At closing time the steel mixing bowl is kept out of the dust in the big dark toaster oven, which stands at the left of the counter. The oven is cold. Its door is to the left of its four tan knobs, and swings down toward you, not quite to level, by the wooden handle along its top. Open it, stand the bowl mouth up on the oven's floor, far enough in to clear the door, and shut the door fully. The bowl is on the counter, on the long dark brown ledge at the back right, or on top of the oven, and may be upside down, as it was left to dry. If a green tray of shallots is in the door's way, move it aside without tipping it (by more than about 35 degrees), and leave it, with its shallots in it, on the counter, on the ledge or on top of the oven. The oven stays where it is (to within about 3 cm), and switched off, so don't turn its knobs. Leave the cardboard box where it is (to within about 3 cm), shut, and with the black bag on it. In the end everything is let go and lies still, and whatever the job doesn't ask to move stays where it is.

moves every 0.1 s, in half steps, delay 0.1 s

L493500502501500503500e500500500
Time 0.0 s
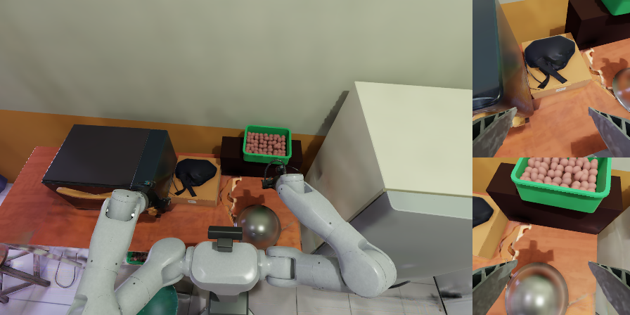C557 R542739378494583555599501510082e584670275 L422737359519582554594501465083e411679247

L475500505503500510500e504498500
L449500511508500518500e509496499
L427500512509500527500e514494497
L412500508507500533500e516492497
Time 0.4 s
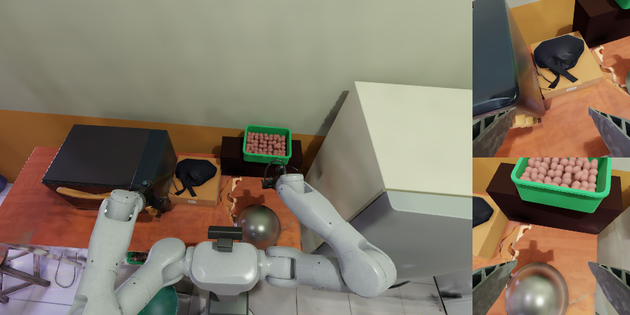C557 R542739378494583555599501510082e584670275 L412737361508581558592516465083e412679247

L407498504506502534500e518492498
L405496497506504536500e518492496
L409494492503506537500e520494497
L418496487500506534500e518492498
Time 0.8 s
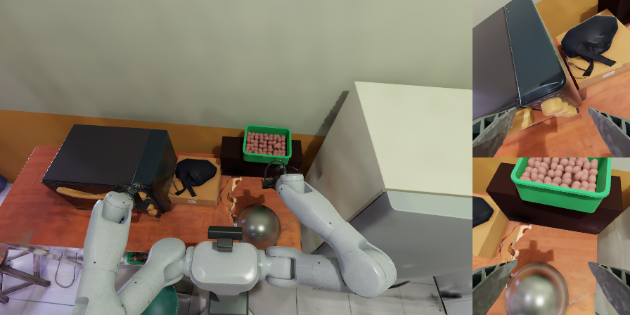C557 R542739378494583555599501510082e584670275 L393736361489578562582542462083e416677246

L431498485498506529500e515494499
L448498485497504520500e511494500
L469498491498502512500e506496500
L487498495e504498501
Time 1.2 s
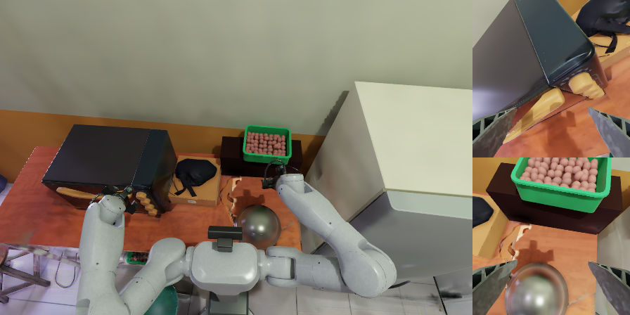C557 R542739378494583555599501510082e584670275 L382736358479576561573554458083e418676246

L496500499
hold
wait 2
L491500501499500504500e502494505
L473500503493506514500e506480519
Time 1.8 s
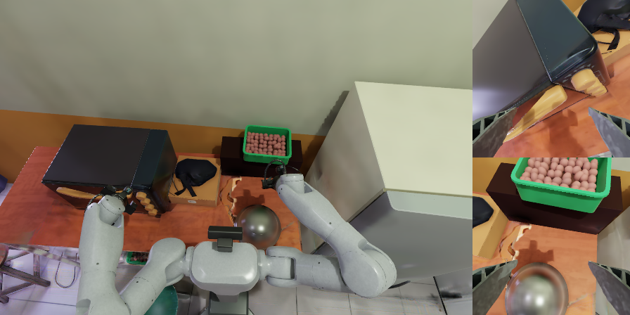C557 R542739378494583555599501510082e584670275 L381736358478576561572555458083e419675247

L451500505485514529500e509462540
L435504508475520540500e513448558
L427506507466526547500e514442578
L426510509459532549500e516442589
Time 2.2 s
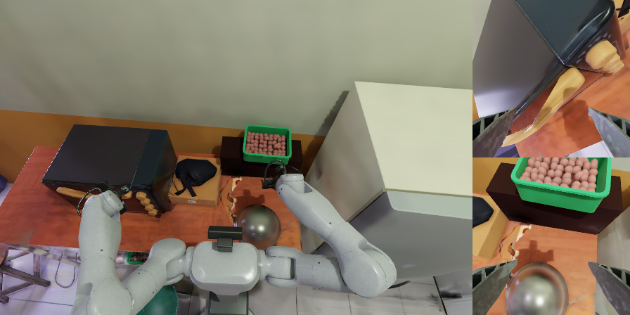C557 R542739378494583555599501510082e584670275 L369736360465577553547563439083e421667258

L430514506451536546500e518446601
L437516504448538543500e519454603
L444518501447536538500e517466598
L454518498450532531500e514476588
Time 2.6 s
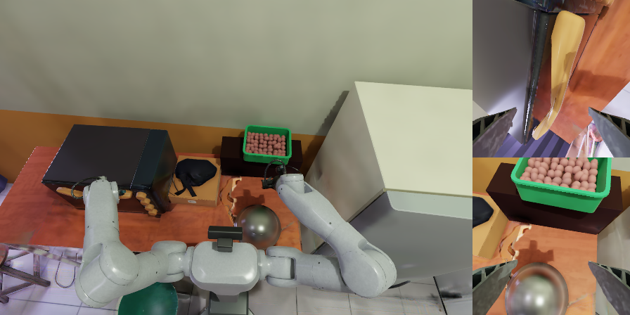C557 R542739378494583555599501510082e584670275 L355739361452580536507544411083e424658275

L465514496460524521500e510486570
L480508497476512513500e507492543
L492502499490504505500e504498518
hold
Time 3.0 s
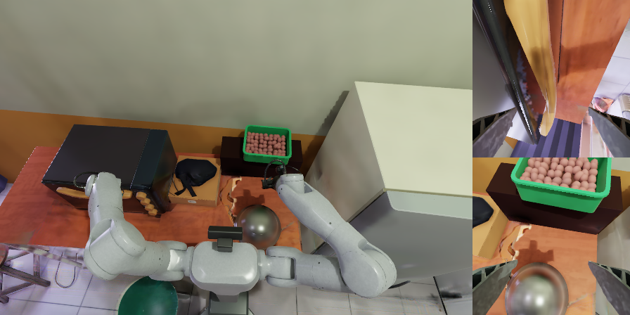C557 R542739378494583555599501510082e584670275 L351741361448581526493526404083e425655286

hold
hold
hold
L492508504500500500460
L487518506500500500460
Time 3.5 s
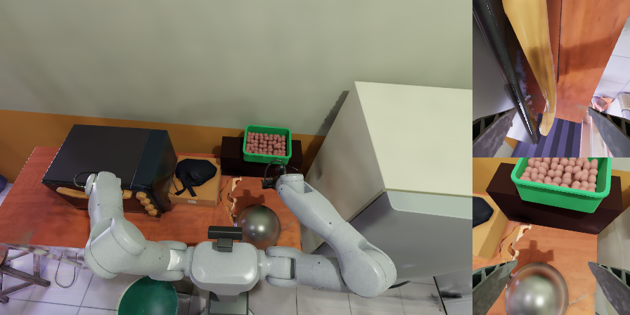C557 R542739378494583555599501510082e584670275 L350741361447581526492526404068e425655287

L488522504501500498468
L487522506501500498487
L485522507
L487520506
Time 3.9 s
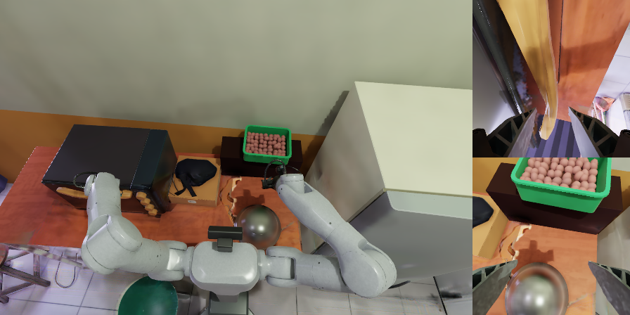C557 R542739378494583555599501510082e584670275 L347745362448581527492526404037e422656289

L490518505
L490518505
L490518505
L490516503
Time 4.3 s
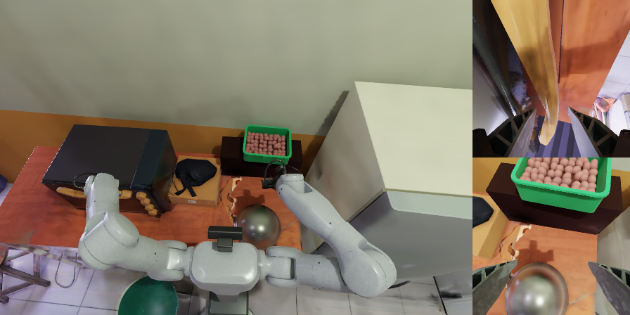C557 R542739378494583555599501510082e584670275 L345748364448581526492526404037e419657292

L490514503
L492512504
L492512504
L492512504
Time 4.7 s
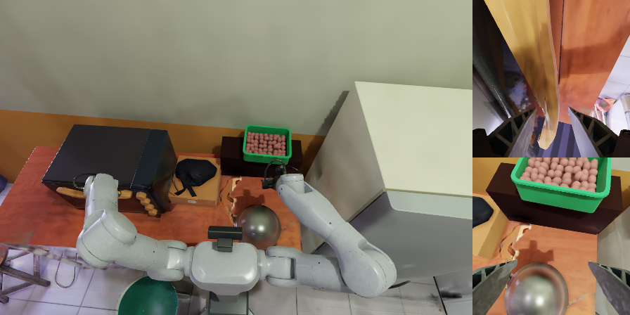C557 R542739378494583555599501510082e584670275 L344750364448581526492526404037e417657293

L493512502
L495510502
L496508500
L496506500
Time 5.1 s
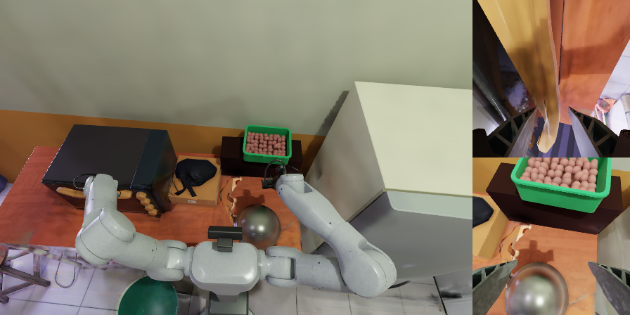C557 R542739378494583555599501510082e584670275 L343752365448581526492526404037e416658295

L495506502
L495508502
L495508502
L496508500
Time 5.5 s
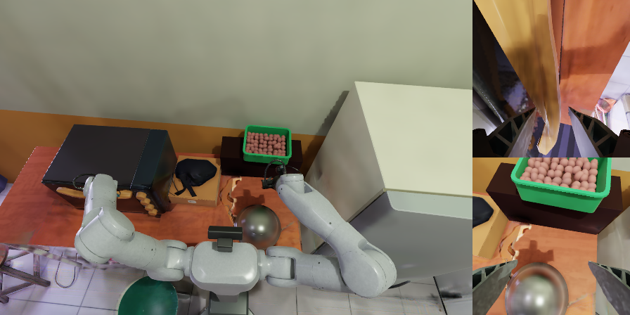C557 R542739378494583555599501510082e584670275 L342753365448581526492526404037e415658295

L496508500
L496508500
L495506502
L495506502
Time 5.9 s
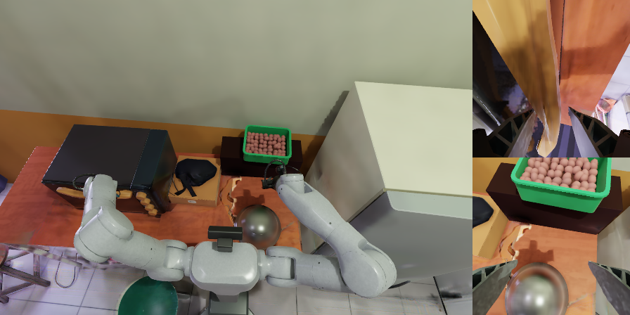C557 R542739378494583555599501510082e584670275 L341754366448581526492526404037e414659296

L497508503
L497508501
L498504499500500500478
L498502499500500500478
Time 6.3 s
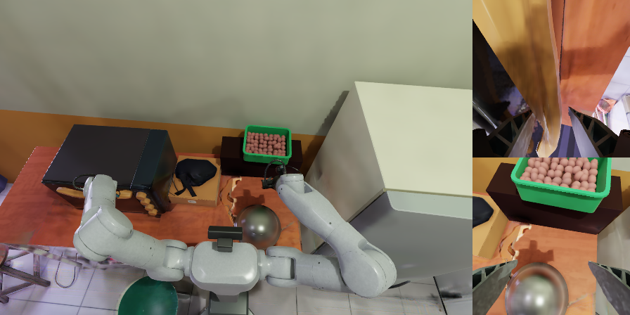C557 R542739378494583555599501510082e584670275 L341755366448581526492526404027e413659297

L500502500500500500488
L500502500500500500494
L500502500500500500494
L500502500500500500494
L500502500500500500504
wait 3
L498504489506500500500
L498506478511500500500
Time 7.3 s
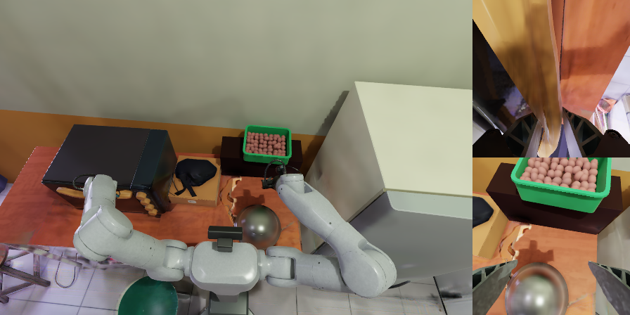C557 R542739378494583555599501510082e584670275 L341755366448580528491528404021e413659295

L497510469513498499500
L497510469513498499500
L497510467511498498500
L497510467511498498500
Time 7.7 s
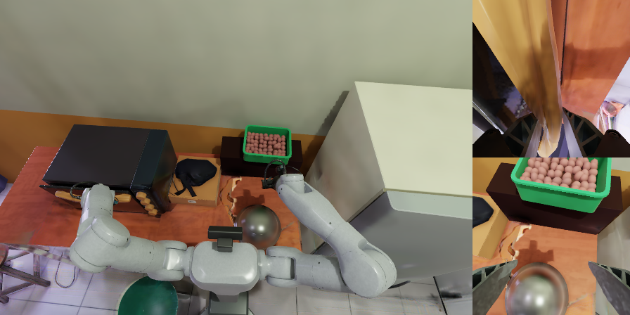C557 R542739378494583555599501510082e584670275 L340756360448578535492537407021e413659289

L499508474510498497500
L498510476510500497500
L498512476511500500500
L498512471511498498500
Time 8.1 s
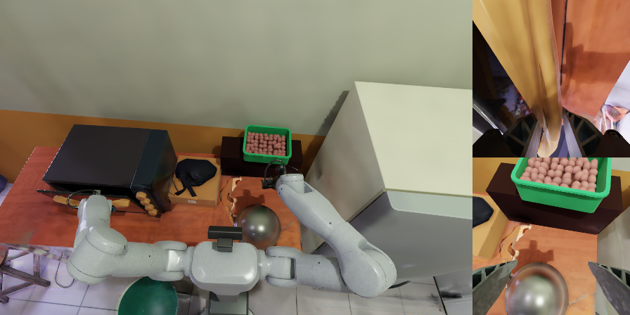C557 R542739378494583555599501510082e584670275 L340757355449575541492544410021e413660283

L498514470511500498500
L498514470513500499500
L498514471513498499500
L499510478510498497500
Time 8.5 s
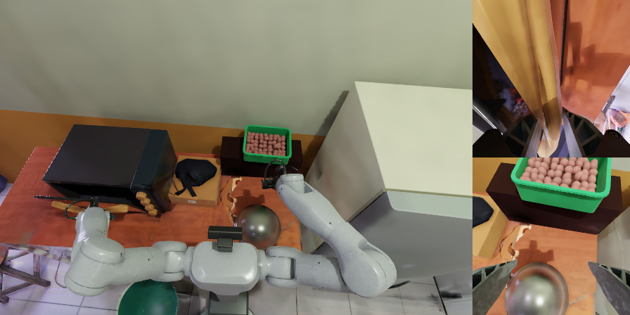C557 R542739378494583555599501510082e584670275 L339760350449572548493552415021e413661277

L499512478510500497500
L499514478511500498500
L500516477513500499500
L500516477513500499500
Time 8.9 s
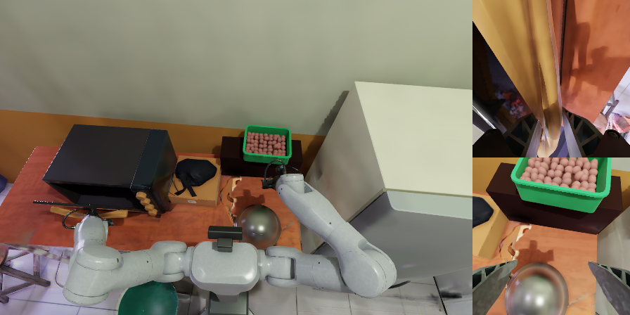C557 R542739378494583555599501510082e584670275 L339762345450568553493558419020e412663272

L500516477513498499500
L500516477513498499500
L500512483510500497500
L499514485510500497500
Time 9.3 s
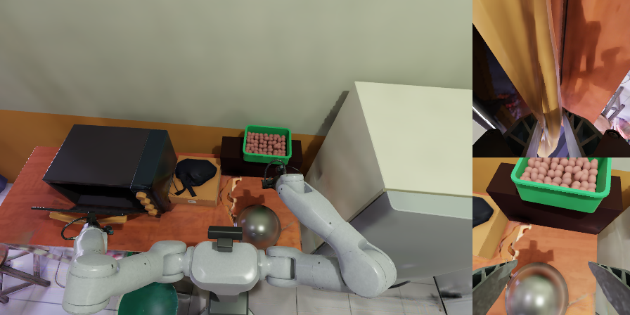C557 R542739378494583555599501510082e584670275 L338765340450565558494564423020e410665268

L500516483513500499500
L501518481515500499500
L501520481513500499500
L501520481514500497500
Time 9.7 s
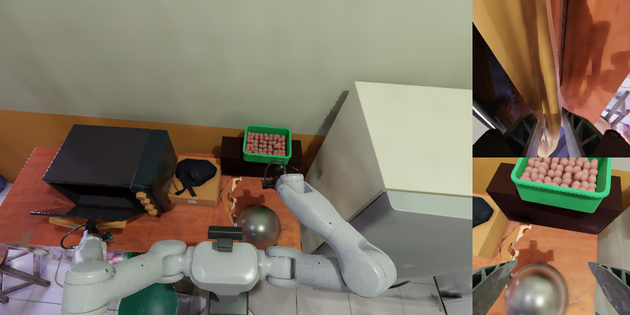C557 R542739378494583555599501510082e584670275 L338768336450559563494571429020e408668264

L501520481514500497500
L500514487510500497500
L500516487509500499500
L501518485513500499500
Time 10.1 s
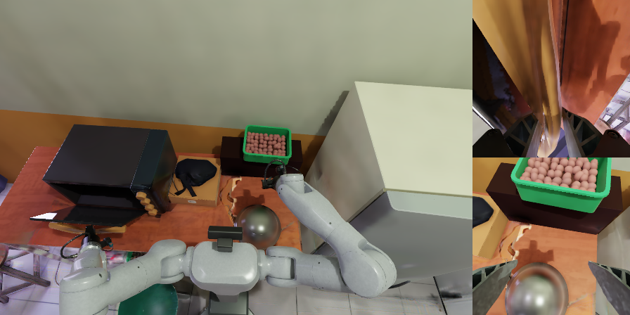C557 R542739378494583555599501510082e584670275 L338771332451555567495576435020e406672261

L500522483515500499500
L499522485513500499500
L499522485513500499500
L499522485513502499500
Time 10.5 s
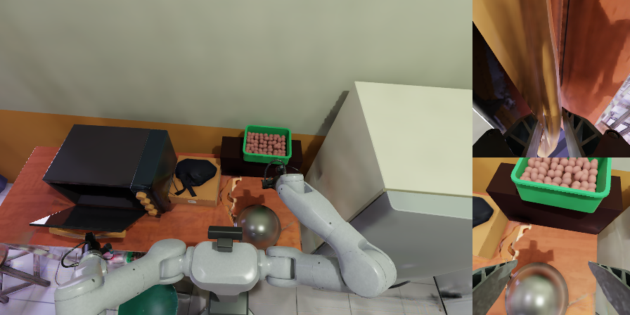C557 R542739378494583555599501510082e584670275 L337775328451549572495581442020e402676258

L502516490511502498500
L501516492511500498500
L500520489513500499500
L500524487513500499500
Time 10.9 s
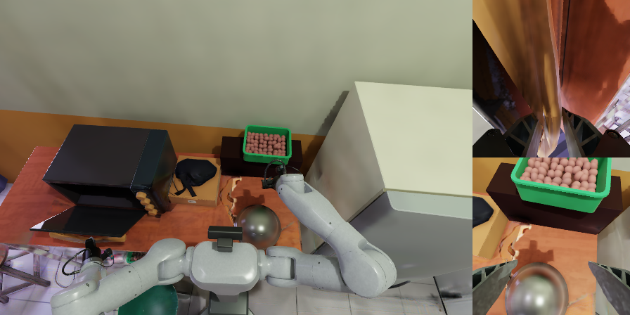C557 R542739378494583555599501510082e584670275 L337779325452543576496586449020e399681255

L500524489513500499500
L500524489513500499500
L500524489513500499500
L501518492511500500500
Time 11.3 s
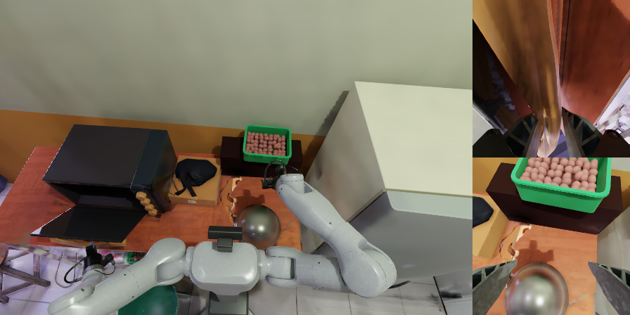C557 R542739378494583555599501510082e584670275 L337784322452537580497590457020e395688253

L500520494511500500500
L500522494513502499500
L501524492513502499500
L500526494513500499500
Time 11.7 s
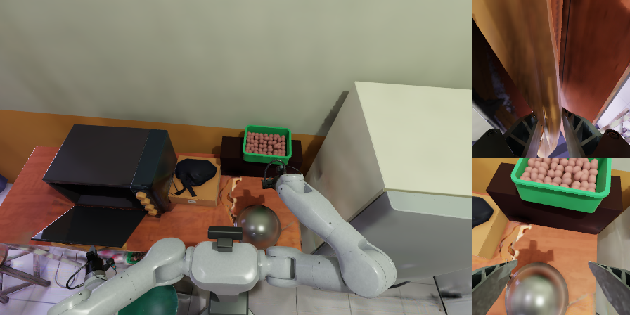C557 R542739378494583555599501510082e584670275 L337788319452531582497593464020e392695251

L500526494513500499500
L500526494515500499500
L501518496511500500500
L501518498511502500500
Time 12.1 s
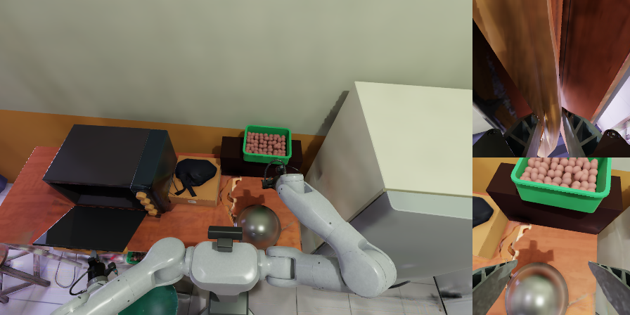C557 R542739378494583555599501510082e584670275 L336793317452524584498596471020e389703249

L501522498513502499500
L501526496515500499500
L501526498513500499500
L501524498513502499500
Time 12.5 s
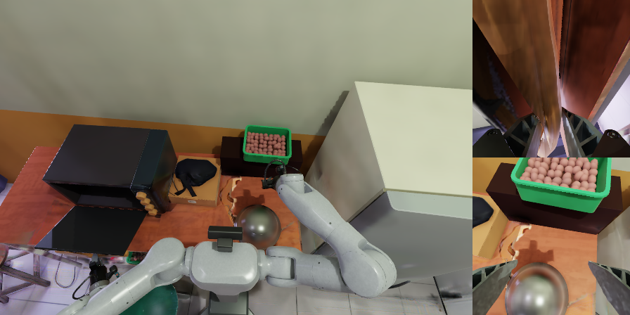C557 R542739378494583555599501510082e584670275 L336798315452517586499598480020e388711248

L501522498513502500500
L500518500511500500500
L501510503506500500500
L501508503506500500500
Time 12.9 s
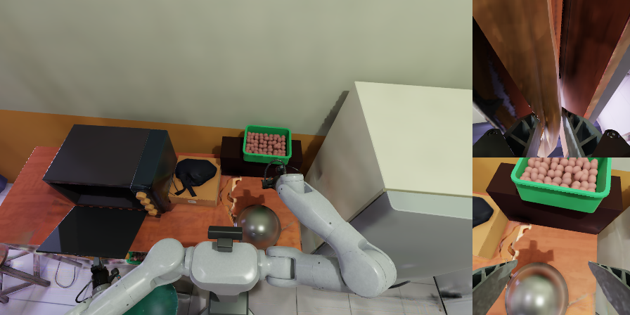C557 R542739378494583555599501510082e584670275 L336802314452512587499599486020e387719247

L501512503509502499500
L500512504511502500500e512538485
L500512504508500501500e514536484
L500508504508500501500
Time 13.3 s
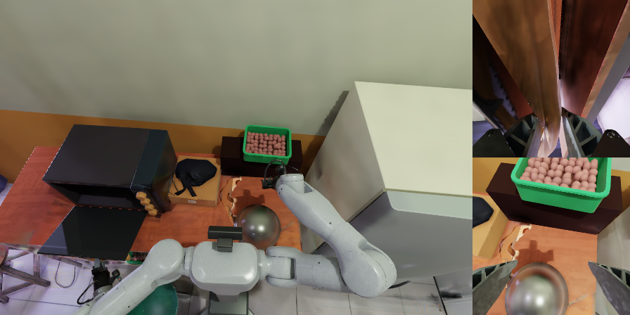C557 R542739378494583555599501510082e584670275 L336805313452509588500600490019e388724245

L500508504508500501500
L500506504508500501500
L500504506506500500500
L500502506506500500500e513522488
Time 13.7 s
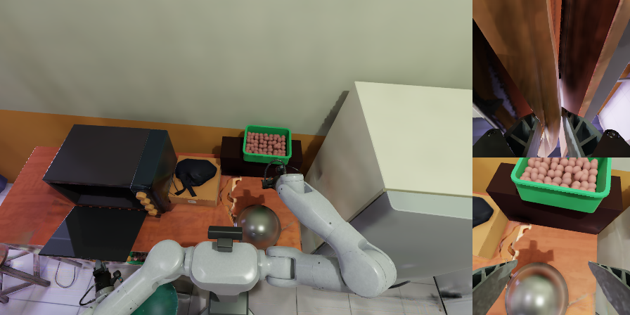C557 R542739378494583555599501510082e584670275 L336808313452506588500600493019e390729244

L502502507506502500500e516524487
L500502506506500500500
L500502506506500500500
L500502506506500500500
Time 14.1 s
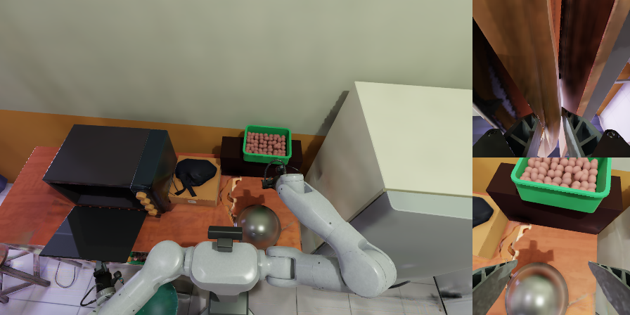C557 R542739378494583555599501510082e584670275 L336809313452504588500600496019e391732243

L500500506506502500500
L500500506506502500500
L500500506e514520490
L500500504506500502500e518522487
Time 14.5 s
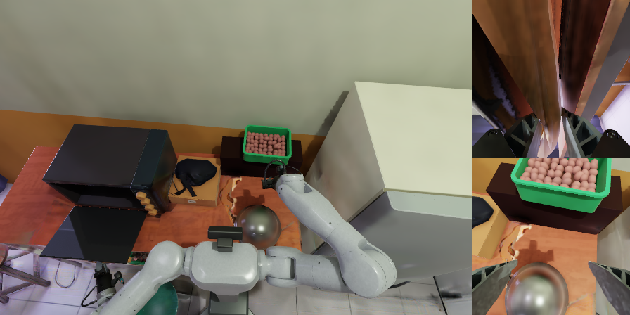C557 R542739378494583555599501510082e584670275 L336811313453503588501600497019e392735242

L500500504506498500500
L500502504506500500500
L500500504
L500498506504500501519
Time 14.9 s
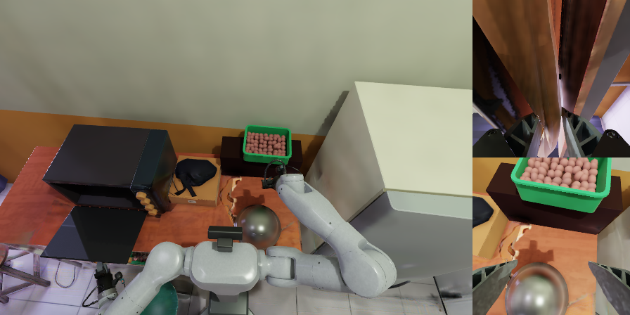C557 R542739378494583555599501510082e584670275 L336812312453500588501600500019e394738241

L500496506504500501519
L500496504502500501512
L501496503
L501496503
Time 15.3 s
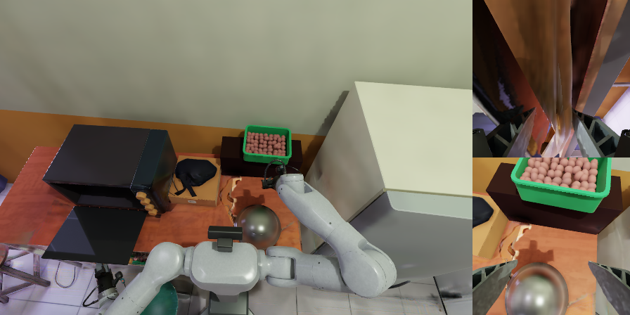C557 R542739378494583555599501510082e584670275 L336811313453500588500600501039e394739241

hold
hold
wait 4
L509500459e510498489
L533500382502500501500e533494469
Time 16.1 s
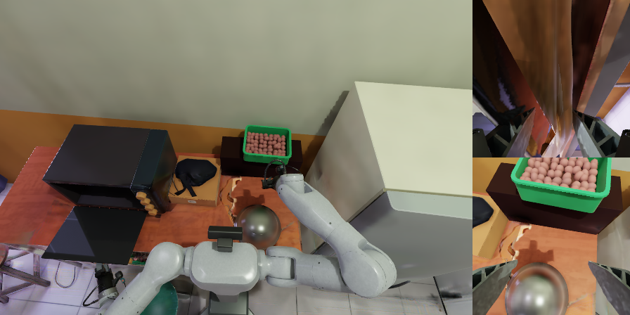C557 R542739378494583555599501510082e584670275 L337810312453497588500600503039e396738240

L541506355499498497500e541492464
L521512414495496496500e525494479
L506508479
L503504499
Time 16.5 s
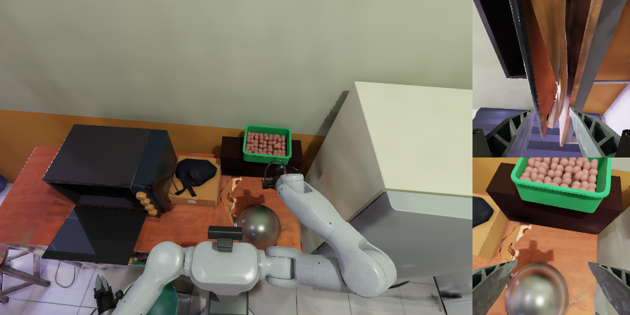C557 R542739378494583555599501510082e584670275 L342810294452497588500600503039e400737236

L503504499
L503504499
L503504499
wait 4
R501502503e499500502
R503506510502498501500e497496503
R508512520504496501500e495494509
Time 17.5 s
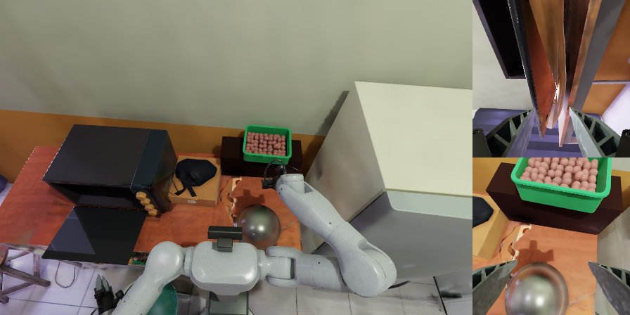C557 R542740379493583555599501511082e584670276 L342811294452498588501600502039e400737236

R512520526506492500500e491490512
R513528528506488500500e490488515
R516536525503486499500e486486520
R516544519501482498500e485484524
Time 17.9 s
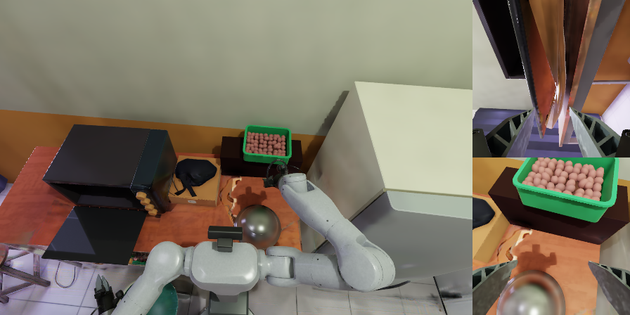C557 R544744384487580558598501521082e582668278 L342811294452498588501600502039e400737236

R515550510499478497500e485484524
R515556495495474496500e485486524
R515560482493470495500e485486524
R514562469489470494500e485488524
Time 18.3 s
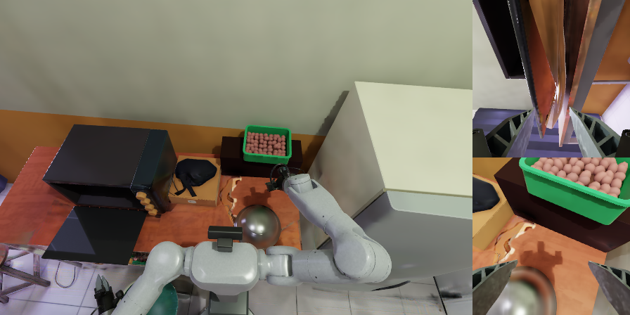C557 R546755384477581554591499541082e579665283 L342811294452498588501600502039e400737236

R515560459487470495500e485488522
R513554454484472496500e486490520
R515546454484478496500e489492519
R512534462488484498500e491494514
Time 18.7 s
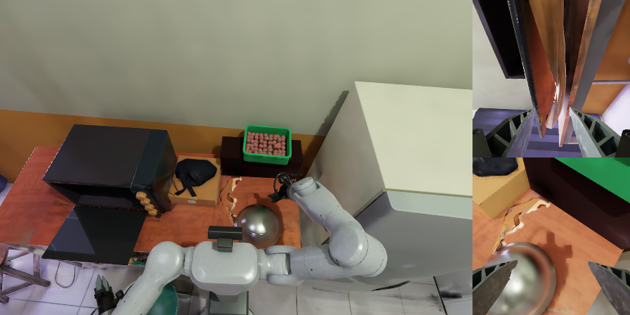C557 R548765375469587540581501559082e577663287 L342811294452498588501600502039e400737236

R509520476492490497500e495496509
R505508491e497498503
hold
hold
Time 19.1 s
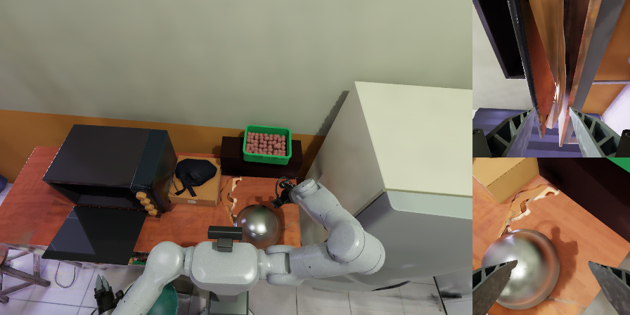C557 R549768372469588536578502562082e576663289 L342811294452498588501600502039e400737236

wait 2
R503502503e500500504
R509510510503492497500e500500517
R516520521507480492500e500502534
R519532524509472488500e498504551
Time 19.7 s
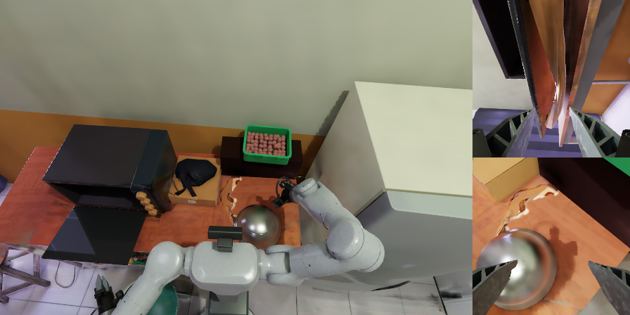C557 R551770374469588536573498568082e576663293 L342811294452498588501600502039e400737236

R519544524509464486500e498506563
R517556517507456488500e498512574
R515568506502450488500e500518581
R511576487499446491500e499526583
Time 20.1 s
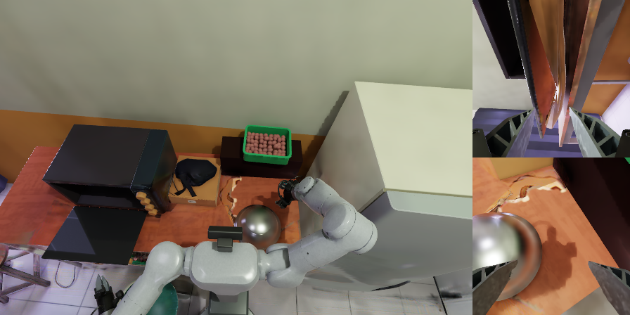C557 R554780379466589532546486588082e576666305 L342811294452498588501600502039e400737236

R507580470494442493500e500530581
R511580453489442496500e499536578
R510574444485444499500e499538572
R513568437483450500500e498538563
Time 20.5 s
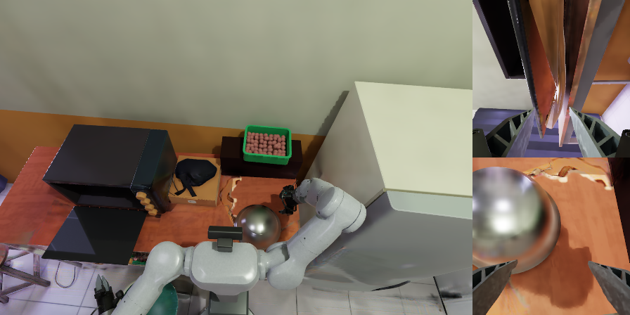C557 R556795370459591510504490599082e576671320 L342811294452498588501600502039e400737236

R512554438482458502500e498536551
R511540448484470503500e499528538
R507524470491482501500e500518523
R502510488497494501500e499508508
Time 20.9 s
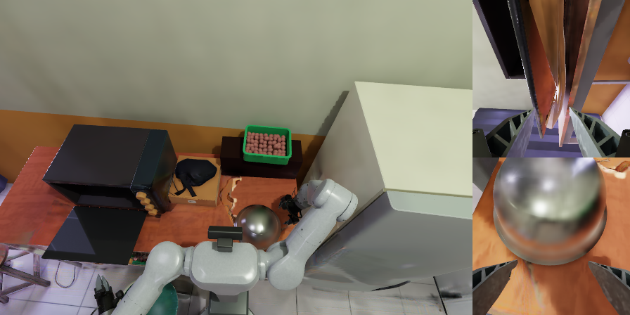C557 R558803360458590491480500598082e576677328 L342811294452498588501600502039e400737236

hold
hold
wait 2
R499512502
R499524502
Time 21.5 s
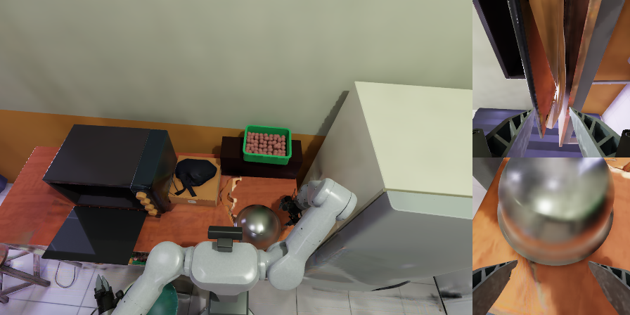C557 R558804360457590491480500598082e576678330 L342811294452498588501600502039e400737236

R497530501
R497530501
R498530499
R500530500
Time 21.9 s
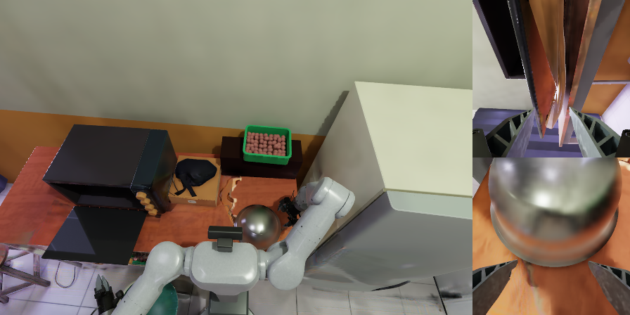C557 R558810360457590491480500598082e577682333 L342811294452498588501600502039e400737236

R499530502
R499532502
R498532499498498499500
R498530499
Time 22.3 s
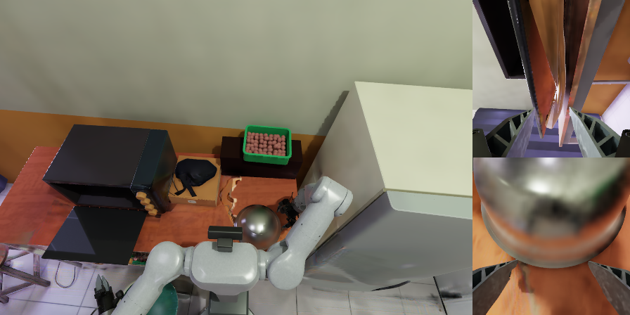C557 R557816360457590491479500598082e577686336 L342811294452498588501600502039e400737236

R488518498
R477506494
R469500493
R476498495
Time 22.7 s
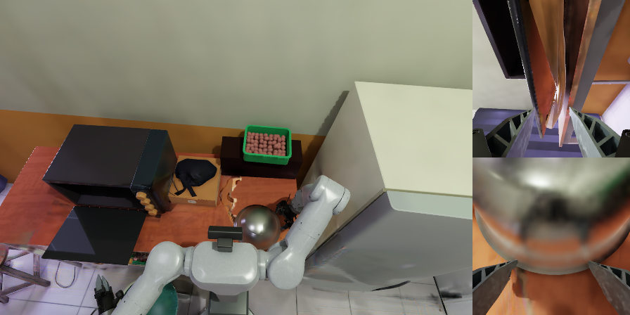C557 R554818360458590490479501598082e577688338 L342811294452498588501600502039e400737236

R478498496
R474500497
R468498495
R468498495
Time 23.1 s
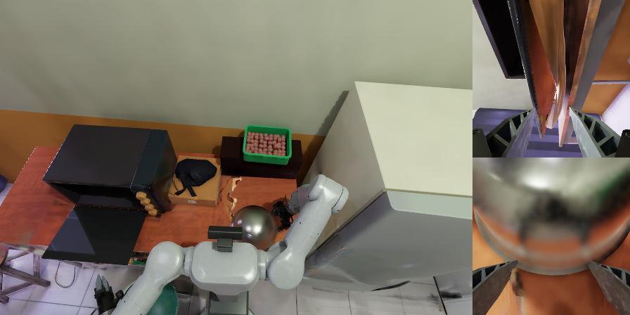C557 R549818359458590490479501598082e575687338 L342811294452498588501600502039e400737236

R469498493
R469498493
R469498493
R470498495
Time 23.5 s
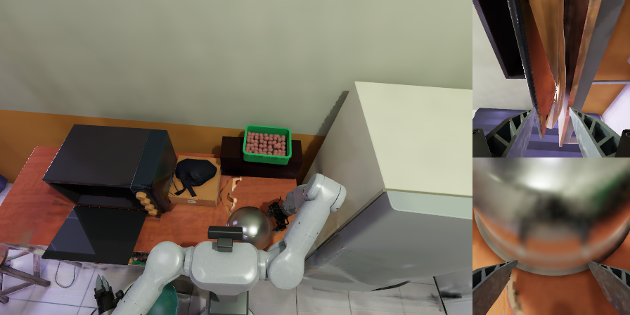C557 R543818357458590490479501598082e573686339 L342811294452498588501600502039e400737236

R470498495
R470500493
R470500493
R469500493
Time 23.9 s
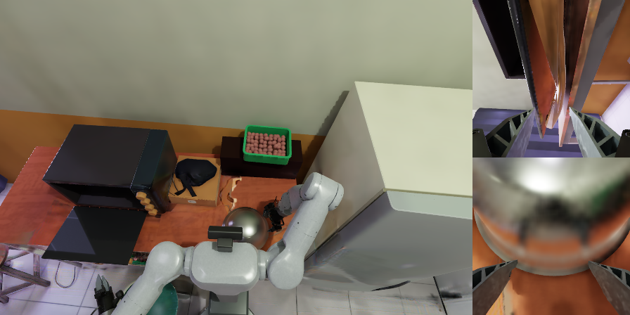C557 R537818356458590490479501598082e571686340 L342811294452498588501600502039e400737236

R469500493
R469498491
R469498491
R470500493
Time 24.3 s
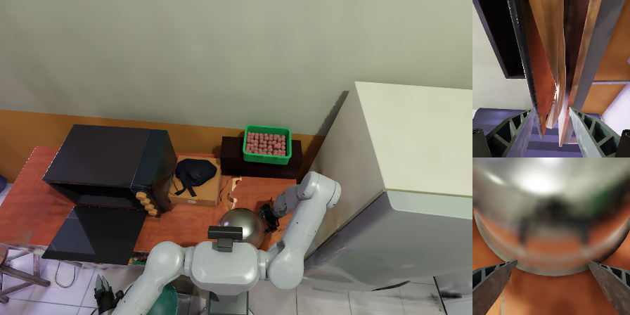C557 R531818355458590490479501598082e569685341 L342811294452498588501600502039e400737236

R470500493
R471500491
R469500491
R469500491
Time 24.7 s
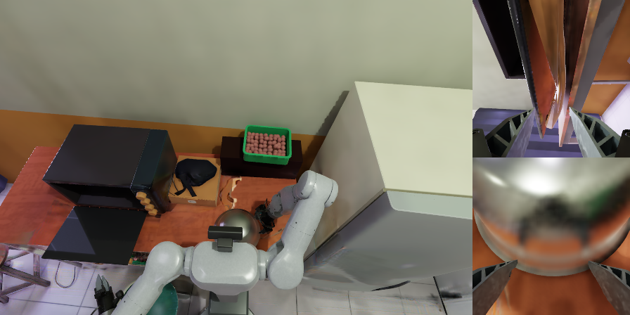C557 R526818354458590491479501598082e566685342 L342811294452498588501600502039e400737236

R469498491
R469498491
R470500493
R470500493
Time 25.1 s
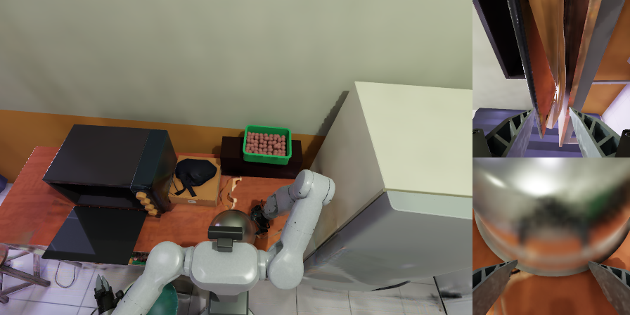C557 R520818353458590490479501598082e564685343 L342811294452498588501600502039e400737236

R471500491
R471500491
R471500491
R469500491
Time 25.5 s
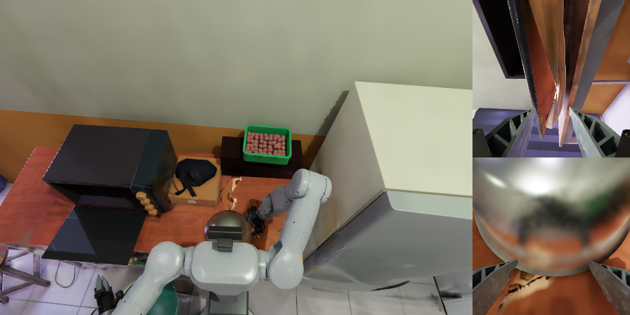C557 R514818352458590491479501598082e562685345 L342811294452498588501600502039e400737236

R469500491
R469500491
R469500491
R471500491
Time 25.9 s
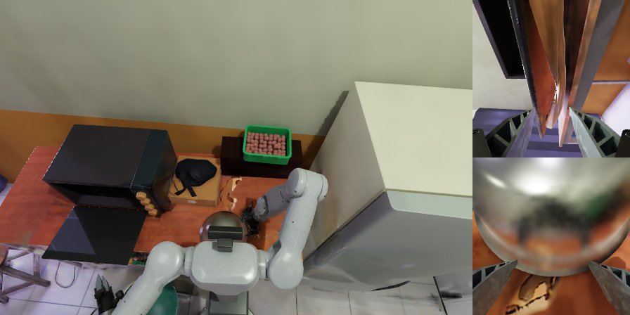C557 R508818350458590491479500598082e559686346 L342811294452498588501600502039e400737236

R473500492
R471500491
R469500491
R469500491
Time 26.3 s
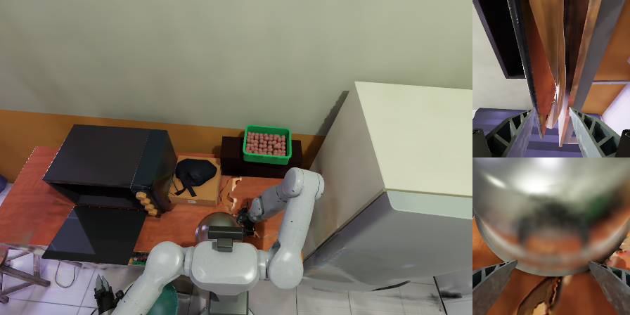C557 R503818349458590491479500598082e556686347 L342811294452498588501600502039e400737236

R471500491
R471500491
R470500489
R472498490
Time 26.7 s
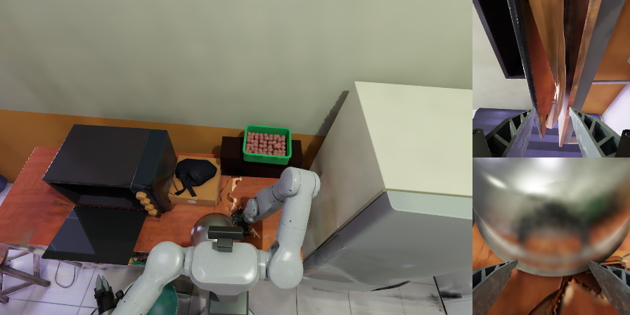C557 R497818348458590491479500598082e553687348 L342811294452498588501600502039e400737236

R472498490
R471500491
R471500491
R470500493
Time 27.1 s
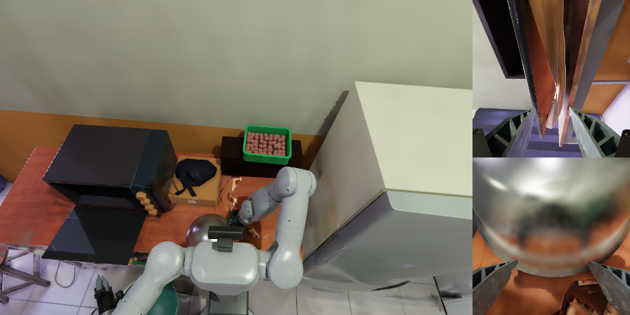C557 R491817346458590490479501598082e550688350 L342811294452498588501600502039e400737236

R470500493
R470500493
R470500493
R472500494
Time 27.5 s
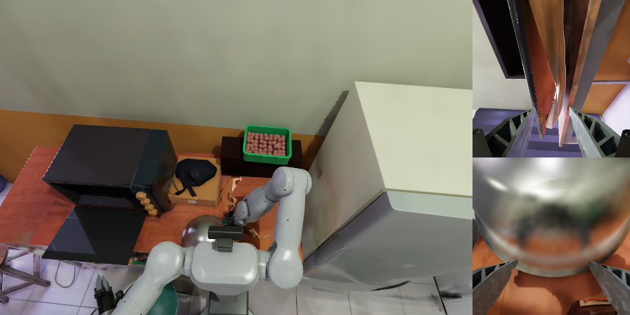C557 R485817345458590490479501598082e547689351 L342811294452498588501600502039e400737236

R472500494
R470500493
R469500493
R470500493
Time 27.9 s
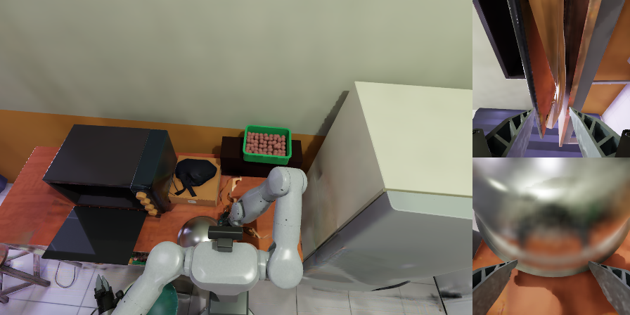C557 R480817344458590490479501598082e543690352 L342811294452498588501600502039e400737236

R470500493
R470500495
R470500493
R472500494
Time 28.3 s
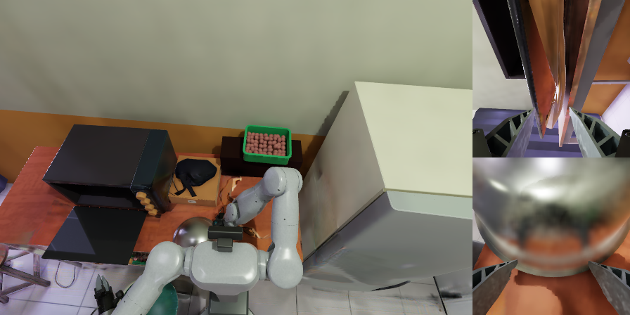C557 R474817343458590490479501598082e540691352 L342811294452498588501600502039e400737236

R482500496
R484500496
R482500497
R478500496
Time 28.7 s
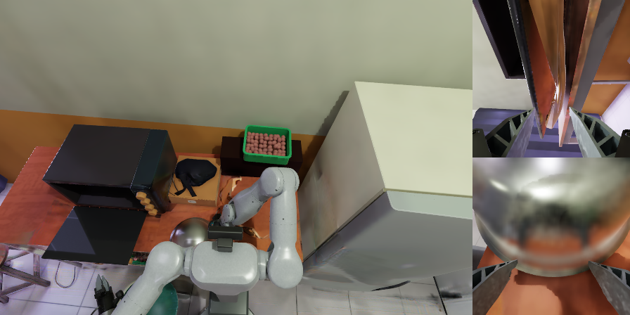C557 R470817342458590490479501598082e538692353 L342811294452498588501600502039e400737236

R480500497
R482500496
R486500497
R486500497
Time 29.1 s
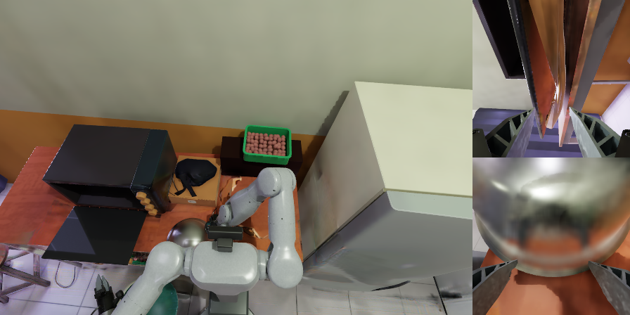C557 R467817341458590490479501598082e535693353 L342811294452498588501600502039e400737236

R488500498
R488500498
R488500498
R488498498
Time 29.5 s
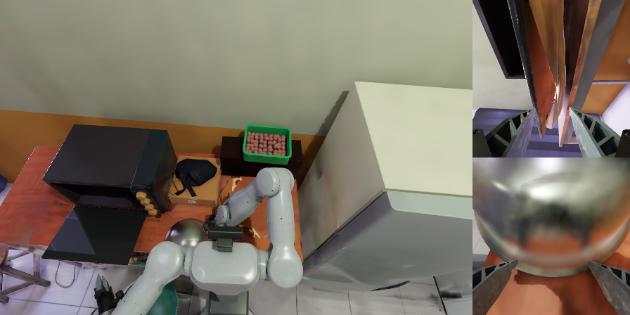C557 R465817340458590490479501598082e534693353 L342811294452498588501600502039e400737236

R490498498
R490500498
R490500498
R490500498
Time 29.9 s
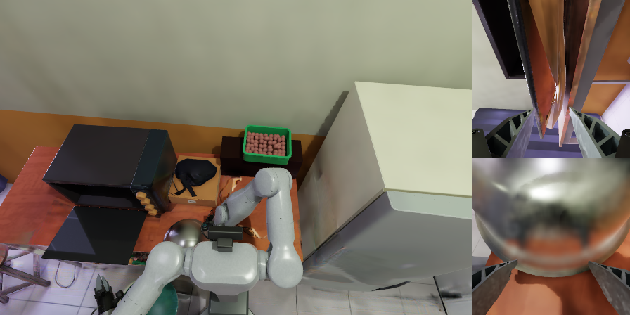C557 R463817340458590490479501598082e533694353 L342811294452498588501600502039e400737236

R490500498
R490500498
R490500498
R492500499
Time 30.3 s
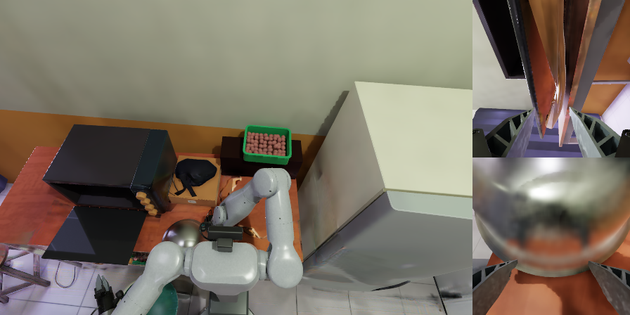C557 R461817340458590490479501598082e532694353 L342811294452498588501600502039e400737236

R494500500
hold
hold
hold
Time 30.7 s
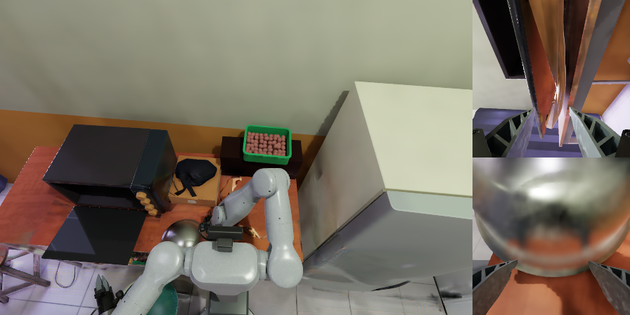C557 R460817340458590490479501598082e533692352 L342811294452498588501600502039e400737236

hold
R527464508
R556428515
R574414530
R580420538
R582426543
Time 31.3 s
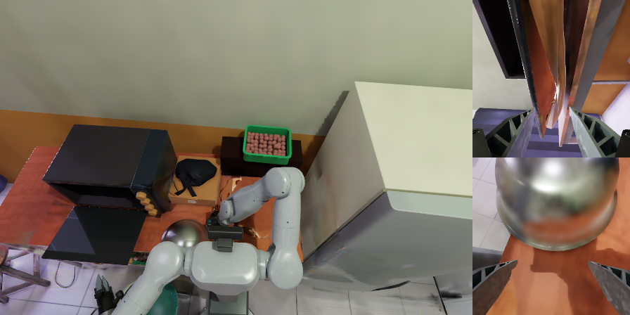C557 R474803343458590489478502597082e545681345 L342811294452498588501600502039e400737236

R582428543
R583428541
R583426541
R582426543
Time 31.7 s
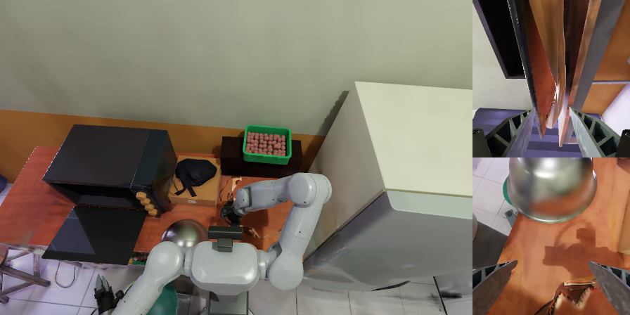C557 R491789349459590488478502597082e560672332 L342811294452498588501600502039e400737236

R582428543
R548456531
R513482516
hold
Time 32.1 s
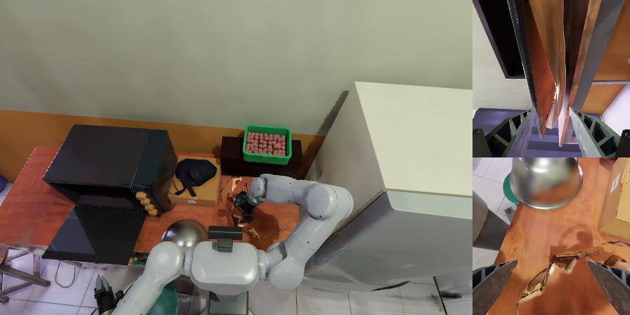C557 R501781355458590490479501598082e568668323 L342811294452498588501600502039e400737236

hold
hold
L505502498e503504499
L523508496500504500500e511504493
L550514491498508499500e522506487
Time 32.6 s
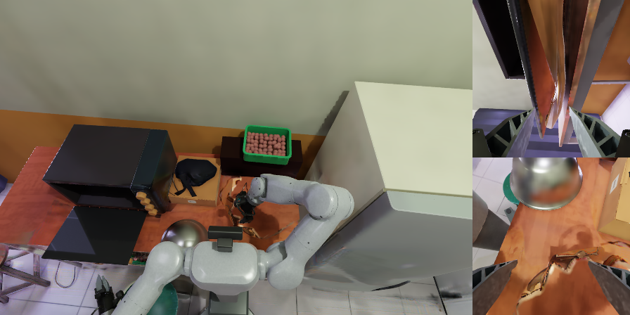C557 R501780355458590490479501598082e569668322 L345811293454498589501600502039e402737235

L571520486496510499500e534504478
L594522483496512499500e544504474
L611522483497514497500e553506471
L626520487499516497500e562506470
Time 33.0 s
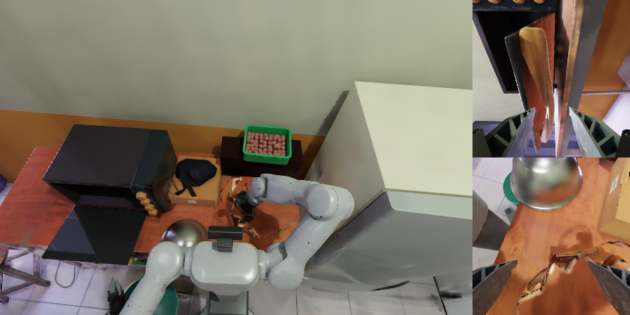C557 R501780355458590490479501598082e569668322 L364816291464502593502600499039e410738231

L636516491501516498500e568506472
L643512495501516496500e574506474
L647506501503518499500e577504477
L643498506504518500500e575504481
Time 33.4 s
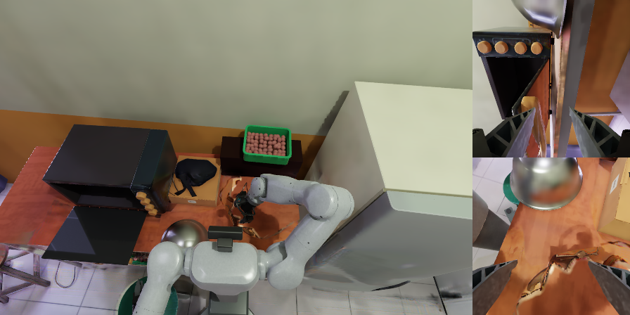C557 R501780355458590490479501598082e569668322 L394819290478502598502600498039e424739226

L639494511506516500500e573504487
L629490514508514501500e571504492
L618488516508514501500e566504495
L600488518506512502500e558502498
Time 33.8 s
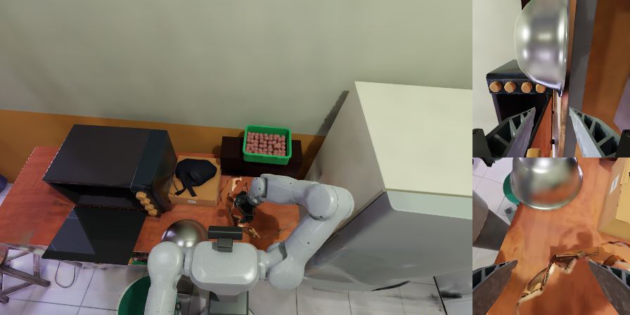C557 R501780355458590490479501598082e569668322 L422817293492498600501600502039e437740224

L579488517506510502500e547500500
L557490513506506502500e534500500
L533492508e521500501
L513496505e508500501
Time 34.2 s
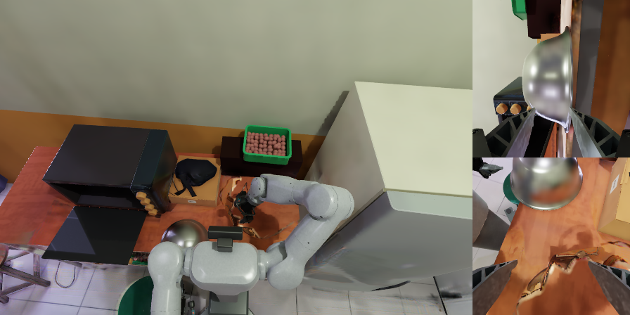C557 R501780355458590490479501598082e569668322 L435815295497495600500600505039e445740223

hold
hold
hold
hold
L501500498500502500540
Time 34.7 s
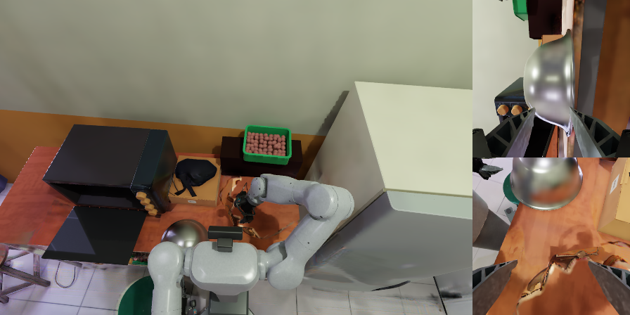C557 R501780355458590490479501598082e569668322 L435815295496494600500600506039e445740224

L501500498500502500540
L500500500500502500529
L500500500500500500510
hold
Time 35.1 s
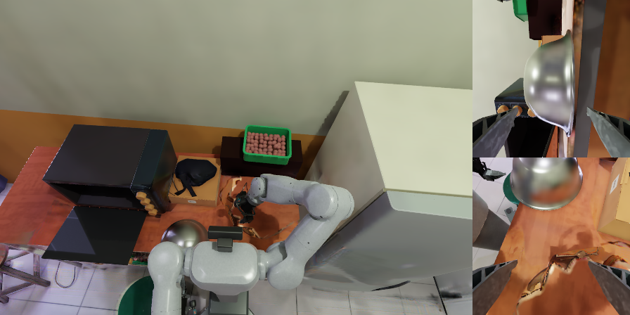C557 R501780355458590490479501598082e569668322 L435815295497494600500600506082e445740223

hold
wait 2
L500500513
L500498523
L500496530
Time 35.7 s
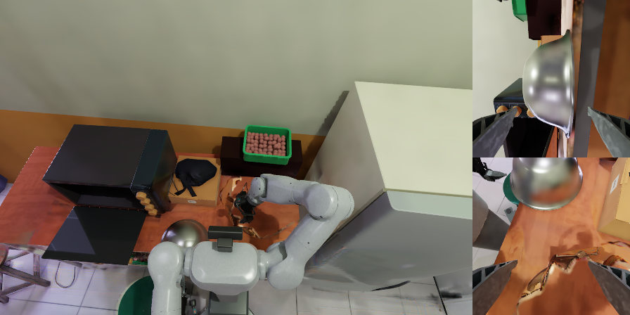C557 R501780355458590490479501598082e569668322 L435815298497495600500600505082e445740224

L500496530
L499496532
L499496532
L497496531
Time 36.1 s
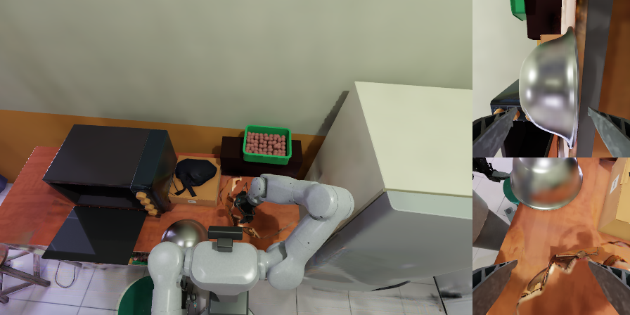C557 R501780355458590490479501598082e569668322 L435815303497495600500600505082e445741224

L498498529
L499498532
L499496532
L497494531500500500500
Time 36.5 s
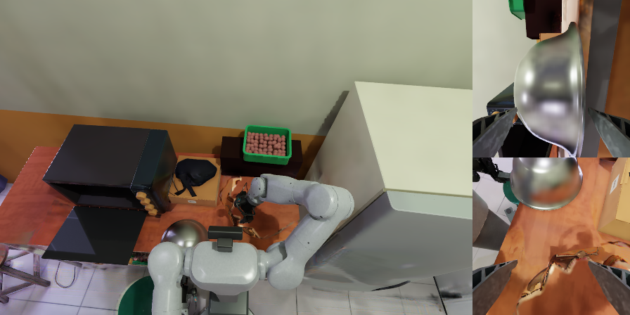C557 R501780355458590490479501598082e569668322 L435815309497495600500600505082e446742224

L497496531
L497486518
L498476506
L499460497506500500500
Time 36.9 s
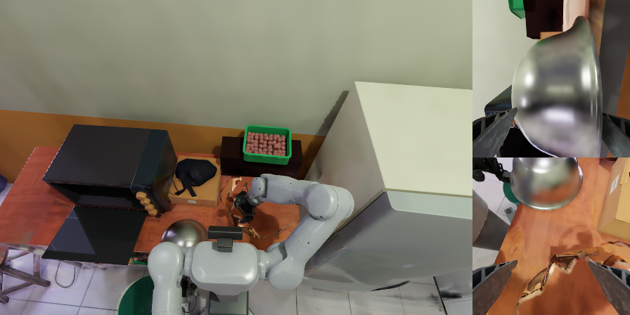C557 R501780355458590490479501598082e569668322 L435812313498495600500600505082e446741224

L499446497513500500500
L497438501517500500500
L498440506515500499500
L498444512515500499485
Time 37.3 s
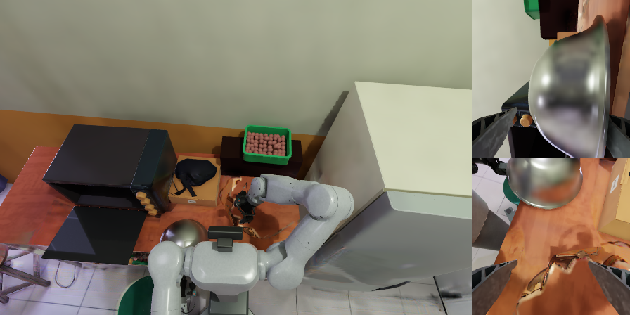C557 R501780355458590490479501598082e569668322 L435801313498485599500599515082e446737223

L498446516517498500485
L498450523516498502477
L498454529515500501484
L498454533515500499478
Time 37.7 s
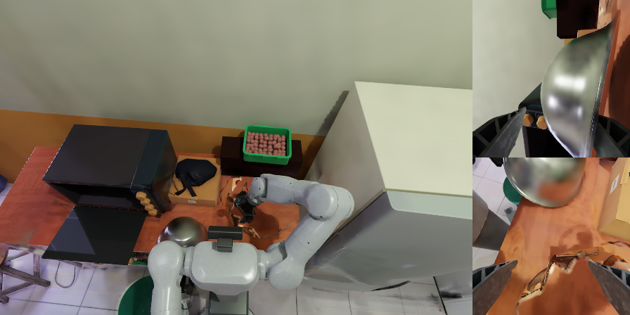C557 R501780355458590490479501598082e569668322 L435791317498475597500597525054e446736223

L499454538517500500484
L499454542517500500478
L498456546517500500484
L498472529511500500468
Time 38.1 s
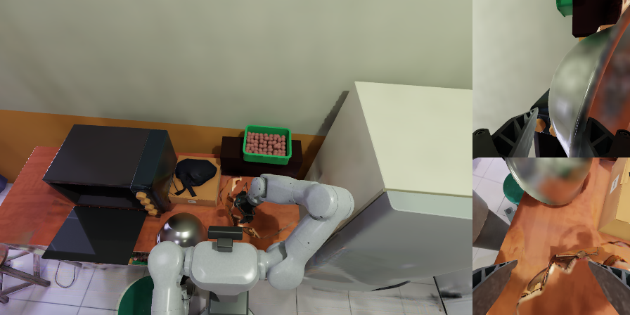C557 R501780355458590490479501598082e569668322 L435782325498464593500593536026e446738223

L498488510504500501474
L497498501500498500489
L497502501500498500495
L498502499500500500495
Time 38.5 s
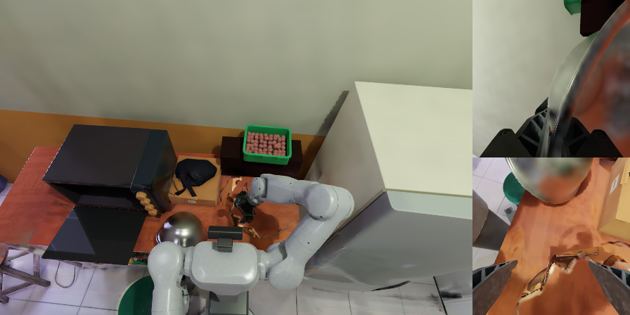C557 R501780355458590490479501598082e569668322 L435780327498462592500592538006e446739223

L498504499498500499495
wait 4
L504466500508500501495
L511430500519500501495
L513408499527500502496
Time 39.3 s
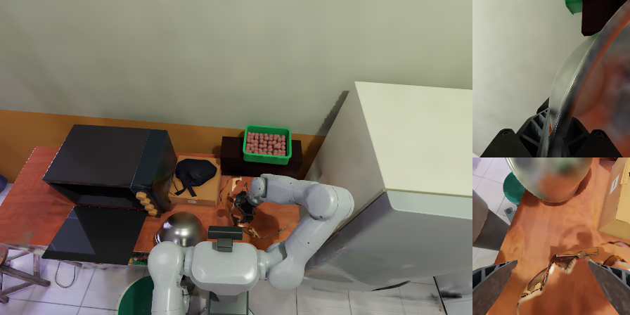C557 R501780355458590490479501598082e569668322 L435775326498458591499591542006e446738223

L515402499530500500496
L509438499519500501496
L504474500508500501496
L502490501
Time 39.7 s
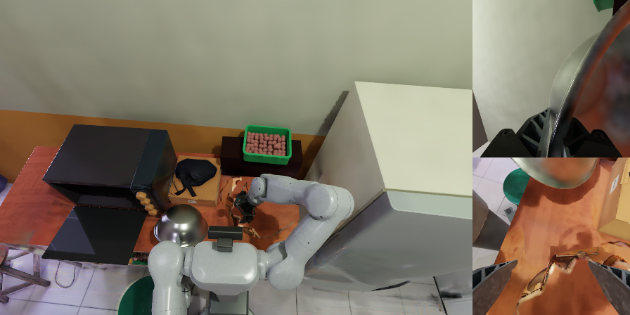C557 R501780355458590490479501598082e569668322 L437764326498448586499586552005e447735223

L502490501
L501488498
L501488498
L500492500
L502496501
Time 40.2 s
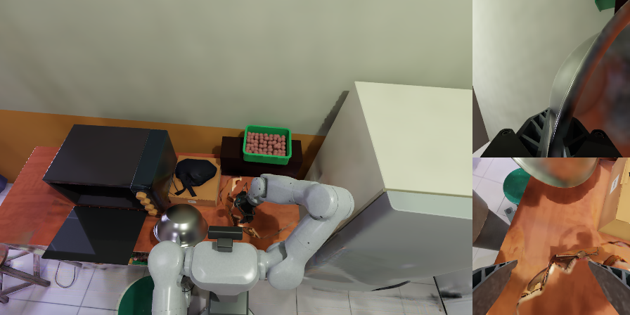C557 R501780355458590490479501598082e569668322 L437763326498447585499585553005e448735223

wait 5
L496500499e500498500
L489502496497500503496e501492498
L477502492492500510496e499482497
L466504487488498515496e500474496
L457502484485498518496e500468496
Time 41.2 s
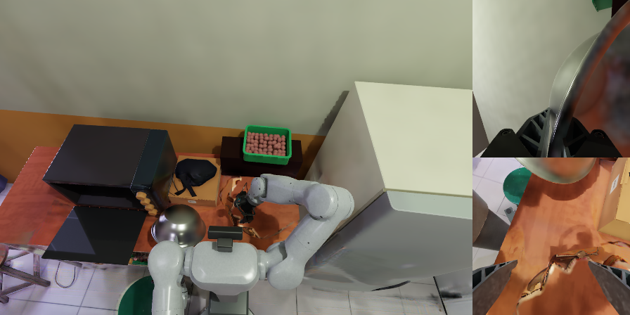C557 R501780355458590490479501598082e569668322 L433763325501450587494587550005e448732222

L451500482482500521496e499460497
L446496480480502527496e499454497
L442490478478502530496e498450499
L440482478476502531496e499442502
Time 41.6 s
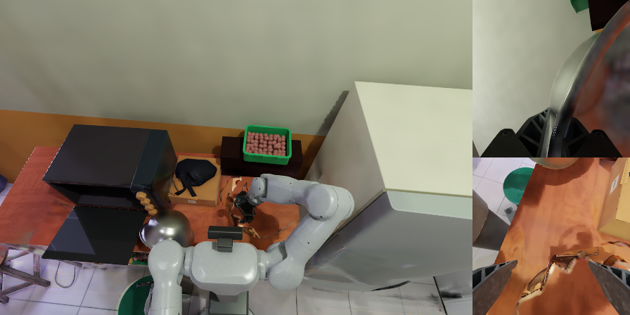C557 R501780355458590490479501598082e569668322 L423762321510463592479590538005e447724222

L442476478473504533496e500436504
L446470480470508536496e502434507
L450464486467510537496e502432511
L455460490467512537496e503430514
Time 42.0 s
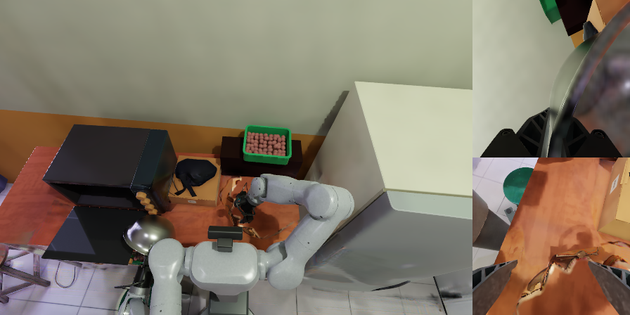C557 R501780355458590490479501598082e569668322 L412755317521486597459589522005e448711223

L465458496467514537496e502430518
L471458502465514536496e504430523
L482460508463516535496e505430525
L490464511464518534496e506432530
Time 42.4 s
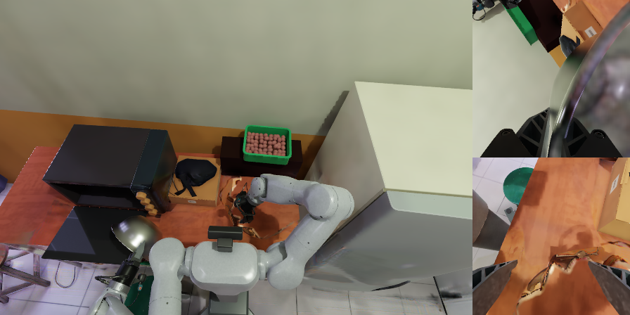C557 R501780355458590490479501598082e569668322 L406747318532516594439579507005e448698227

L497468514465518532496e505436532
L503474516465518530496e507442533
L508480518466518528496e507446533
L510486519469518525496e506452534
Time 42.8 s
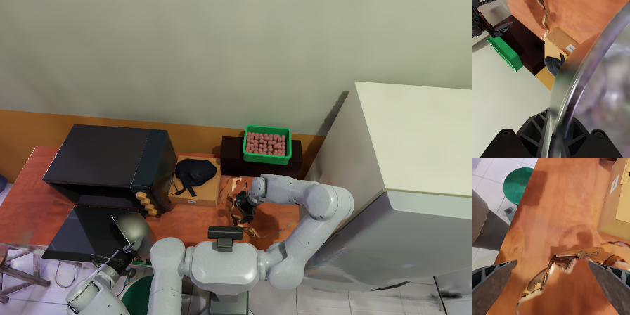C557 R501780355458590490479501598082e569668322 L408741321538544581425566499005e449686233

L511492517470516523496e505456532
L512496513473514520496e506462530
L513498511479512518496e507470526
L509500510482510515496e505476521
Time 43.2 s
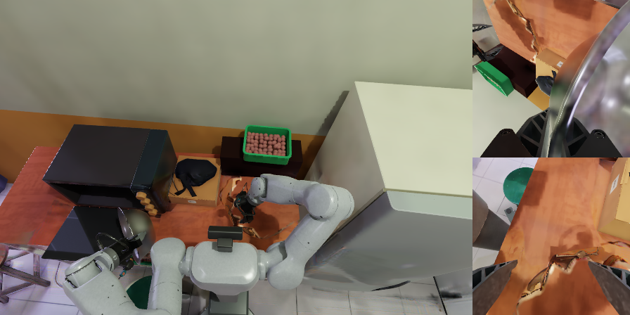C557 R501780355458590490479501598082e569668322 L411740324538563567416555496005e450679239

L504500506486508510496e503482516
L500500504492504505496e500488511
L499498504e500496504
L497498501
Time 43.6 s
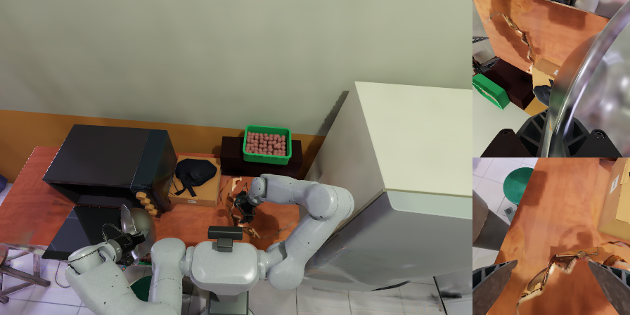C557 R501780355458590490479501598082e569668322 L412740325538569561414551496005e451676241

L496500500
L496500500
L496498500
L496498500
L496498500
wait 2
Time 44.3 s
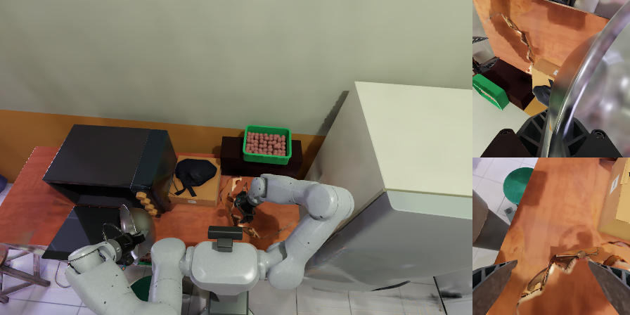C557 R501780355458590490479501598082e569668322 L412740325538569561414551496005e451676241

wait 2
L494506500499500504496e496500500
L477522494493504512496e482494502
L452542485485510522496e462488505
L428558482480516531496e441484510
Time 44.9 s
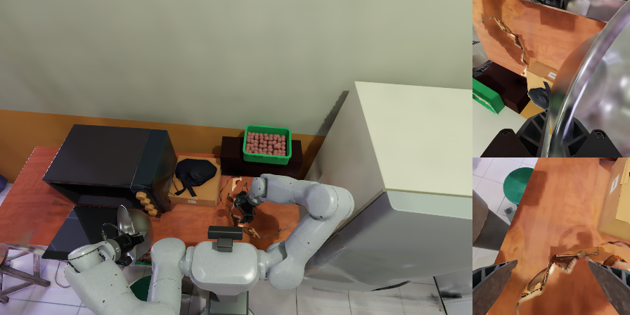C557 R501780355458590490479501598082e569668322 L406745323533576556409542496005e446675242

L406566482477522538496e426482515
L390570485477526545496e415482522
L376570495479532550496e408486530
L368566511481538551496e399490537
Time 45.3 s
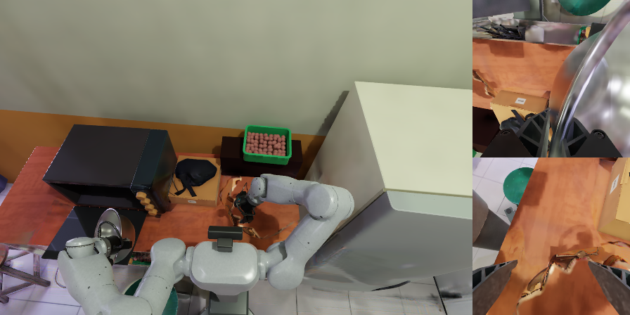C557 R501780355458590490479501598082e569668322 L383759320512592538401509510005e430672247

L367564530485542552496e394498544
L377560550490546550496e396506549
L394556567497550544496e399514554
L413556581501550539496e407520555
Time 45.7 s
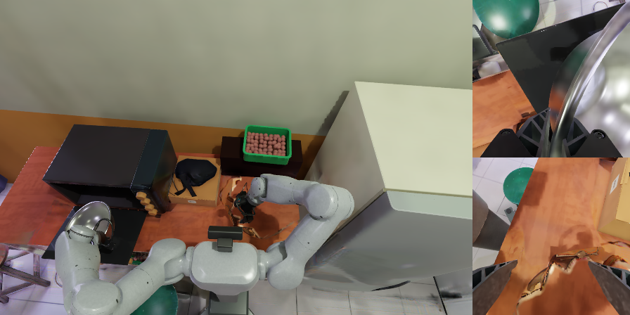C557 R501780355458590490479501598082e569668322 L356771330487594532413474543005e410673256

L436556585505548532496e416526554
L462552586507546526496e427530552
L478548577508540520496e438530545
L492542567508534514496e451528540
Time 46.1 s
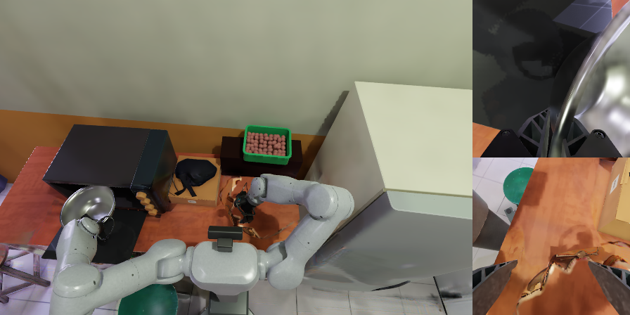C557 R501780355458590490479501598082e569668322 L346781347481588542439455566005e395678265

L498532551505524508496e464524529
L500520528502514505496e479514518
L500506513501506503496e493506506
hold
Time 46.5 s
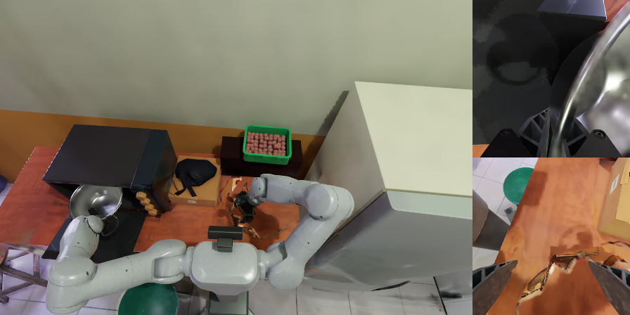C557 R501780355458590490479501598082e569668322 L346786354482587547449451571005e389681270

hold
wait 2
L497504518504502501496e490510505
L494518562508508503496e466534524
L498536614512512502496e440564548
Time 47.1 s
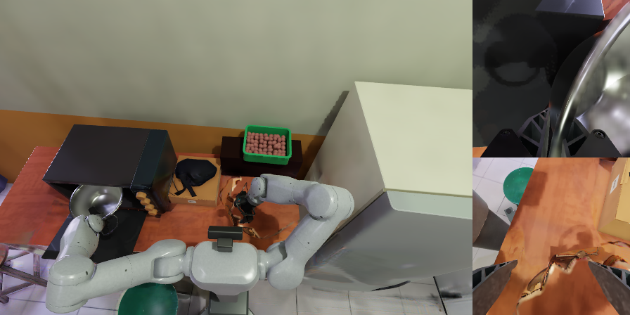C557 R501780355458590490479501598082e569668322 L345787359482585549452449571005e385686273

L510546651519514501496e431588566
L523550656522514499496e438598571
L528546632518508498496e454590562
L524530586512504496496e474562542
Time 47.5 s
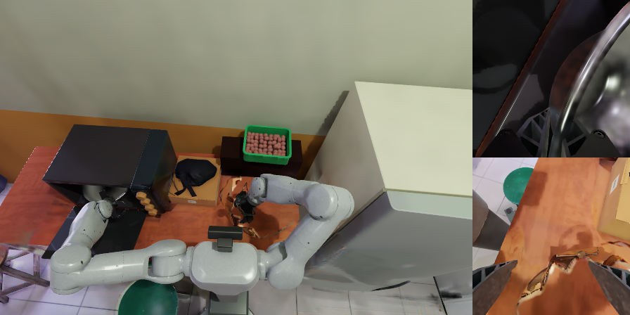C557 R501780355458590490479501598082e569668322 L347796388486578561458440567005e375700283

L512512536505502498496e489526517
L499502508
hold
hold
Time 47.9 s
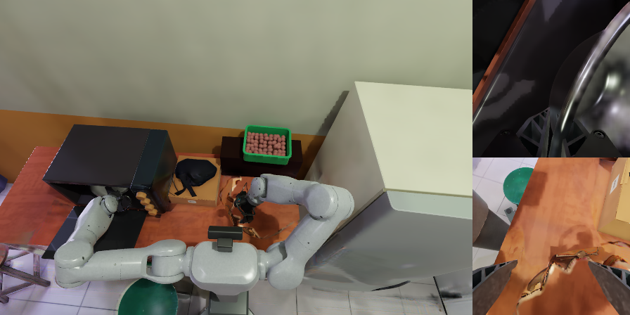C557 R501780355458590490479501598082e569668322 L349798392487577563457438566005e373706287

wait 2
L502502501
L502506501
L502506501
L500508500
L498508499
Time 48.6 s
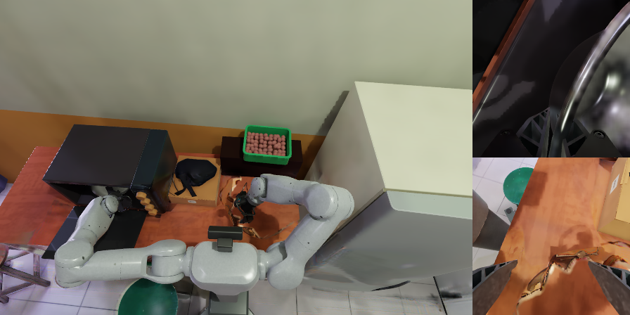C557 R501780355458590490479501598082e569668322 L349799393487577563458438566005e373706288

L498506499
L498506499
L498508499
L501508498
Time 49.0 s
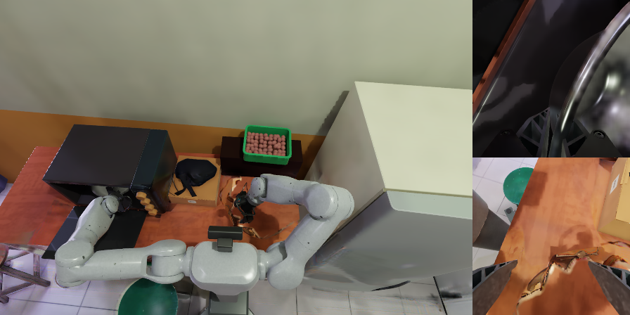C557 R501780355458590490479501598082e569668322 L349800393487577563458438566005e372707288

L501508498
L501508498
L501508498
L498504499500500500540
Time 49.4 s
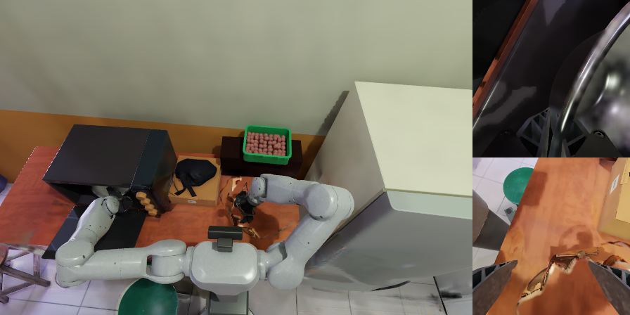C557 R501780355458590490479501598082e569668322 L349801393487577563458438566005e372707288

L498502499500500500540
L501504496500500500533
L502506494498500499514
L502506494
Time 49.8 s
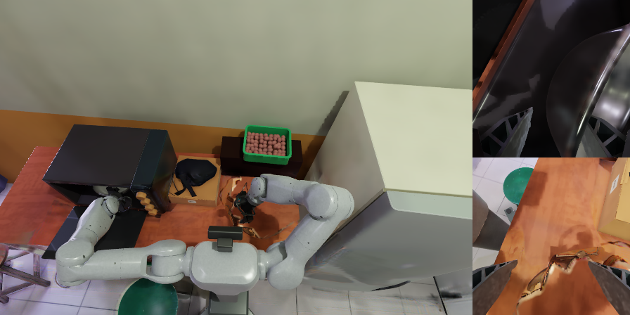C557 R501780355458590490479501598082e569668322 L349801393487576563458438566048e372707288

hold
hold
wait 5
L504474478
L508450456
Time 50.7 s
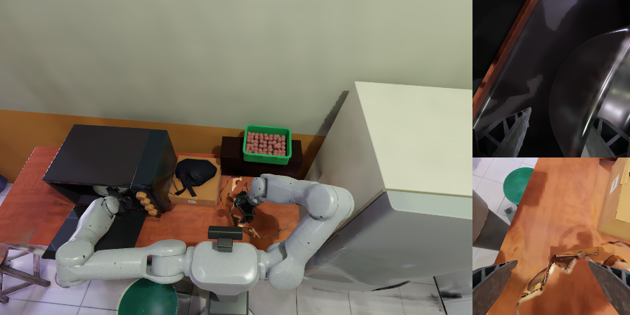C557 R501780355458590490479501598082e569668322 L350800391487577563457439567049e374705286

L506432449508500503500
L509432448514500503500
L509434446522500504500
L507434447528500506500
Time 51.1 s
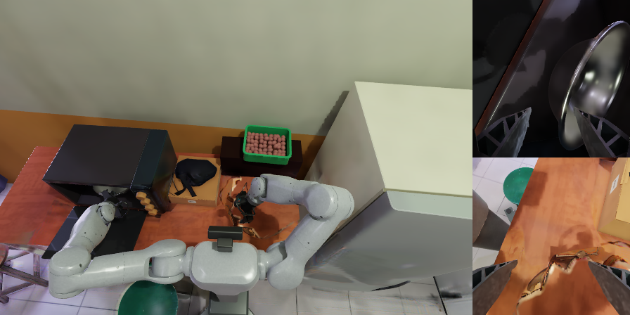C557 R501780355458590490479501598082e569668322 L351786381486569571459431560049e379694278

L504464465516500504500
L500490487
hold
hold
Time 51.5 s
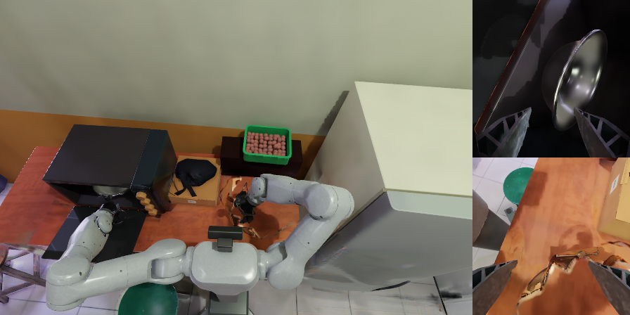C557 R501780355458590490479501598082e569668322 L352782377485564575460427555049e383690271

hold
L487496489501494498500e503498492
L448494455496480492500e512496473
L404490407493460485500e523498449
L375484360496444477500e537502424
L377488320502432465500e547512407
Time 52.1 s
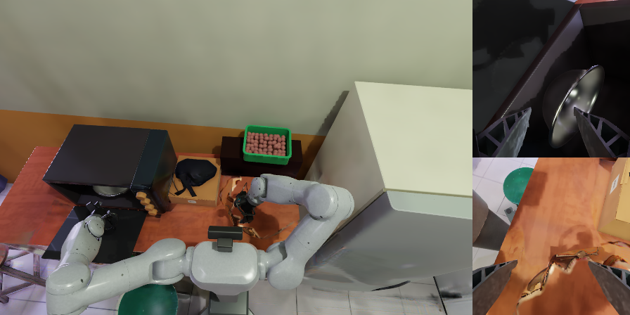C557 R501780355458590490479501598082e569668322 L336781359475570567439435545049e388691262

L400500292512426451500e558528396
L439516285522426440500e566546390
L480534296533430433500e572562397
L516546325543436435500e573574407
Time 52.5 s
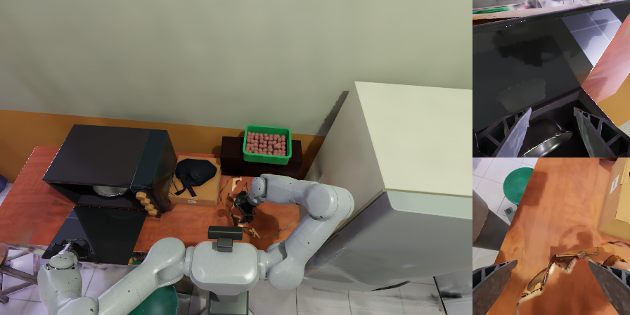C557 R501780355458590490479501598082e569668322 L324784317474573563405468497049e400698242

L539552361548444441500e572578422
L548550398547456449500e564576443
L544540433540468461500e549562460
L527526461525480477500e529538479
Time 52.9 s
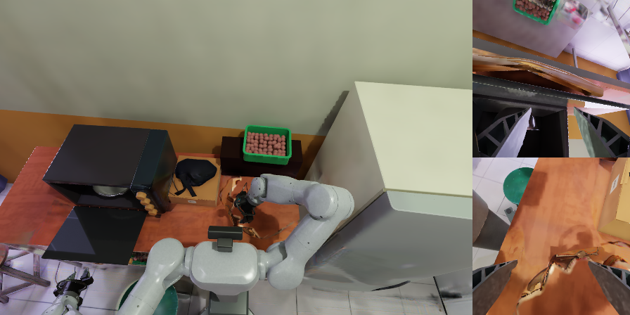C557 R501780355458590490479501598082e569668322 L333793295476559577408512462049e411711230

L510510485510492491500e512516492
hold
hold
hold
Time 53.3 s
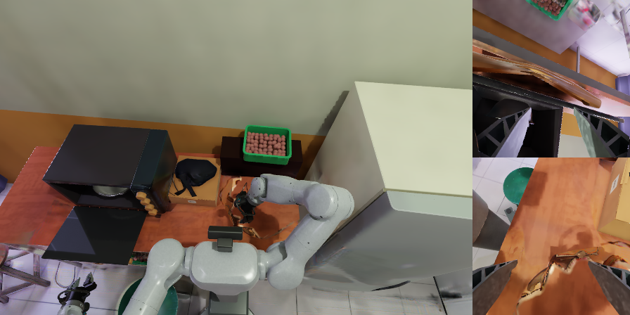C557 R501780355458590490479501598082e569668322 L334795293476557579410517460049e415716227

hold
L499504497506494496500e503510497
L501520492518480479500e512538490
L507540486538462454500e523574485
L515554493558452436500e532606488
L526566505572450426500e537626497
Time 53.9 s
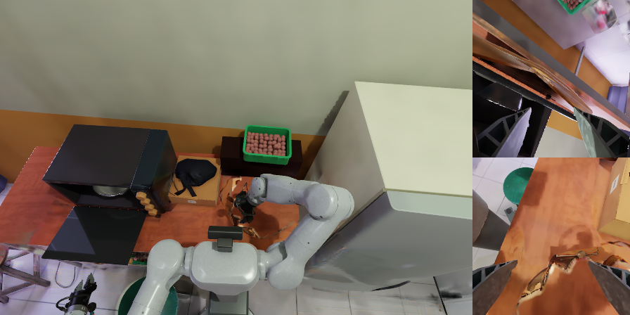C557 R501780355458590490479501598082e569668322 L335801291471543585432554450049e418728227

L533566521584452422500e541636511
L536558530590460425500e542632524
L534548536584468433500e539618534
L525538531568476448500e532590533
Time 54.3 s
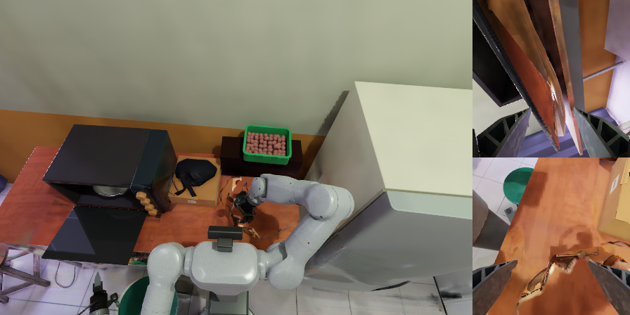C557 R501780355458590490479501598082e569668322 L342812296458506591487598487049e426751229

L516522521543486471500e519556524
L507510509517494489500e508522512
hold
hold
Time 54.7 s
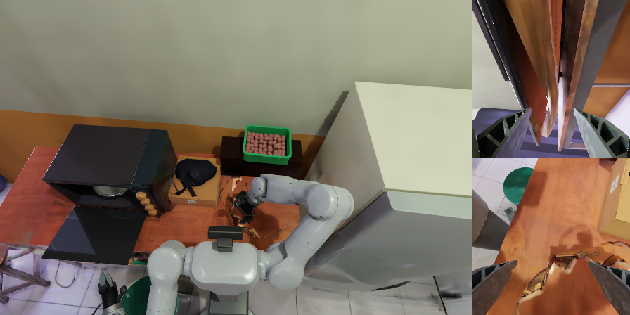C557 R501780355458590490479501598082e569668322 L344814299452495588500600506049e429760233

hold
hold
L494502511498500499487
L490502522498500499487
L488496527501502503493
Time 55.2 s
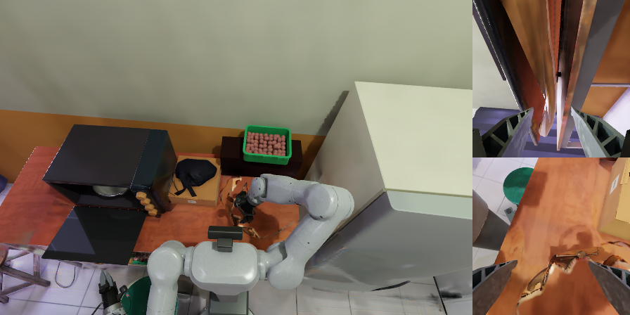C557 R501780355458590490479501598082e569668322 L343815300452496588501600505037e428760233

L487494525
L487496523
L488498521
L489496519
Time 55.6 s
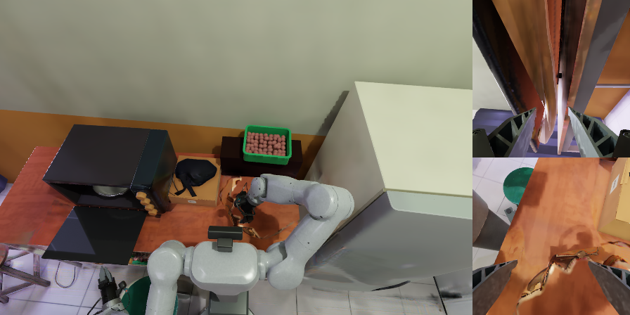C557 R501780355458590490479501598082e569668322 L341815304453495588501600505037e427762234

L489496517
L492496516
L492496516
L493498512
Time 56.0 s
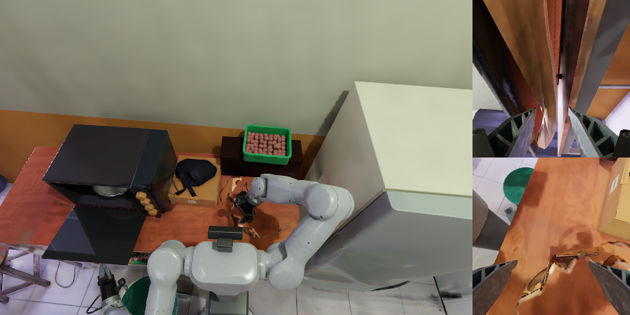C557 R501780355458590490479501598082e569668322 L339815307453495588501600505037e426763235

L493498512
L494498511
L494496511
L494496511
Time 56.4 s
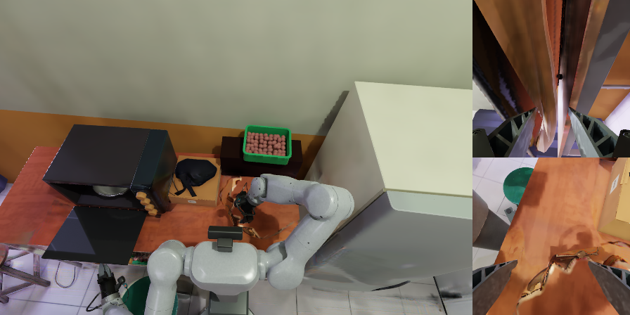C557 R501780355458590490479501598082e569668322 L339815309453495588501600505037e425763236

L494496511
L495498509
L495498509
L493498508
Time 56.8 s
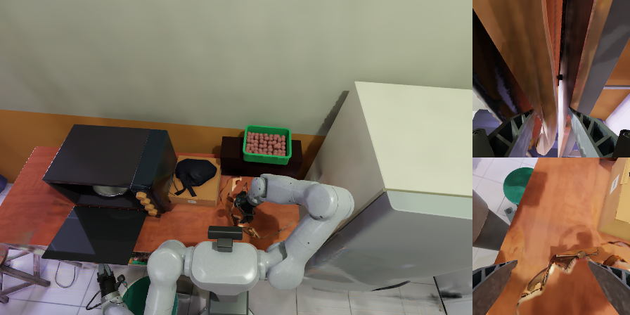C557 R501780355458590490479501598082e569668322 L338815311453495588500600506037e424764236

L493498508
L493498506
L495498507
L495498507
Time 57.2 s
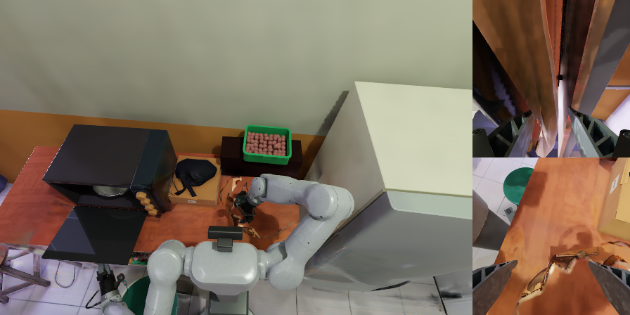C557 R501780355458590490479501598082e569668322 L337815312453495588501600506037e424764236

L495496509498500499500
L494496511
L495496507
L497498503499500502478
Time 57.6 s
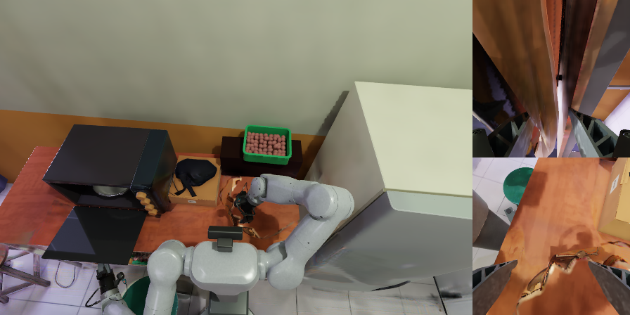C557 R501780355458590490479501598082e569668322 L337815313453496588501600505037e424764237

L497498501500500500478
L497498501500500500488
L499502502500500500494
L499502502499500502494
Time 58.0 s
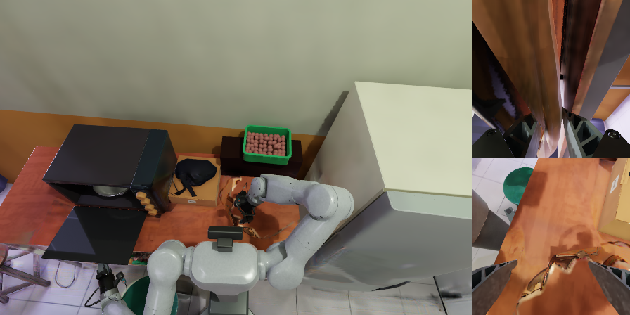C557 R501780355458590490479501598082e569668322 L336814313452495588501600506020e424764237

L499502502497500501494
L499504502498500499504
L499502502
L501502503
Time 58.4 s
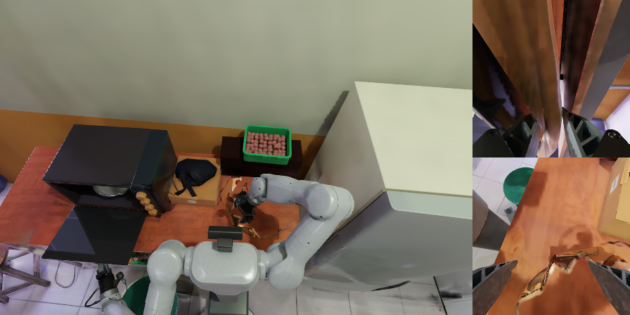C557 R501780355458590490479501598082e569668322 L336814313452495588501600506020e424764236

hold
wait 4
L502466507482502502500
L502430511464502504500
L503396520464502506500
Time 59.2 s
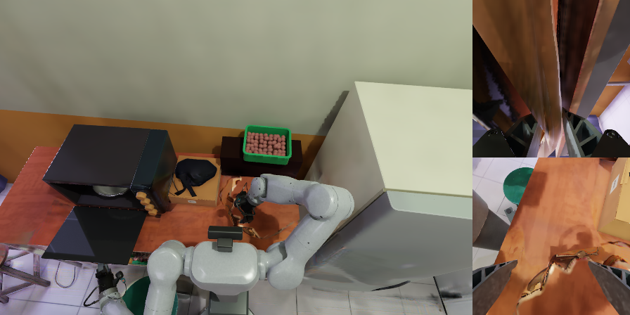C557 R501780355458590490479501598082e569668322 L336810313452508587501600491019e425757232

L505394527464502506500
L506396536465504508500
L506398543463504508500
L507404550463504508500
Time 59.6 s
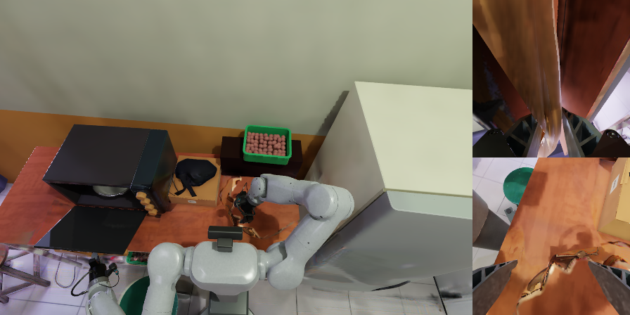C557 R501780355458590490479501598082e569668322 L337792318451532581500593463019e426738225

L507408556463506508500
L509414563461506507500
L508418569461506507500
L508424576463506508500
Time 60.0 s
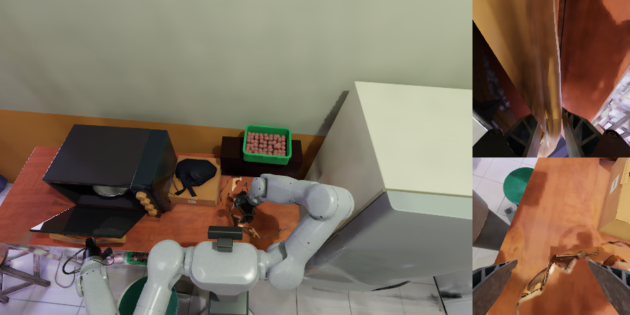C557 R501780355458590490479501598082e569668322 L337776329451553569498578438019e417722227

L509428580463506508500
L510436587461506507500
L511440591463506508500
L510458572475506505500
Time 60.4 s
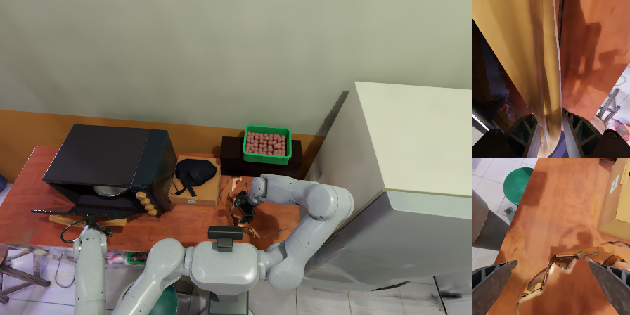C557 R501780355458590490479501598082e569668322 L338764343449570551496557418019e401710236

L509476550486506503500
L506486536489504502500
L506486536489504502500
L508486537489502502500
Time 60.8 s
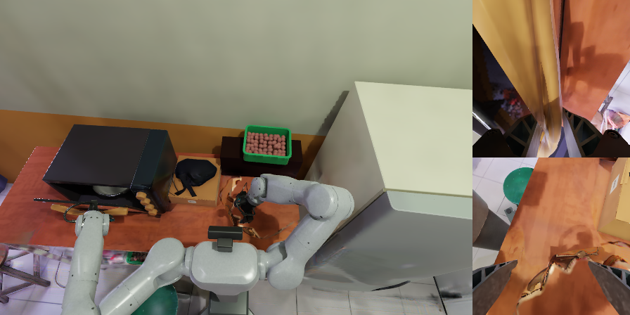C557 R501780355458590490479501598082e569668322 L339760350449574544494548413020e391706247

L506488536489502500500
L507490528492504499500
L507492528493504502500
L506492530491502501500
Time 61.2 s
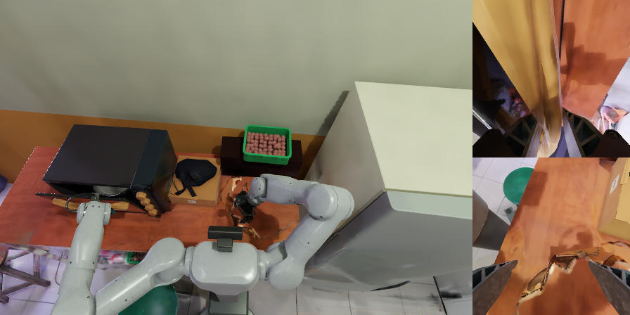C557 R501780355458590490479501598082e569668322 L339758354448577539494542409020e385704254

L506494530491502501500
L507494528493502502500
L505496525493502502500
L506496524494504500500
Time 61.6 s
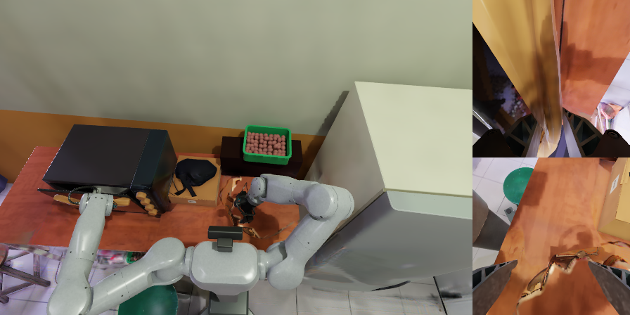C557 R501780355458590490479501598082e569668322 L339757359448578533494536407020e381704260

L507496522494504500500
L506498519496502500500
L506498519496502500500
L506498517
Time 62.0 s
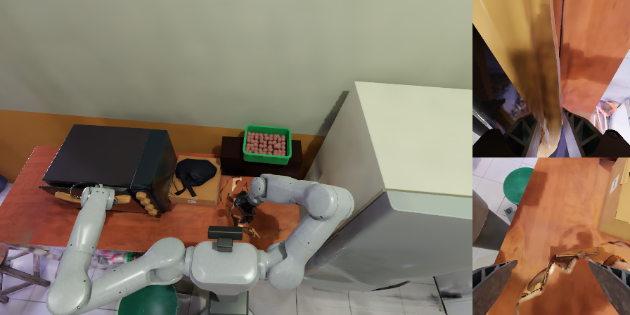C557 R501780355458590490479501598082e569668322 L340756361448580530493532405020e379703265

L506498517496502500500e497486520
L505498515e497482520
L505500510
L505500510498502499500
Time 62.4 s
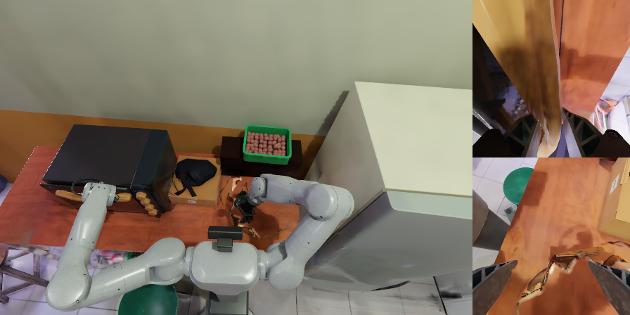C557 R501780355458590490479501598082e569668322 L340756363447580528493529405020e378702268

L506500513
L505500515498502499500
L506500513e501484515
L506500513498502499500e503480516
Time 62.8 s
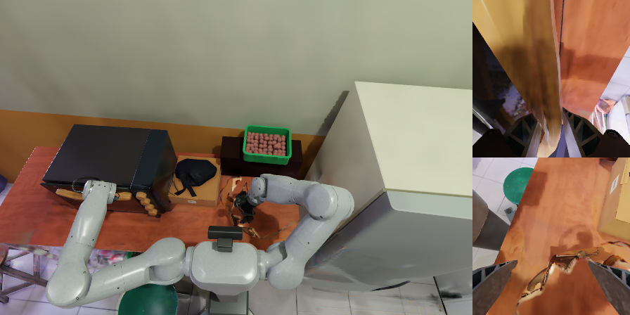C557 R501780355458590490479501598082e569668322 L340755365448581527493528404020e378701270

L505500510496502500500
L505500510
L504500512496502500500
L506500513
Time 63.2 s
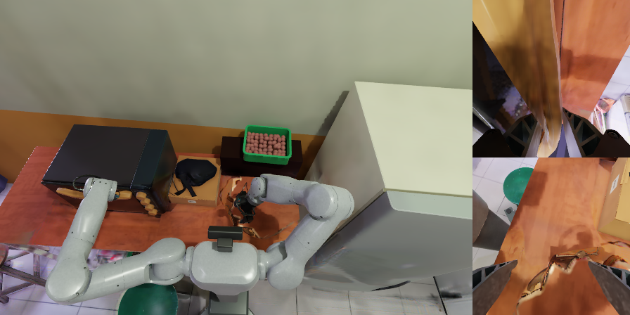C557 R501780355458590490479501598082e569668322 L340755366447581525493525403020e378699273

L506500513e503480514
L505500510498502499500e506476513
L505500510
L505500510
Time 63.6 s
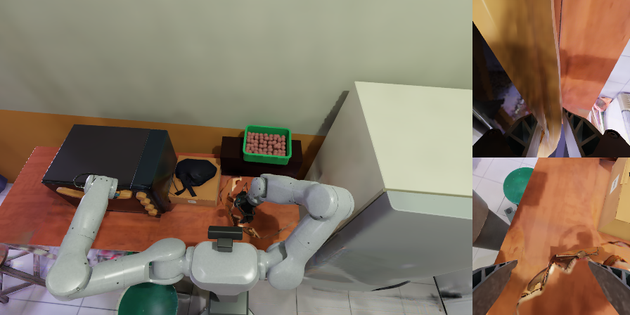C557 R501780355458590490479501598082e569668322 L340755366447582522494523403020e378697275

L505500510
L505500510
L505500510
L505500510
L505500510
L505500510
L504502508504504500515
L501504503507504498515
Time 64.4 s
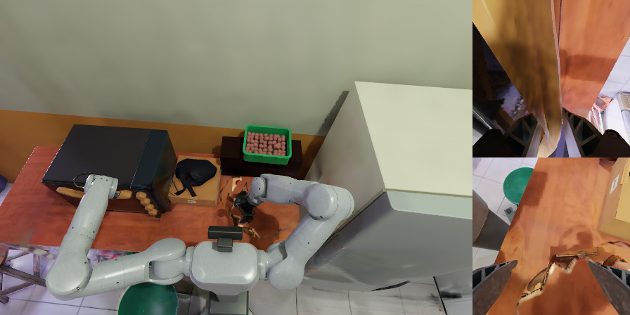C557 R501780355458590490479501598082e569668322 L340755367447582524493524403025e378697275

L501502498504500500509
hold
L518472492
L536446483
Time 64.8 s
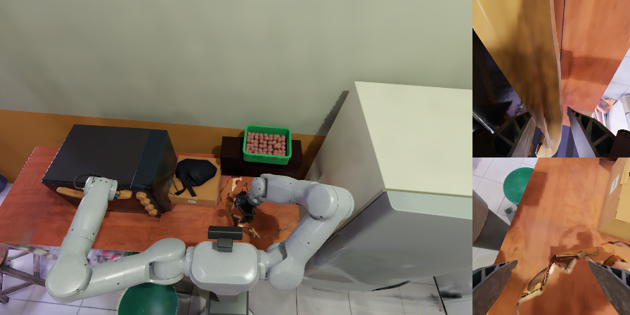C557 R501780355458590490479501598082e569668322 L342754365448582525493525403034e380695272

L542428484e528460476
L542428484e536450477
L539428480
L542432479
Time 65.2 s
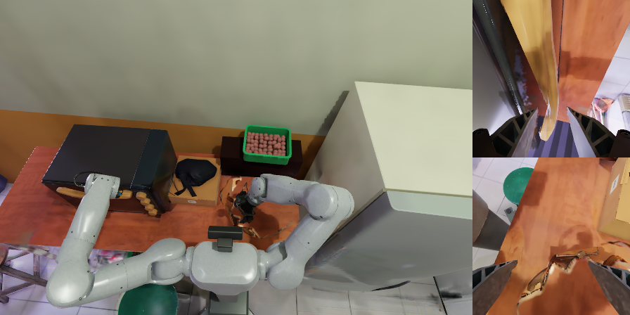C557 R501780355458590490479501598082e569668322 L351740361448582525493525403034e385689269

L525458490e526470486
L504484500e520476492
L497498497
hold
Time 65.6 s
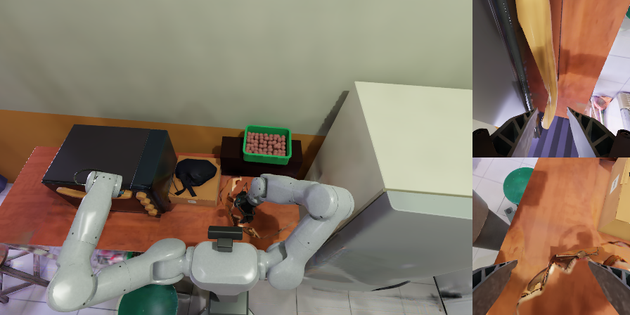C557 R501780355458590490479501598082e569668322 L354735360448581526493526404034e388685267

hold
hold
hold
hold
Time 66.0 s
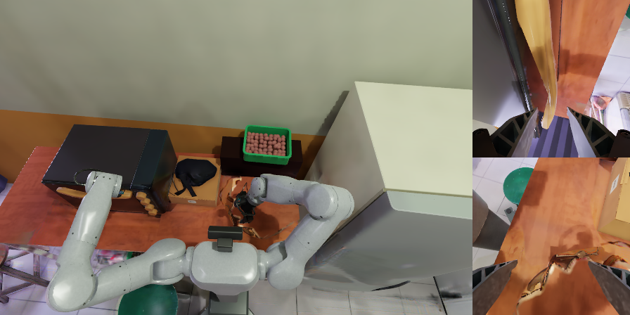C557 R501780355458590490479501598082e569668322 L354735360448581526493526404034e388685267

hold
hold
hold
hold
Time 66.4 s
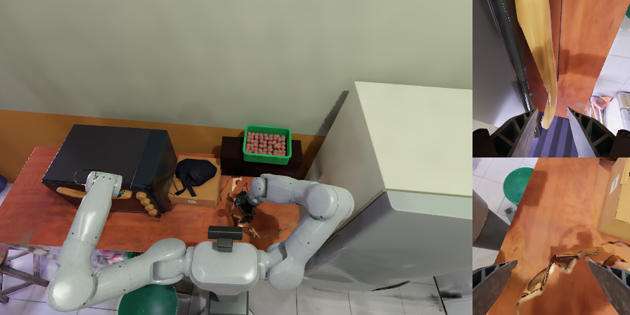C557 R501780355458590490479501598082e569668322 L354735360448581526493526404034e388685267

hold
hold
hold
hold
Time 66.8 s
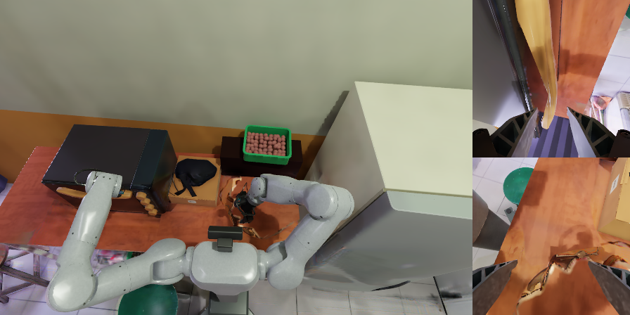C557 R501780355458590490479501598082e569668322 L354735360447581526493526404034e388685267

done
